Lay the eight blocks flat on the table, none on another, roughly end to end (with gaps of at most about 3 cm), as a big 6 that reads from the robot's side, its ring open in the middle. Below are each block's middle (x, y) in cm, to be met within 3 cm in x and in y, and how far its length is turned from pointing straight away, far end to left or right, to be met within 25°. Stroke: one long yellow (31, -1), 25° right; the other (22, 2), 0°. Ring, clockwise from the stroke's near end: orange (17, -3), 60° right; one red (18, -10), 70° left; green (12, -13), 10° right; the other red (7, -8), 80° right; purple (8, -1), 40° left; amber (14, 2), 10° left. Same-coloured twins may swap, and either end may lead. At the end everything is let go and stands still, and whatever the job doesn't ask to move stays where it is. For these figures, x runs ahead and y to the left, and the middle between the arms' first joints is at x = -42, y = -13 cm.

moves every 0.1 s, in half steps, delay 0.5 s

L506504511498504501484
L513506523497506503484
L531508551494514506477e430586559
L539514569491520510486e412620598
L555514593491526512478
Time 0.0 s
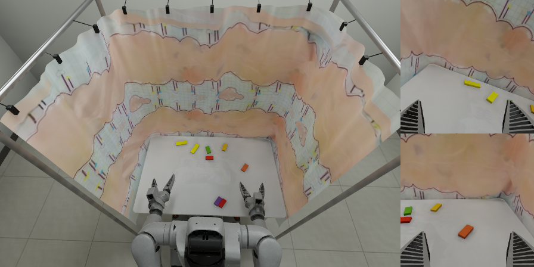C555 R576813376513540591599498486119e541767215 L441807382508535593594466505119e449771220

L559518604491528512485
L559520613490530514477
L558522615491530516485
L559524617492528518494e430532695
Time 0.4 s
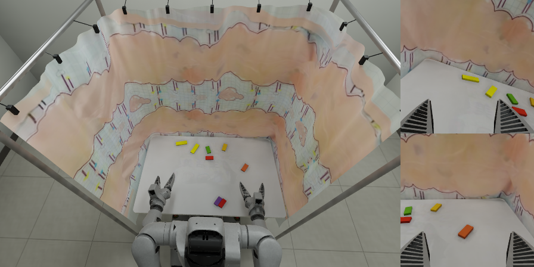C555 R576813376513540591599498486119e541767215 L445811390514542590595470499085e441784232

L556528614492528518500e410494683
L549534612492528520500
L540538613493526522500
L546538611492524520500
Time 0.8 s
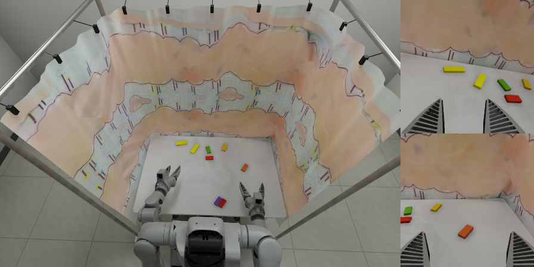C555 R576813376513540591599498486119e541767215 L458819410528552581596477482052e427803267

L541536615494522519500
L533528605498520518500e467422633
L522522596499516515500e475420615
L505510573500510511500
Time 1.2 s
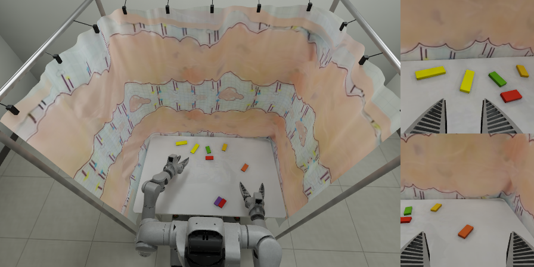C555 R576813376513540591599498486119e541767215 L472829430537562569592486463052e414801302

L504498552500506506500
L501496527
L498494513
L498496505
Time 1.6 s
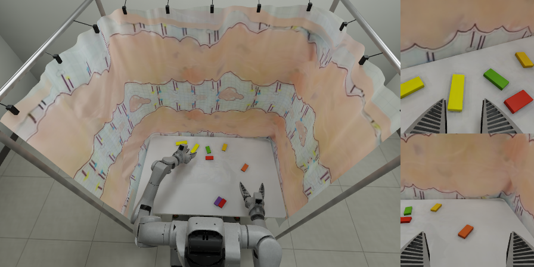C555 R576813376513540591599498486119e541767215 L482839449540570559586494449052e409791327

L499498504
L499498503
hold
hold
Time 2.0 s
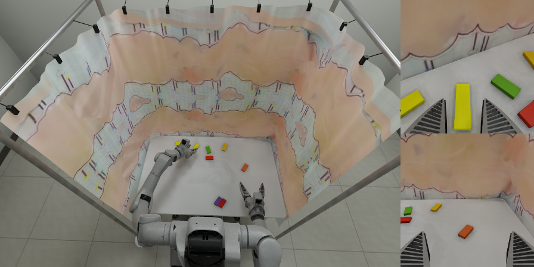C555 R576813376513540591599498486119e541767215 L483839455540571558585496447052e409784336

hold
L506504511
L511508519
L513524525
L513540525
L508538516
L503528508
L501520504
L502518499
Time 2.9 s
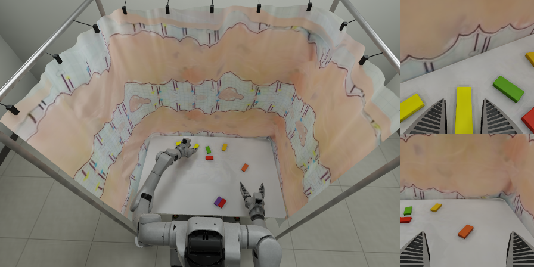C555 R576813376513540591599498486119e541767215 L484841458539571558584497447052e410784337

L501510497500498500470
L499500498500498500470
L497498499500500500486e491490503
Le489490504
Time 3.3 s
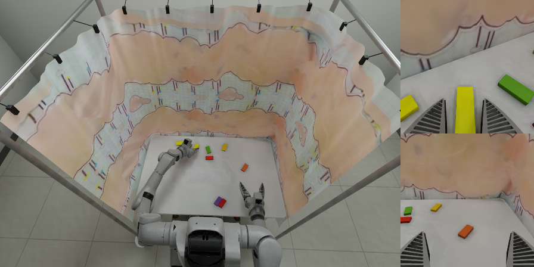C555 R576813376513540591599498486119e541767215 L485847460539571558585497447052e412784339

L496498501
hold
L502500499500500500506
hold
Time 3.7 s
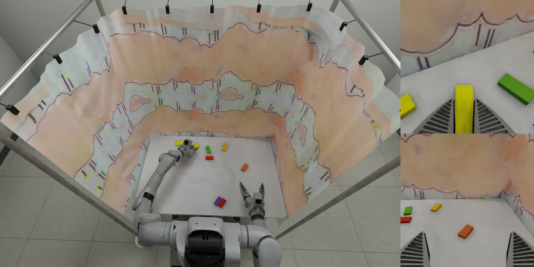C555 R576813376513540591599498486119e541767215 L486848460539571558585497447027e412784338

hold
L499488503500498500490
L498474507
L494466532500496500490
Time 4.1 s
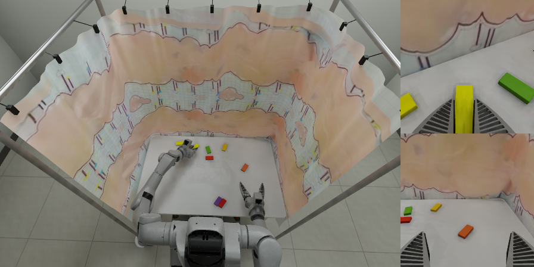C555 R576813376513540591599498486119e541767215 L485848460539571559585497447027e411783339

L488466555500492500490
L488486555500492500490
L490506544500494500490
L494518525
L497518514
L499518504
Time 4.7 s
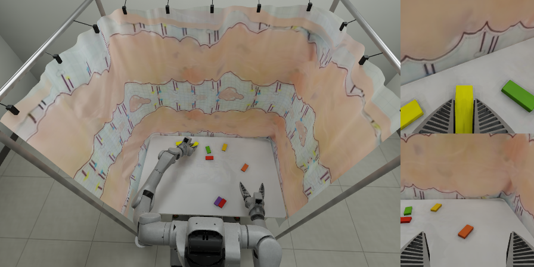C555 R576813376513540591599498486119e541767215 L484843466537571560586497450027e412781342

L499514503
L500510500503500501519
L500510500501500502519
L498508501501500502514
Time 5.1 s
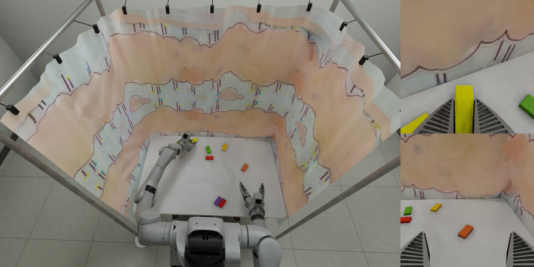C555 R576813376513540591599498486119e541767215 L483846471536571560588497452027e415779346

L496504501
hold
L496502501
L496502501
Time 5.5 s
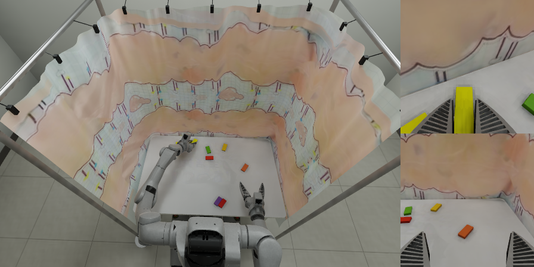C555 R576813376513540591599498486119e541767215 L483848471536571561588497452042e415780346

hold
hold
hold
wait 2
L496486499498496501500
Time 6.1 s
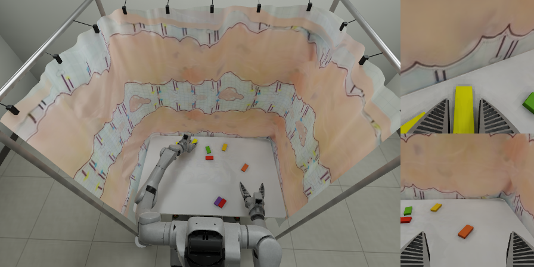C555 R576813376513540591599498486119e541767215 L483848472535571561588497452043e415780346

L493472498498494501500
L476456494496478499500
L457450492492462501500
L455470480487452500536
L456484478487448498536
L470498475486452497540e594528500
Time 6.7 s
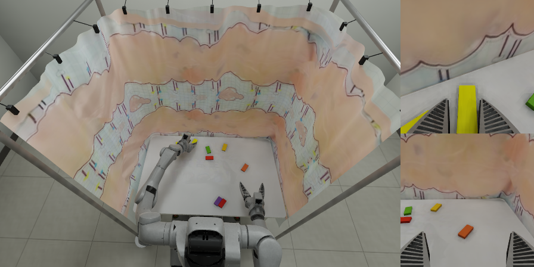C555 R576813376513540591599498486119e541767215 L481846472533572562589499454044e418781345

L472502480488456496538e585512506
L479500488492470494525
L494500494494482496509
L497500497497492499500
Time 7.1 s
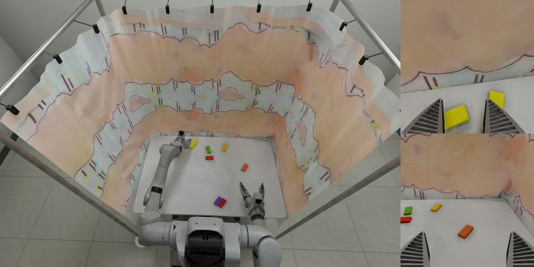C555 R576813376513540591599498486119e541767215 L466837471508576565599499489076e428787344

L504498501
hold
hold
hold
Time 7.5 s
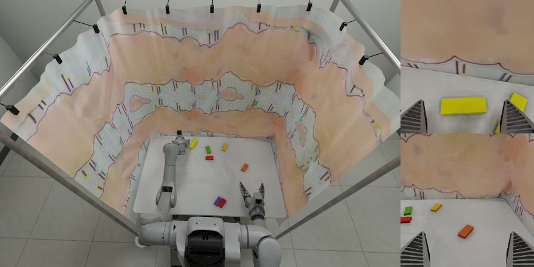C555 R576813376513540591599498486119e541767215 L459838468494580560599497513112e441790344

L500506511
L499512520
L497528522
L497544520500498500500
L493542511
L496530506
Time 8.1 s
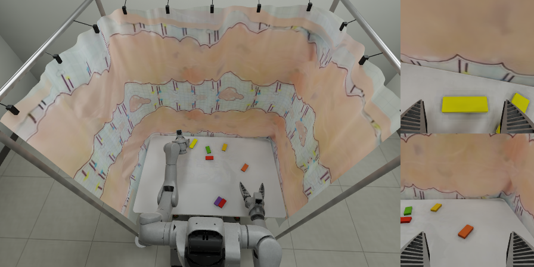C555 R576813376513540591599498486119e541767215 L460839468494580560599497514112e442790345

L499522503
L500518500
L499508498498500501467
L499498498498500501467
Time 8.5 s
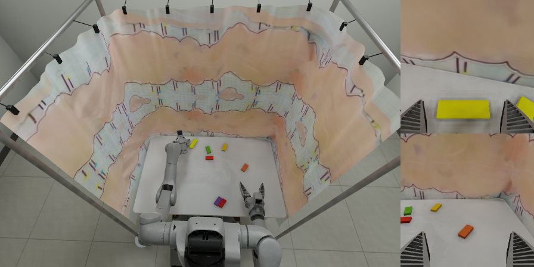C555 R576813376513540591599498486119e541767215 L459845472493580560599497515112e440788346

L500496500500500500485
hold
hold
hold
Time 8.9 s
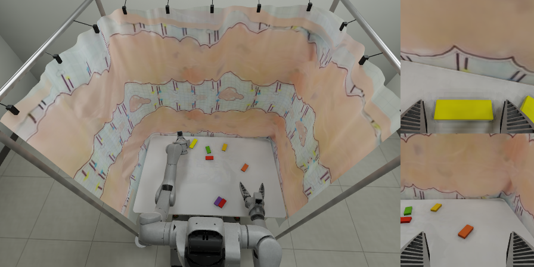C555 R576813376513540591599498486119e541767215 L459849472493580560599497515095e439788346

hold
L501486497499504498460
L502472495499508498460
L512460487500528500460
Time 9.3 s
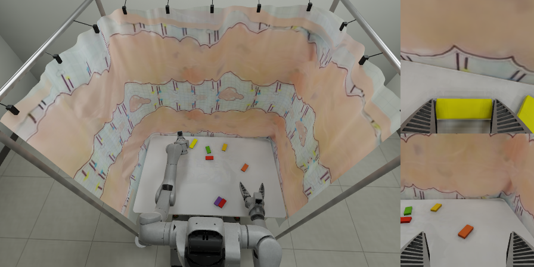C555 R576813376513540591599498486119e541767215 L459848472493580560599497515083e439788346

L518454479500544500490
L507464472501552502490
L499472473501554502490
L484480474499552504490
L486482478501550504490e382388504
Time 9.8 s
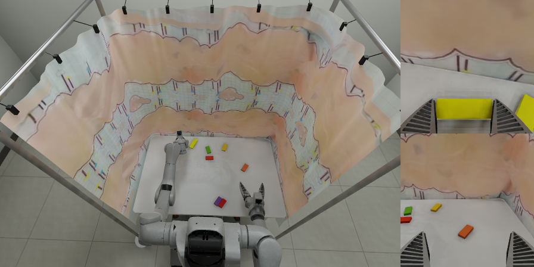C555 R576813376513540591599498486119e541767215 L461843471500580560600496506082e433786346

L488482483503548503490e403384503
L478478491505546502490
L487476492505546502490
L494480489504548501490
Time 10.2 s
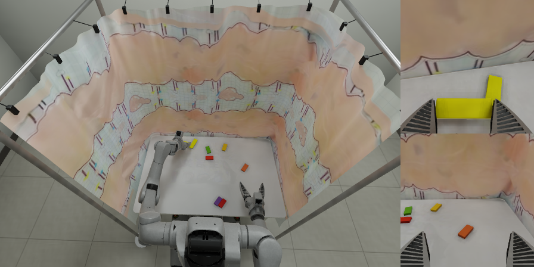C555 R576813376513540591599498486119e541767215 L467839464524581554594496466082e414776347

L502484489504550499490
L502488489503550501490
L508496487503552501490
L514502485504552499490
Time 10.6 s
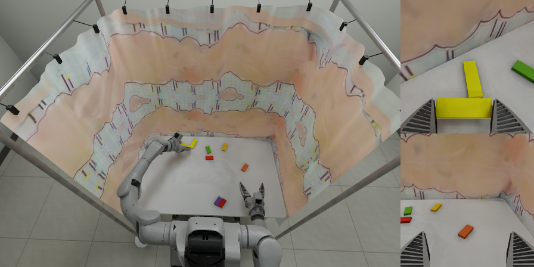C555 R576813376513540591599498486119e541767215 L469839458541581542575496434083e399758348

L514514486503542497490
L513524489502534499490
L509526495500520500490
L507518502502508499490
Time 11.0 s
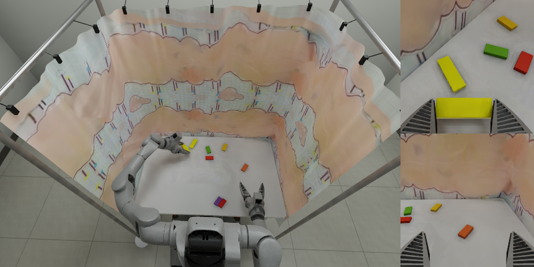C555 R576813376513540591599498486119e541767215 L470840453554581523545496411083e400749352

L503516501502502499505
L502518499
L500514500498500501520
L500510500498500501520
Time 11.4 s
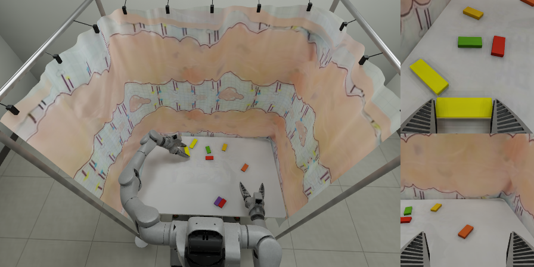C555 R576813376513540591599498486119e541767215 L472845450559580510522497402083e407748358

L500504500500500500514
hold
Le501492504
Le501490504
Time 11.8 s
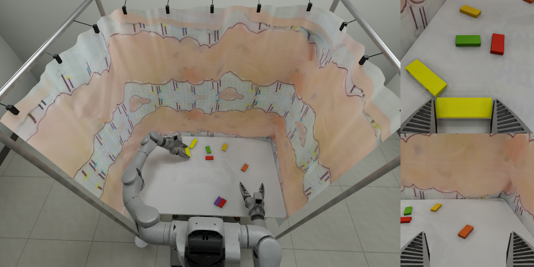C555 R576813376513540591599498486119e541767215 L473848450559580510521497402089e409749359

L500490506
hold
hold
hold
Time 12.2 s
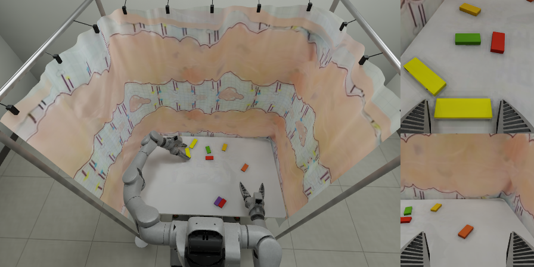C555 R576813376513540591599498486119e541767215 L473849449559580509520496402101e410749360

hold
hold
hold
hold
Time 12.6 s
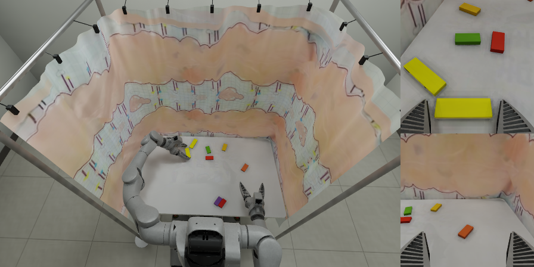C555 R576813376513540591599498486119e541767215 L473848450559580510521497402101e410749360

L504486499501502502500
L508470497
L541452490498506511500
L574442480496512518500
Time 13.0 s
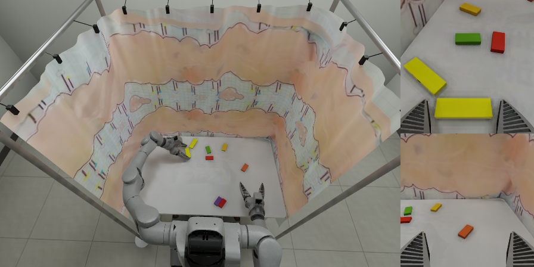C555 R576813376513540591599498486119e541767215 L473848450559580510521497402101e410748360

L608456474498518524474
L625478470497520529474
L625490468499520526461
L616490473500518523475
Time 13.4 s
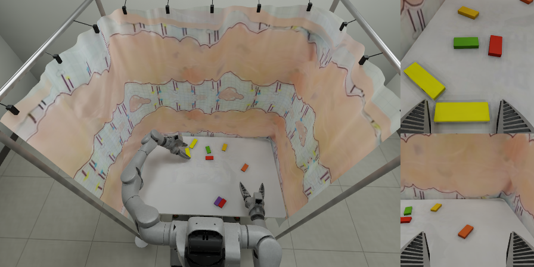C555 R576813376513540591599498486119e541767215 L476843449556582508519496402101e411745361

L579496482500512517490e592468525
L556494491501508510500
L524490502502504506500
L509496501
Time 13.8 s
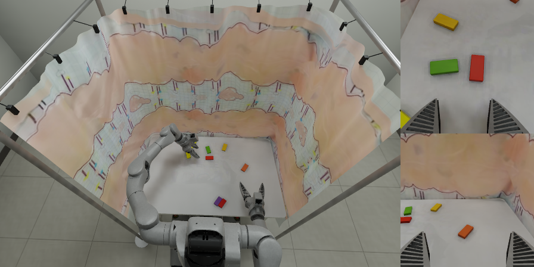C555 R576813376513540591599498486119e541767215 L498838443541591500507497400058e423739367

hold
hold
hold
hold
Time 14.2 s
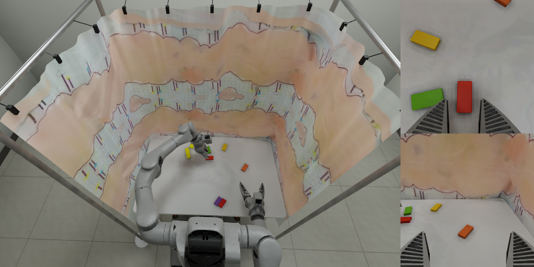C555 R576813376513540591599498486119e541767215 L510838440533595497501497400046e436734371

hold
hold
L506510500
L511518500
L512540498
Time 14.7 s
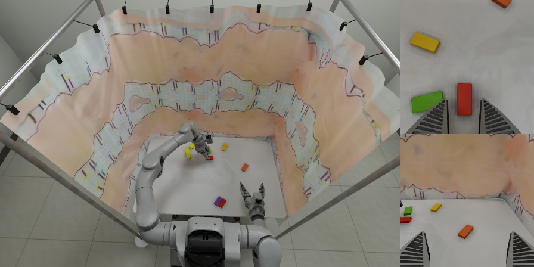C555 R576813376513540591599498486119e541767215 L510838440532595497501497400046e437734371

L508554499
L506552498
L504542499
L503524497500500500476
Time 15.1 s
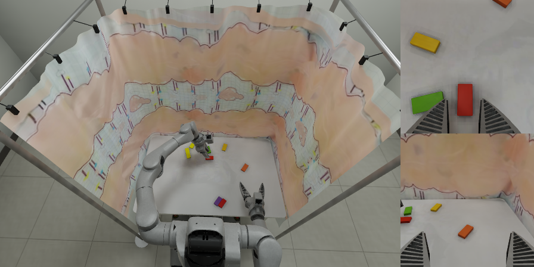C555 R576813376513540591599498486119e541767215 L511839440532595497501497400046e439735371

L501510497500500500476
L500504500500500500490e503492501
hold
hold
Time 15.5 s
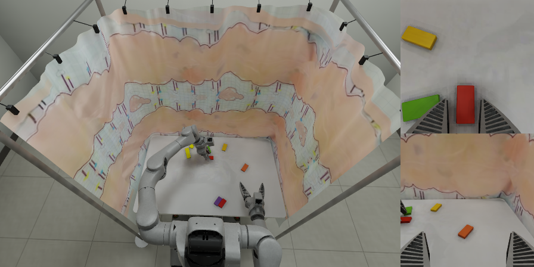C555 R576813376513540591599498486119e541767215 L512848440532595497501497400046e442738371

hold
L500502500500498500506
hold
hold
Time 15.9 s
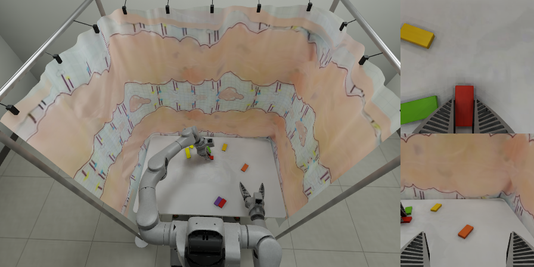C555 R576813376513540591599498486119e541767215 L513849440532595497500497400026e443739371

hold
L497490499500500500490
L495476498
L475462494500512500490
L458456490499522498490
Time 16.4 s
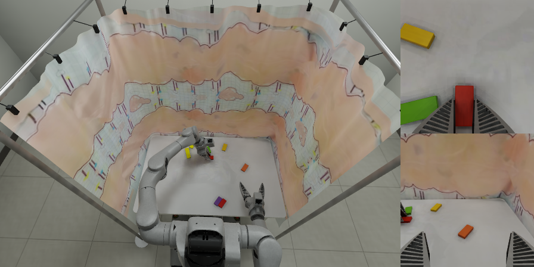C555 R576813376513540591599498486119e541767215 L513849440532595497501497400026e443738371

L454480495500520500490
L461508497500516500490
L478520497500510500490
L489524498e507498502
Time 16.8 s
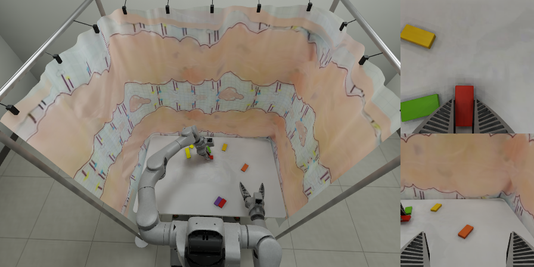C555 R576813376513540591599498486119e541767215 L511845439531595496497497400026e441737371

L497520497e511494502
L504504505
L508502504501500497519
L506504500499500498519
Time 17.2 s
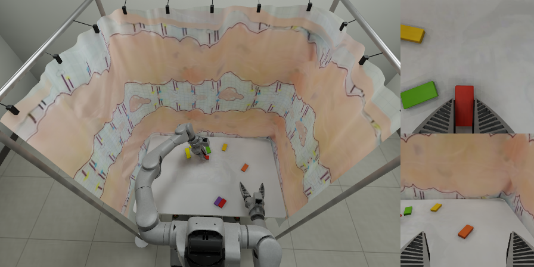C555 R576813376513540591599498486119e541767215 L504844438531595493485497401026e437735371

L505504496499500498514
L504502494
L503502497
L503500497
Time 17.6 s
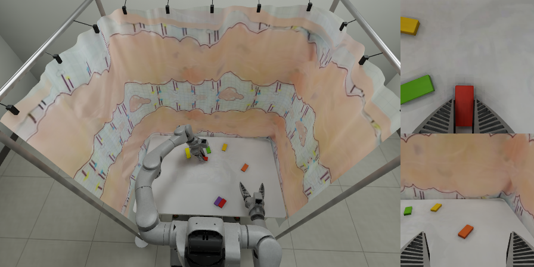C555 R576813376513540591599498486119e541767215 L502848438530595493485497401030e438735371

L505500496
L504500499
hold
hold
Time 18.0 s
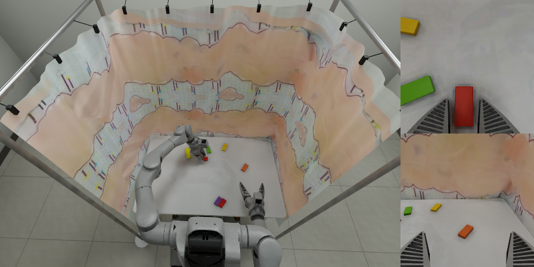C555 R576813376513540591599498486119e541767215 L502848438531595493485497401043e438735371

hold
hold
L502484495
L503468490500502500500
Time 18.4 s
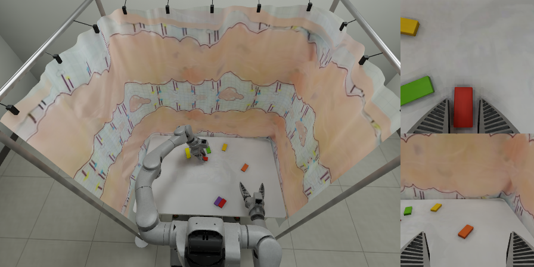C555 R576813376513540591599498486119e541767215 L503848438531595492485497401043e438735371

L509444465501508504500
L515430435502514506500
L521448403503520508515
L523468386503522508515
L525484374503524508522e471464491
L525494374503524509516e487468494
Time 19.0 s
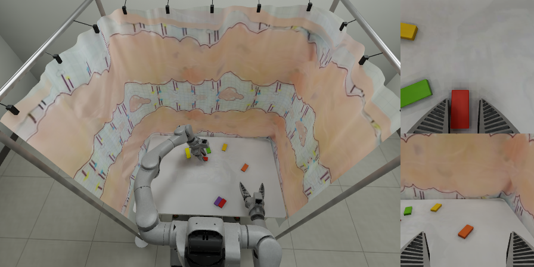C555 R576813376513540591599498486119e541767215 L505843434530595491482497402043e434732371

L527494380505524509522
L529500375505524507516
L528506371505524509508
L530510370505526509500
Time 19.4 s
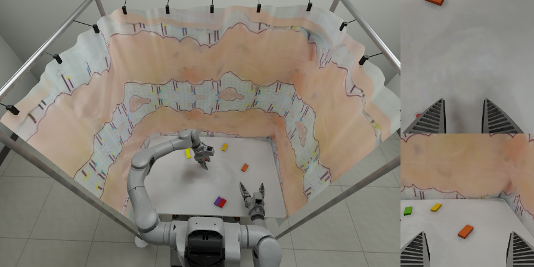C555 R576813376513540591599498486119e541767215 L511836410524596488467496406063e426725369

L528510384503524508500
L524512396502520506500
L516512426504514505500
L510508450501510504500
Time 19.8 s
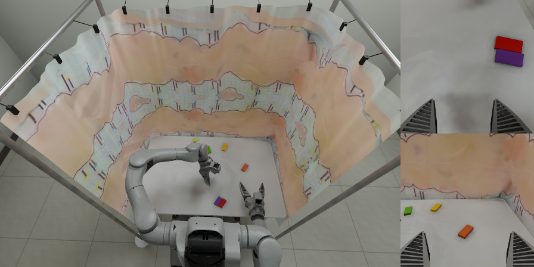C555 R576813376513540591599498486119e541767215 L517836385517598488452497412083e427723369

L505504477
L502502493
hold
hold
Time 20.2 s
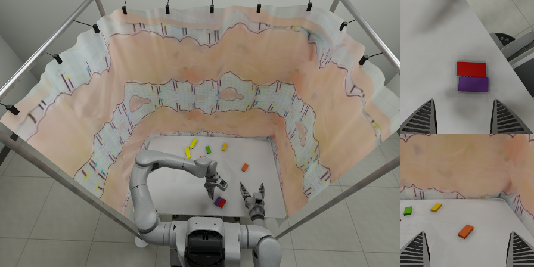C555 R576813376513540591599498486119e541767215 L522838364511599489440497420083e434723371

hold
L501512497
L505522496
L504538499
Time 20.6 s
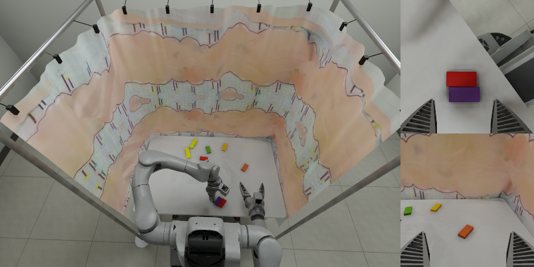C555 R576813376513540591599498486119e541767215 L523838361510599488439497421083e436724371

L503546503
L504540501
L504530501
L503520503
L501516504
L501506504502500499468
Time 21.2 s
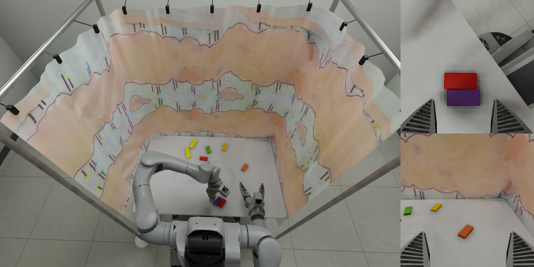C555 R576813376513540591599498486119e541767215 L523845361509599488439496421083e438727372

L501496504502500499468
L501494504502500499486
L501496504
L501498504
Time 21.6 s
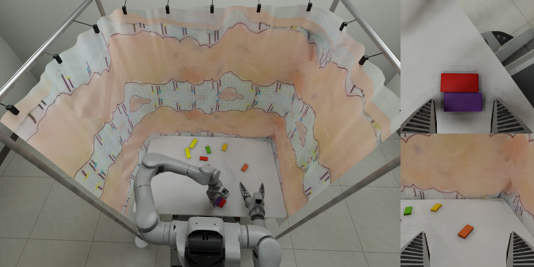C555 R576813376513540591599498486119e541767215 L524850360509599488439496421083e439730372

L502498506
L502498506502500499506e503490501
L501498504
hold
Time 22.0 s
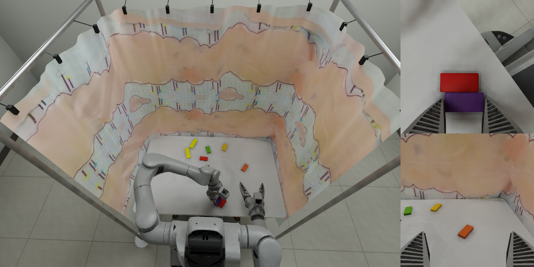C555 R576813376513540591599498486119e541767215 L524849360509599488439496421056e439731372

hold
hold
L496486501500498500490
L493472505500496500490
L476452534500478500490
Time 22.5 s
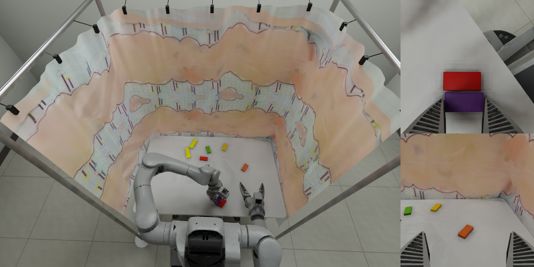C555 R576813376513540591599498486119e541767215 L524849361510599489439497421056e439729372

L454440555500462500490
L433454579501446502490
L420472590501438502490
L417492587500436500490
L416502581498438501490e444484480
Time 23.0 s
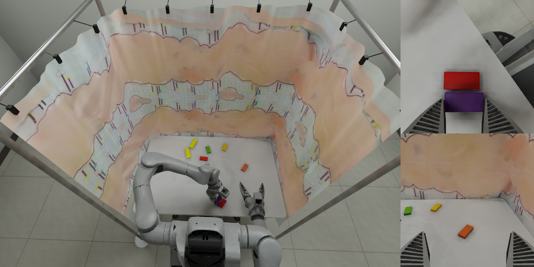C555 R576813376513540591599498486119e541767215 L522844362511599489444497417055e435728371

L417504583499440503490
L422492602505438502490
L420496603503438501490
L418502602503438501490
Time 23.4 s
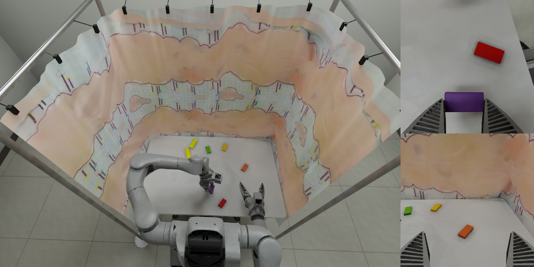C555 R576813376513540591599498486119e541767215 L509836379515599495481498402055e422727368

L424518589503442501490
L430534576501448502490
L452542551498462501490e499496498
L470540534500476500490e505488502
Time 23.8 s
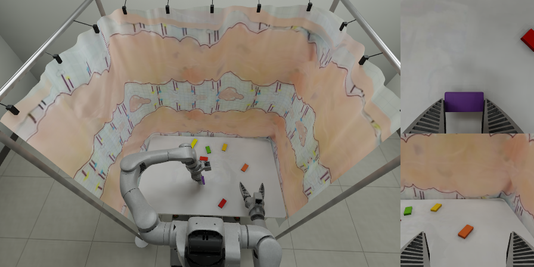C555 R576813376513540591599498486119e541767215 L494836396516599500524496403055e413725364

L487520530504488499490
L493516515502494499490
L493518505500498500504
L495518504e510482505
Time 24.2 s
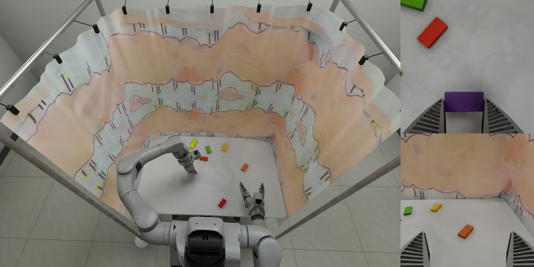C555 R576813376513540591599498486119e541767215 L480843409513599504556496417055e410726363

L496512501500498500520e510478505
L505488513504498499520
L501494508503500501513
hold
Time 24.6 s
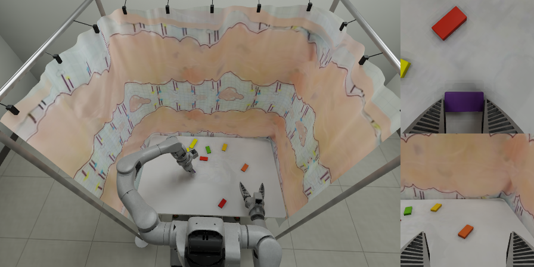C555 R576813376513540591599498486119e541767215 L479847413514599507560497420055e411725363

hold
L496500501
hold
hold
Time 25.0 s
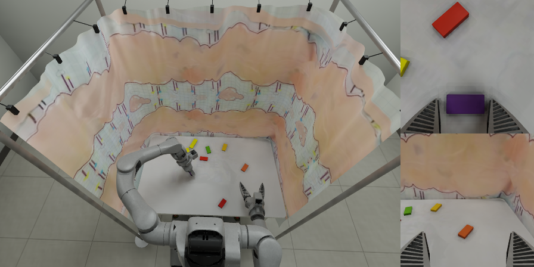C555 R576813376513540591599498486119e541767215 L478848413514599507561497421073e412724364

hold
hold
hold
L501484497
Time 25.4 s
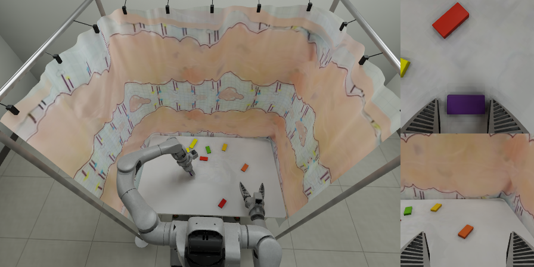C555 R576813376513540591599498486119e541767215 L478848413513599507561498421073e412723364

L504468494
L517438483501498497500
L530414472503496497500
L544404457505494496492e495432485
L557406446507492495492e498426484
L572418440511490494487
L578438427511490494492
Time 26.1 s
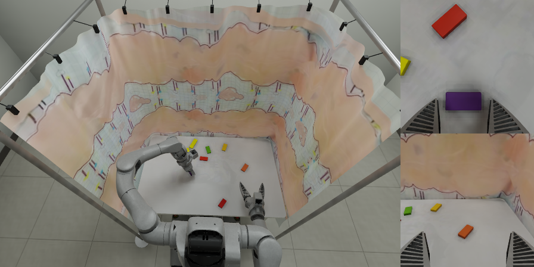C555 R576813376513540591599498486119e541767215 L480842410514599506562496421073e412719363

L582464415508490493500
L587480409508490493500e541464509
L587506405506490494500e561474521
L589516411509490495500
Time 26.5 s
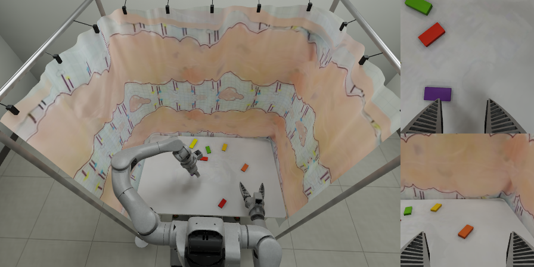C555 R576813376513540591599498486119e541767215 L491825397516598510566497425060e411709361

L583540406506490494500
L581560401504490494500
L572560421505494496500e647492518
L564552435507496495500
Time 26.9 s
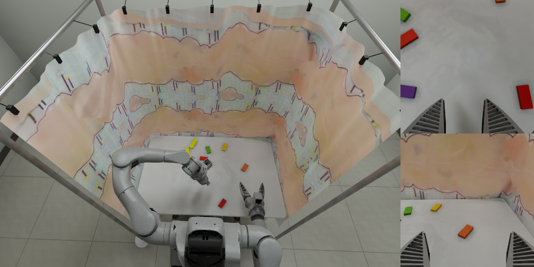C555 R576813376513540591599498486119e541767215 L507821379519597516572497431056e419704362

L547538453505498496500
L532530465
L518514485e540494492
L509504495e521488493
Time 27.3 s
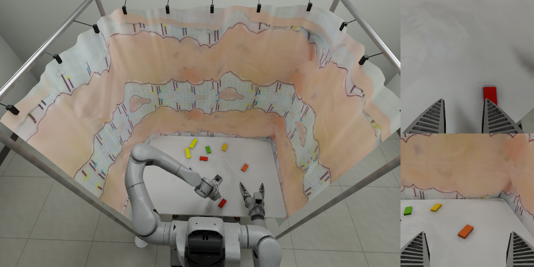C555 R576813376513540591599498486119e541767215 L522832362520596521578498437056e439704367

L505498502
hold
L504498499
L504498499
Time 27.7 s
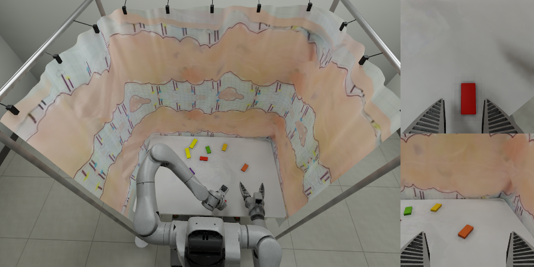C555 R576813376513540591599498486119e541767215 L528839354521595523579498438056e455706368

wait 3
L508508504
L511518507499498498500
L509538507e538502493
L508552506e552506490
L506542506
L505534502
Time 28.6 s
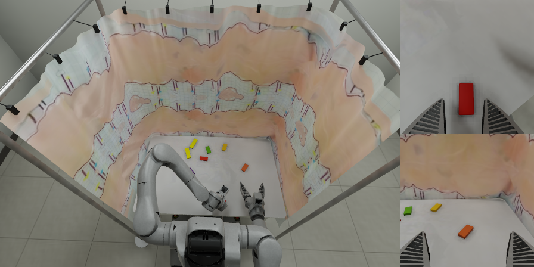C555 R576813376513540591599498486119e541767215 L529839355522595524579498438056e458705367

L504520501500500500464e525500493
L502506499500500500464e518490491
L501498504502500499483
L499500503500500500494
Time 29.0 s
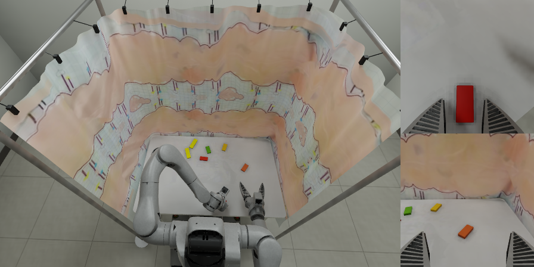C555 R576813376513540591599498486119e541767215 L530847356522595524579497439056e464706366

L498502501500500500494
L498502501500500500494
L500500500500500500504
hold
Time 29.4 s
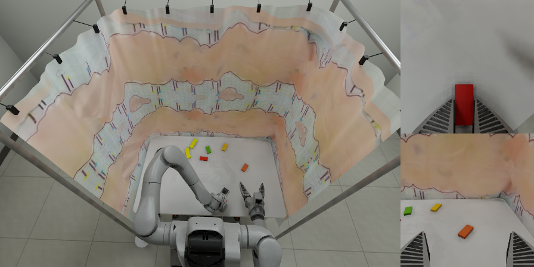C555 R576813376513540591599498486119e541767215 L530849356522595524579497439027e467707365

hold
hold
L498484505500502500490
L496468508
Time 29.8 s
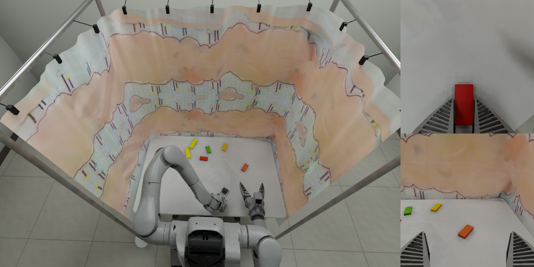C555 R576813376513540591599498486119e541767215 L530850356522595524579497439027e466705365

L479448535500514500490e465418479
L460436561500524500490e436394470
L438444601503532501490
L433460615503540501490
L426474624503540501490
L427482624503540501490e421488492
L425492623503540501490e430508502
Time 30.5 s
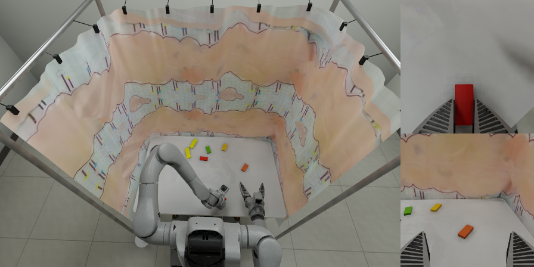C555 R576813376513540591599498486119e541767215 L526841361524595520573496432027e459696363

L422502619500538500490
L430516606500534500490
L439528596500532500490
L460538565500524500490
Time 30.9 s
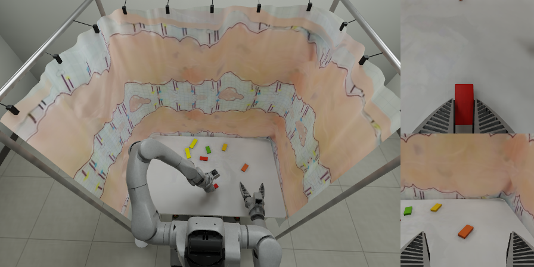C555 R576813376513540591599498486119e541767215 L514836384530595512547497412027e445686359

L474542541500514500490
L489540517498508501490e494542519
L494534506e492534513
L496528499
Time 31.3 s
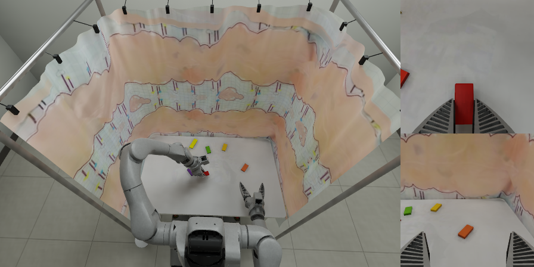C555 R576813376513540591599498486119e541767215 L499839406532595504521497402027e437690361

L497520499
L500512500500500500518
L500508500502500499518
L501504502502500499513
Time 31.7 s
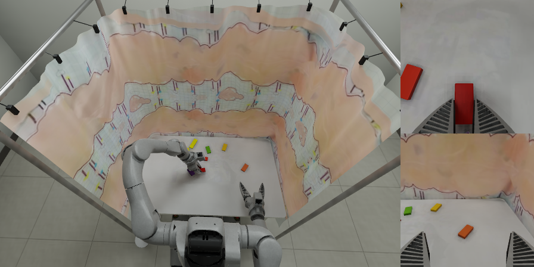C555 R576813376513540591599498486119e541767215 L496846412532595502514497401027e437697365

hold
hold
hold
L501486504
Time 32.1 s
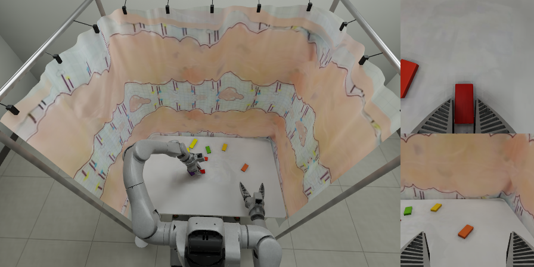C555 R576813376513540591599498486119e541767215 L496848412532595502515497401041e437700366

L505472507500498500500
L527448528501480496500
L552434549502466489500
L569450575506452487512
L579470591505442485512
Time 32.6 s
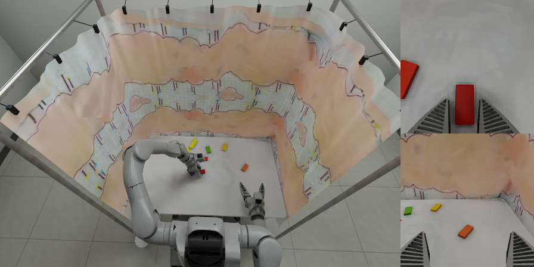C555 R576813376513540591599498486119e541767215 L496848412532595502515497401042e437699366

L584494587507440485507e518550521
L586506586508440487500e526564525
L583518578509438488500
L587522582511440490500
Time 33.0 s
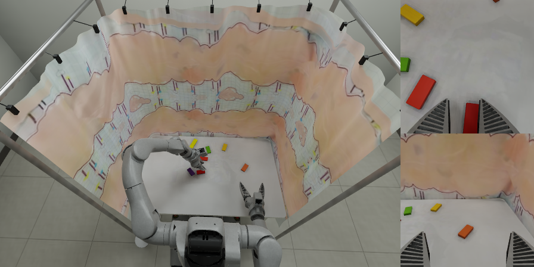C555 R576813376513540591599498486119e541767215 L506837423537592513537498407047e438698365

L587520571509448490500
L579520561510452492500
L558516539507468495500e565564498
L543514519503482497500e543548495
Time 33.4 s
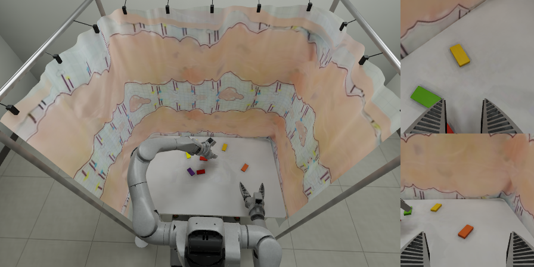C555 R576813376513540591599498486119e541767215 L523834443535586537574498433053e445707368

L513514506502490499500
L508508497
L505500496
L506500498
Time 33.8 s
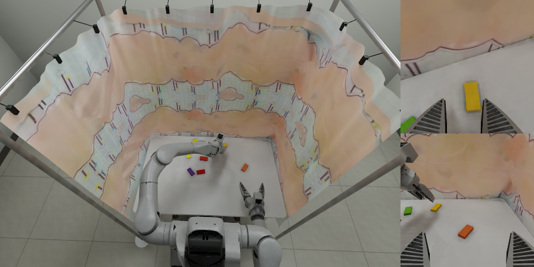C555 R576813376513540591599498486119e541767215 L538836456525580554592497461053e459719370

L504498499
L504498499
hold
hold
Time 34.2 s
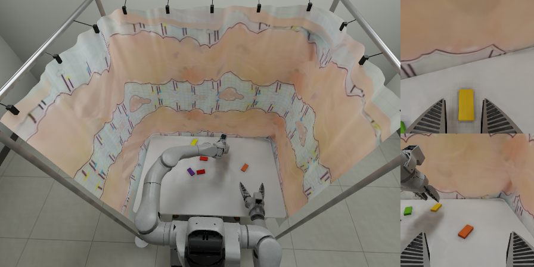C555 R576813376513540591599498486119e541767215 L539838457523580555593498465053e463723370

hold
L505506507
L508510516
L510534516
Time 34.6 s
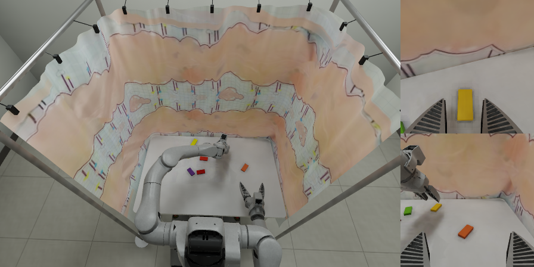C555 R576813376513540591599498486119e541767215 L540838457523580555593498465053e464724369

L507552514
L504552505
L502542499
L501530497
L499522498
L499510498498502501469
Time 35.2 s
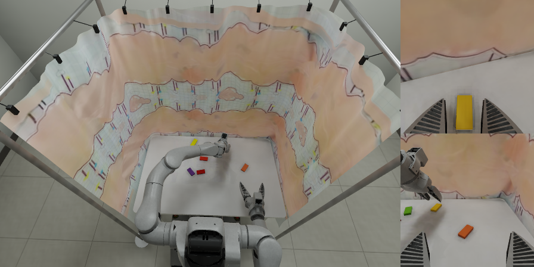C555 R576813376513540591599498486119e541767215 L541842461523580556594497465053e467728368

L497500499498502501469
L497498499500502500486
hold
hold
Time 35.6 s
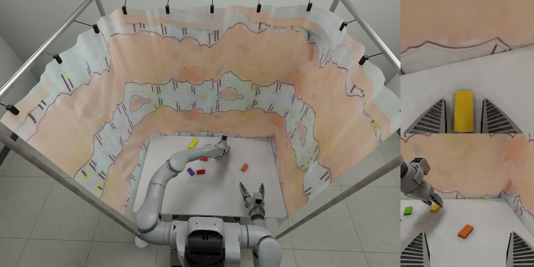C555 R576813376513540591599498486119e541767215 L542848462523580556594497465053e471732367

L499498504
L501498504500500500506
hold
hold
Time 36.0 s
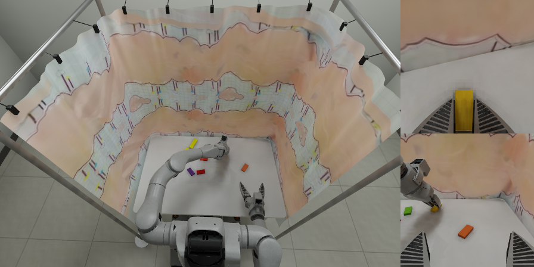C555 R576813376513540591599498486119e541767215 L541848461524580555593497465026e471732367

hold
hold
L495486498500500500490
L492470494
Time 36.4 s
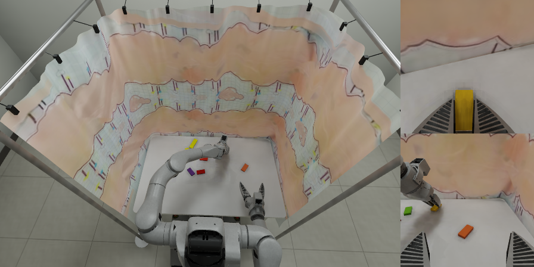C555 R576813376513540591599498486119e541767215 L541848462524580555593497465026e470732367

L462446488500492500490
L434434477500484500490
L403444467502480499490
L385462456501478497490
L374480452499476498490e386478503
L372488450500476500490
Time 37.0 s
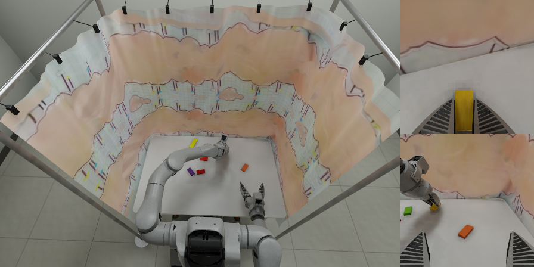C555 R576813376513540591599498486119e541767215 L539843459523581555594497465026e464728369

L374492450500476500490
L374496450500476500490
L376498451500476500490
L375502449499476498490e432482477
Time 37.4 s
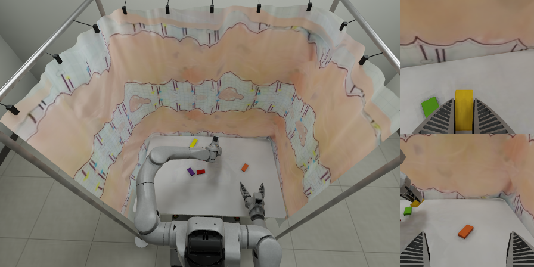C555 R576813376513540591599498486119e541767215 L518836450515580558598497479026e445720371

L388516455501478497490e453484481
L407520465502480499490
L438528475502486499490
L455534482500490500490
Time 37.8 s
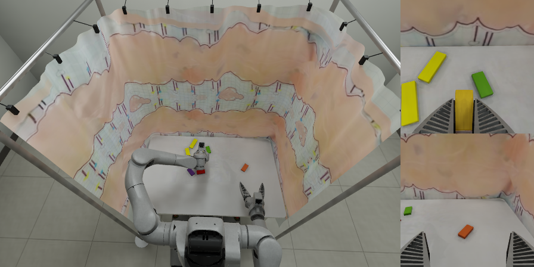C555 R576813376513540591599498486119e541767215 L493835438505581559600498495026e428718369

L474536488e520500508
L487532494e534492511
L502512506502500499504
L499512503
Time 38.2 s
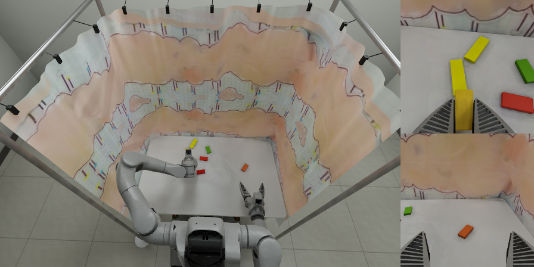C555 R576813376513540591599498486119e541767215 L474840430498580560600497508026e420717366

L496512499500498500520
L497510499500498500519e537482508
L497506499500500500513e534478507
L503490509
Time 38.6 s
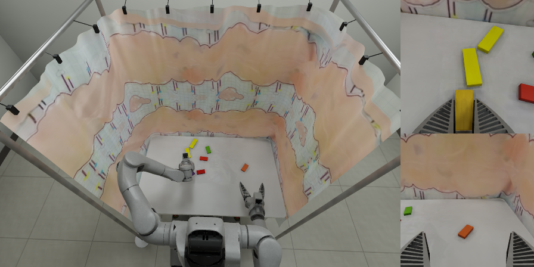C555 R576813376513540591599498486119e541767215 L471846429497580559600497509026e422718367

L499496503
hold
L496502499
L496502499
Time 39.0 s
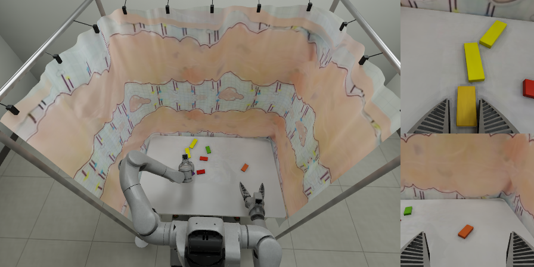C555 R576813376513540591599498486119e541767215 L471848428497581559600497509043e425718368

hold
hold
hold
L503484501
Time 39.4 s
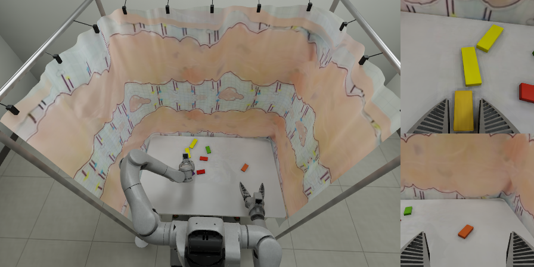C555 R576813376513540591599498486119e541767215 L471848429497580559600497509044e426716368

L508470504
L537450521497496499500e533452499
L562440537494494500500e557444499
L599448562496496499512
L608474565491492499512
L608500559489492500507
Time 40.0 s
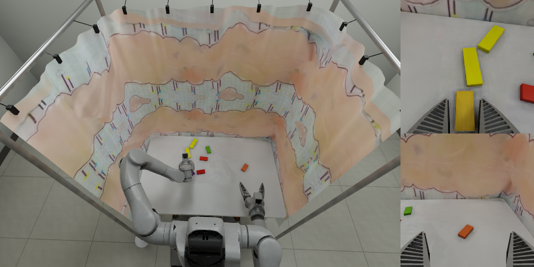C555 R576813376513540591599498486119e541767215 L471845429497580559599497510044e429713368

L609510556489492500500
L595516545489494500500
L581516537492496501500
L552514522494496500500
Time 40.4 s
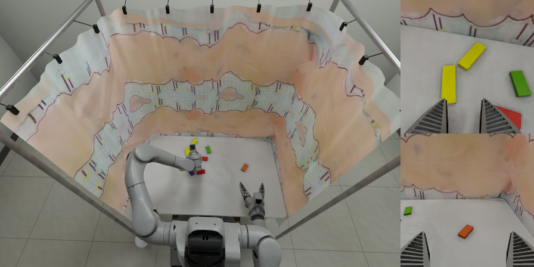C555 R576813376513540591599498486119e541767215 L488836440494584554598496517053e440709369

L537510508
L515506501
L507504495
L501504496
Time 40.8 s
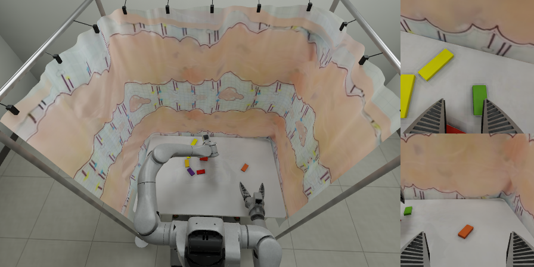C555 R576813376513540591599498486119e541767215 L507836451492587549597496523054e457715370

L501504496
L501504496
L501502496
hold
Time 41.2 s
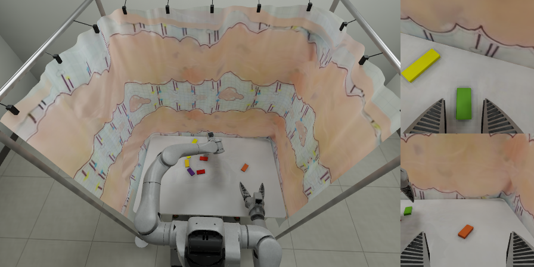C555 R576813376513540591599498486119e541767215 L511837453492587548597496524054e464718369

hold
hold
L498510507
L497518514
L497534516
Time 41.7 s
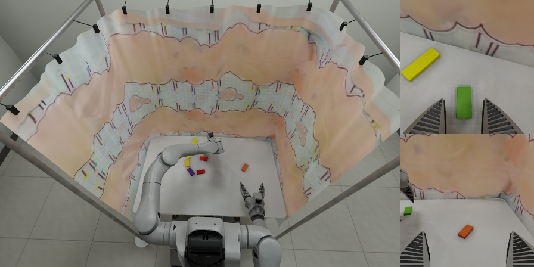C555 R576813376513540591599498486119e541767215 L511838453492588548597496523054e464719369

L497548514
L499544509
L499534504e504538501
L499522504e498530501
L496522499
L496506501499500503468
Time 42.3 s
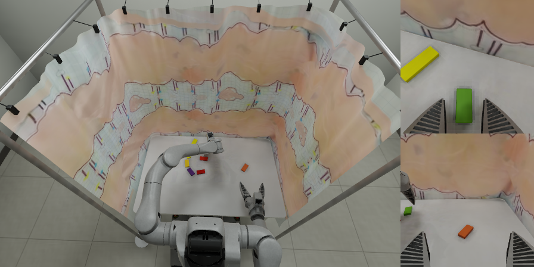C555 R576813376513540591599498486119e541767215 L510844455492588547597496524054e465723369

L499494504501500502468
L501492504500500500485
L501494504
L499496504
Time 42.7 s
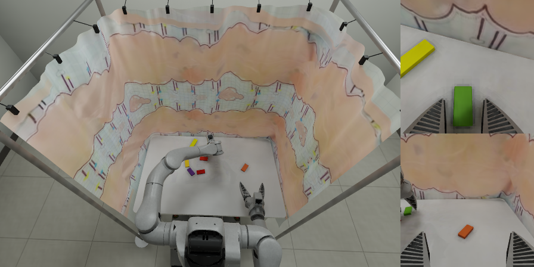C555 R576813376513540591599498486119e541767215 L510849455492588547597496524054e466728369

L499496503
L501496502502500499506
L501496502
L499498504
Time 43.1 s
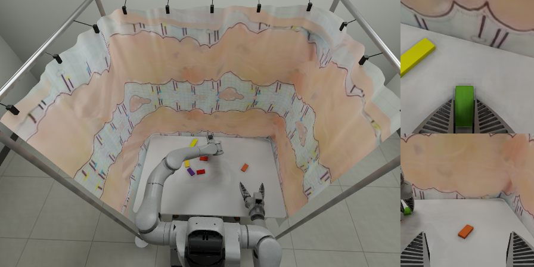C555 R576813376513540591599498486119e541767215 L510849455491588546597497524027e467729369

L499498504
hold
hold
hold
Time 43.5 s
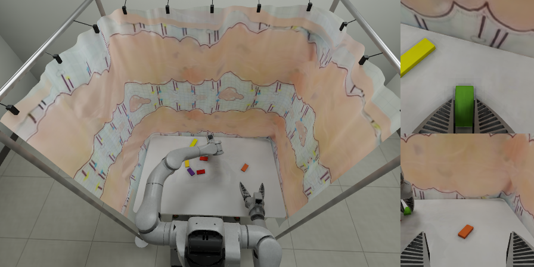C555 R576813376513540591599498486119e541767215 L511849455491588546597497524027e467728369

L499486498500502500490
L500474494
L496456470501510502490
L498446446500520500490
L489452423500530500490
L487466405502538499490
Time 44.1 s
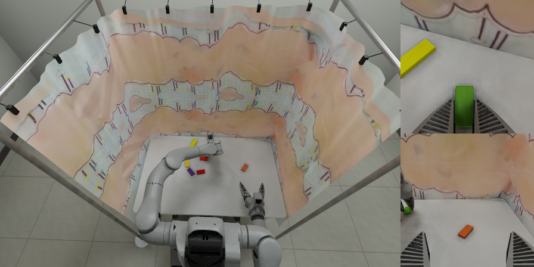C555 R576813376513540591599498486119e541767215 L511848455492588547597497523027e465726369

L491492397502538499490
L493510403500534500490
L496524429500524500490
L496530455499516498490e505486496
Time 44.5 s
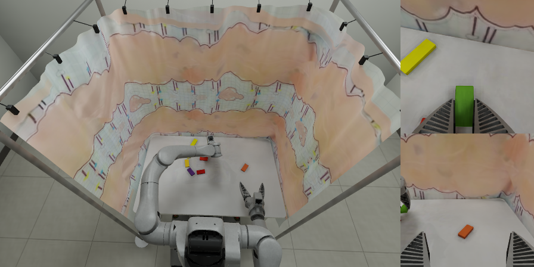C555 R576813376513540591599498486119e541767215 L511840444498588547600497509027e455718370

L498530475499508498490e522488496
L504518492
L505518496
L501520496
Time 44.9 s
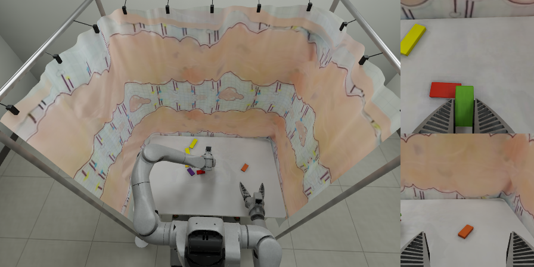C555 R576813376513540591599498486119e541767215 L509841425509588547599498485027e444710370

L499514498500500500519e521494499
L500508500500502500519e522488496
L503498503500502500514
hold
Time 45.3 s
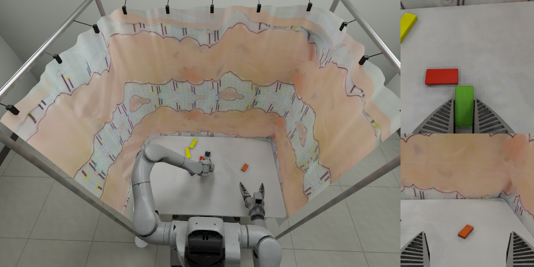C555 R576813376513540591599498486119e541767215 L509846422512588546598497481027e446709370

L496502499
L496502499
L497502499
hold
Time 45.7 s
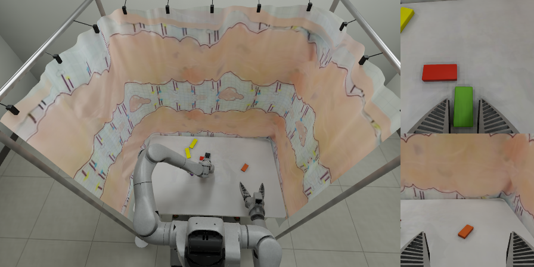C555 R576813376513540591599498486119e541767215 L510848422513588546598496480043e449709369

hold
hold
L504486499
L508470499
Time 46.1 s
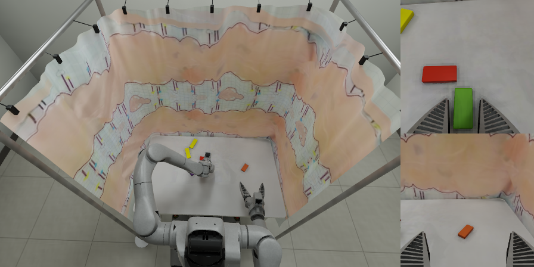C555 R576813376513540591599498486119e541767215 L509848422512588546598497480043e449709369

L542446498502508499500
L571434496502516499500
L604450493501522502513
L621470495501526502513
L632490489500528500507
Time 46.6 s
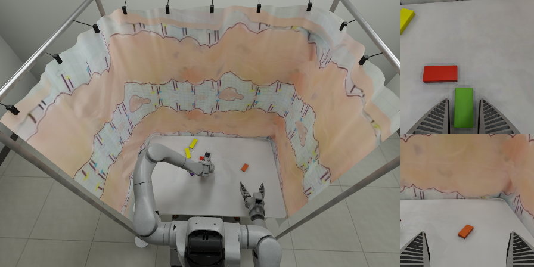C555 R576813376513540591599498486119e541767215 L510846422512588546598497480043e450707369

L632502484500528500500
L636508483500530500500e569544492
L639510484500530500500e571552490
L617518483498524501500
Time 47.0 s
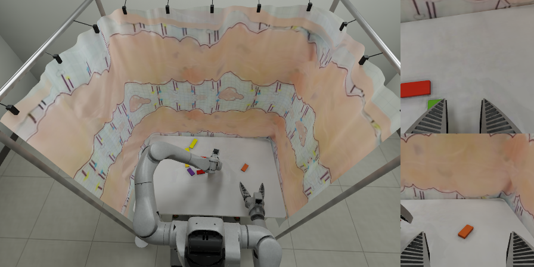C555 R576813376513540591599498486119e541767215 L529835422519588544594497467054e457703367

L607516483501524502500
L578510487501518502500
L554506489500512500500e521538494
L526502495e501528504
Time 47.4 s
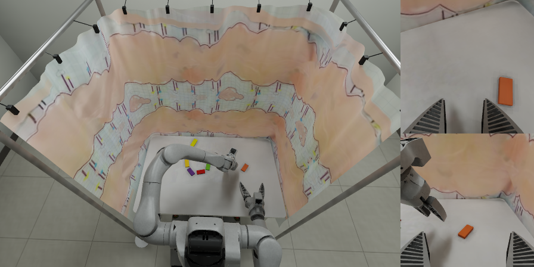C555 R576813376513540591599498486119e541767215 L556835420527588540586496449055e471708364

L501512496
L497504503
L497502503
L498502501
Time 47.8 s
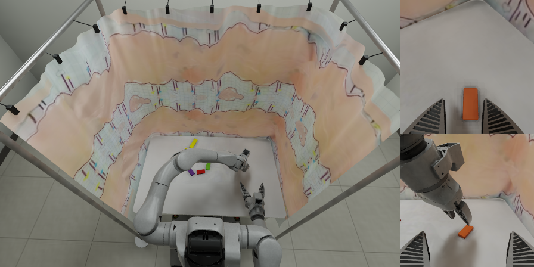C555 R576813376513540591599498486119e541767215 L574836418532588536578497438055e481715361

hold
hold
hold
hold
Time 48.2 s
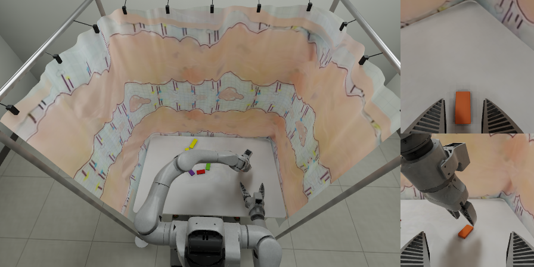C555 R576813376513540591599498486119e541767215 L574837418532588536578497438055e482718361

L505508507
L509514514
L511534513
L512550509500498500500e514556497
L509546501e504554501
L502542493
L501526496
L503516497
L504504499499500498467
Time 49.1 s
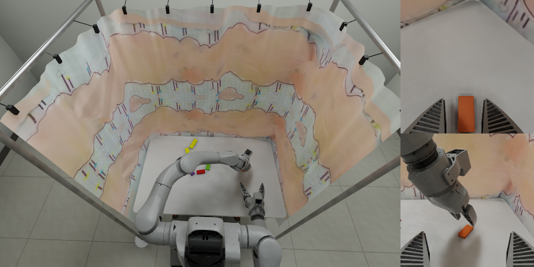C555 R576813376513540591599498486119e541767215 L576843422531587537578498438055e485723360

L504496501499500498467e488510508
L503494501499500498484e488510508
L495504498
hold
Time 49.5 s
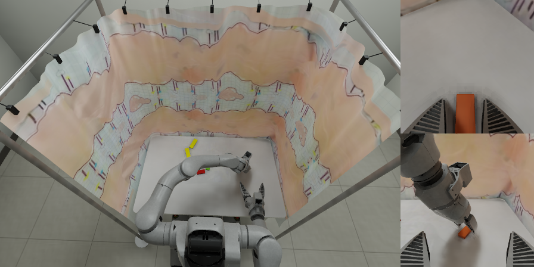C555 R576813376513540591599498486119e541767215 L575849421531588536579498439055e485729360

hold
L500500500500500500506
L496484501500500500490
L492468501
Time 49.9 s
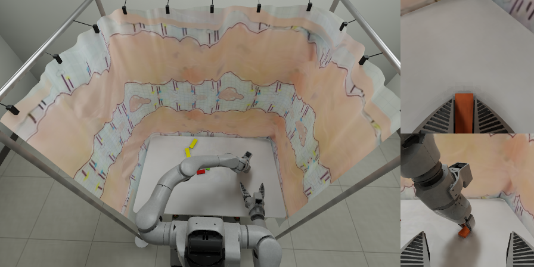C555 R576813376513540591599498486119e541767215 L576848421532588536579497439026e484730361

L461446510500506500490
L431434516500510500490
L396442531500512500490e372458546
L379458535499514498490e357472539
L363484532497514499490
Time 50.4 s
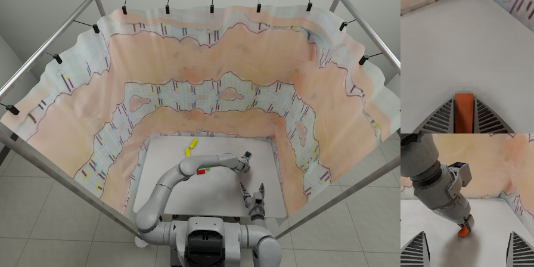C555 R576813376513540591599498486119e541767215 L575846421531588536579497438026e479728363

L363486532500516500490
L363488532500516500490
L365490532500516500490e379490488
L365494532500514500490e383500482
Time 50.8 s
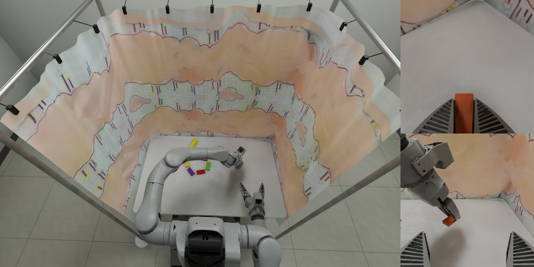C555 R576813376513540591599498486119e541767215 L557836424535588532572497431026e461720369

L365504525497514499490
L364508523497516499490
L366504529500514500490
L382514527501512497490
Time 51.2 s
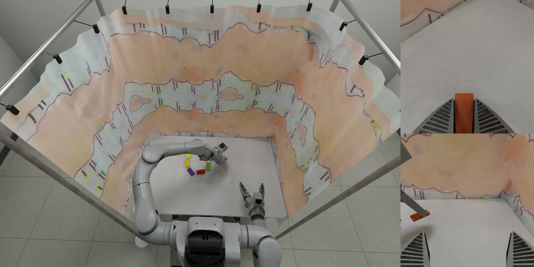C555 R576813376513540591599498486119e541767215 L531834430539588528562498421026e437716370

L401526525501512497490e445526477
L428534519499508498490e466532487
L453544506
L477536502
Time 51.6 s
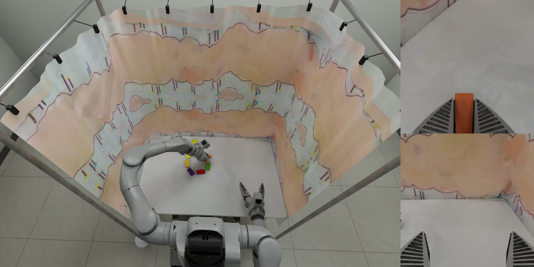C555 R576813376513540591599498486119e541767215 L503836435541588522552497414026e419716366

L491530499500502500490
L499522498
L501518497
L502512499499500498519
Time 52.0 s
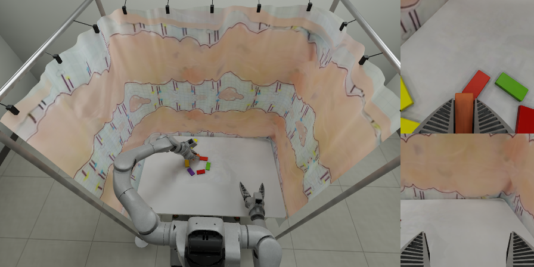C555 R576813376513540591599498486119e541767215 L488843439543588520546497411026e411719363

L502508499499500498519
L504504499500502500514
hold
hold
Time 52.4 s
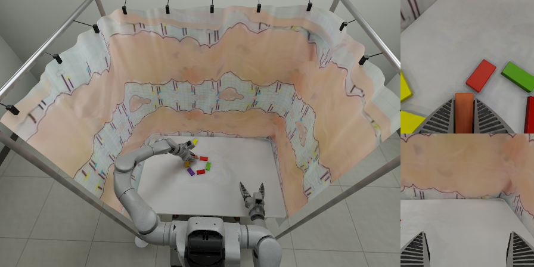C555 R576813376513540591599498486119e541767215 L486847439543588520546497411026e411722363

hold
hold
hold
hold
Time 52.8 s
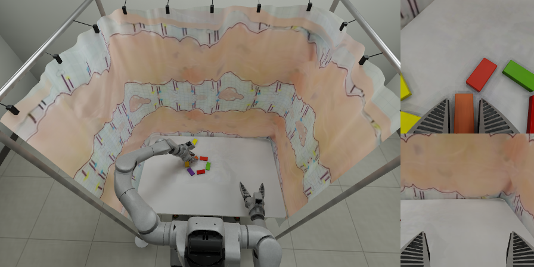C555 R576813376513540591599498486119e541767215 L487848439544588519545497411043e411723363

L496484501
L492468501
L469438503
L449414501
L431412508500498500534
L423420511500498500534
L439446509502498499517e460486465
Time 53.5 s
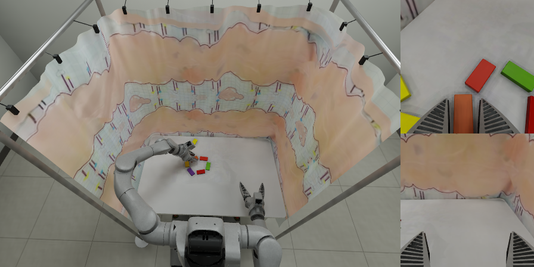C555 R576813376513540591599498486119e541767215 L486846439544588519545497411043e409720362

L460464506e470498475
L479490495
L492498496
hold
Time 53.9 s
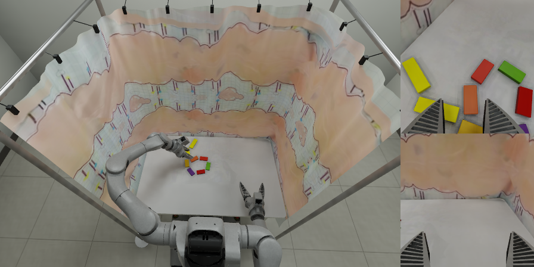C555 R576813376513540591599498486119e541767215 L474830439544588518545496411074e403714357

hold
hold
hold
hold
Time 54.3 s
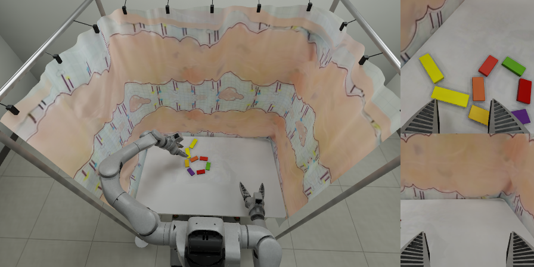C555 R576813376513540591599498486119e541767215 L469826439544588519545497411075e399712353

hold
hold
hold
hold
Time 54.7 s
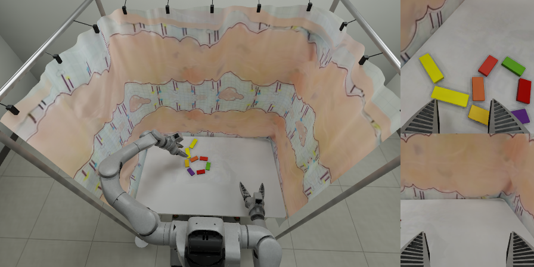C555 R576813376513540591599498486119e541767215 L469826439544588519545497411075e399712353

hold
hold
hold
hold
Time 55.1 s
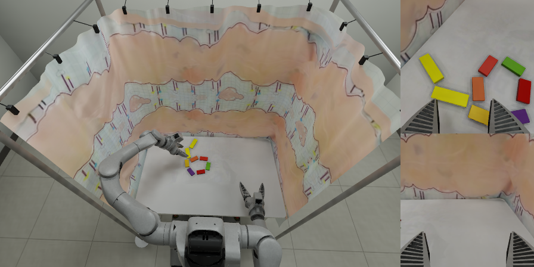C555 R576813376513540591599498486119e541767215 L469826439544588519545497411075e399712353

hold
hold
hold
hold
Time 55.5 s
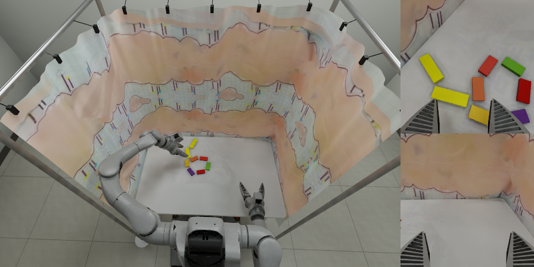C555 R576813376513540591599498486119e541767215 L469826439544588519545497411075e399712353

done
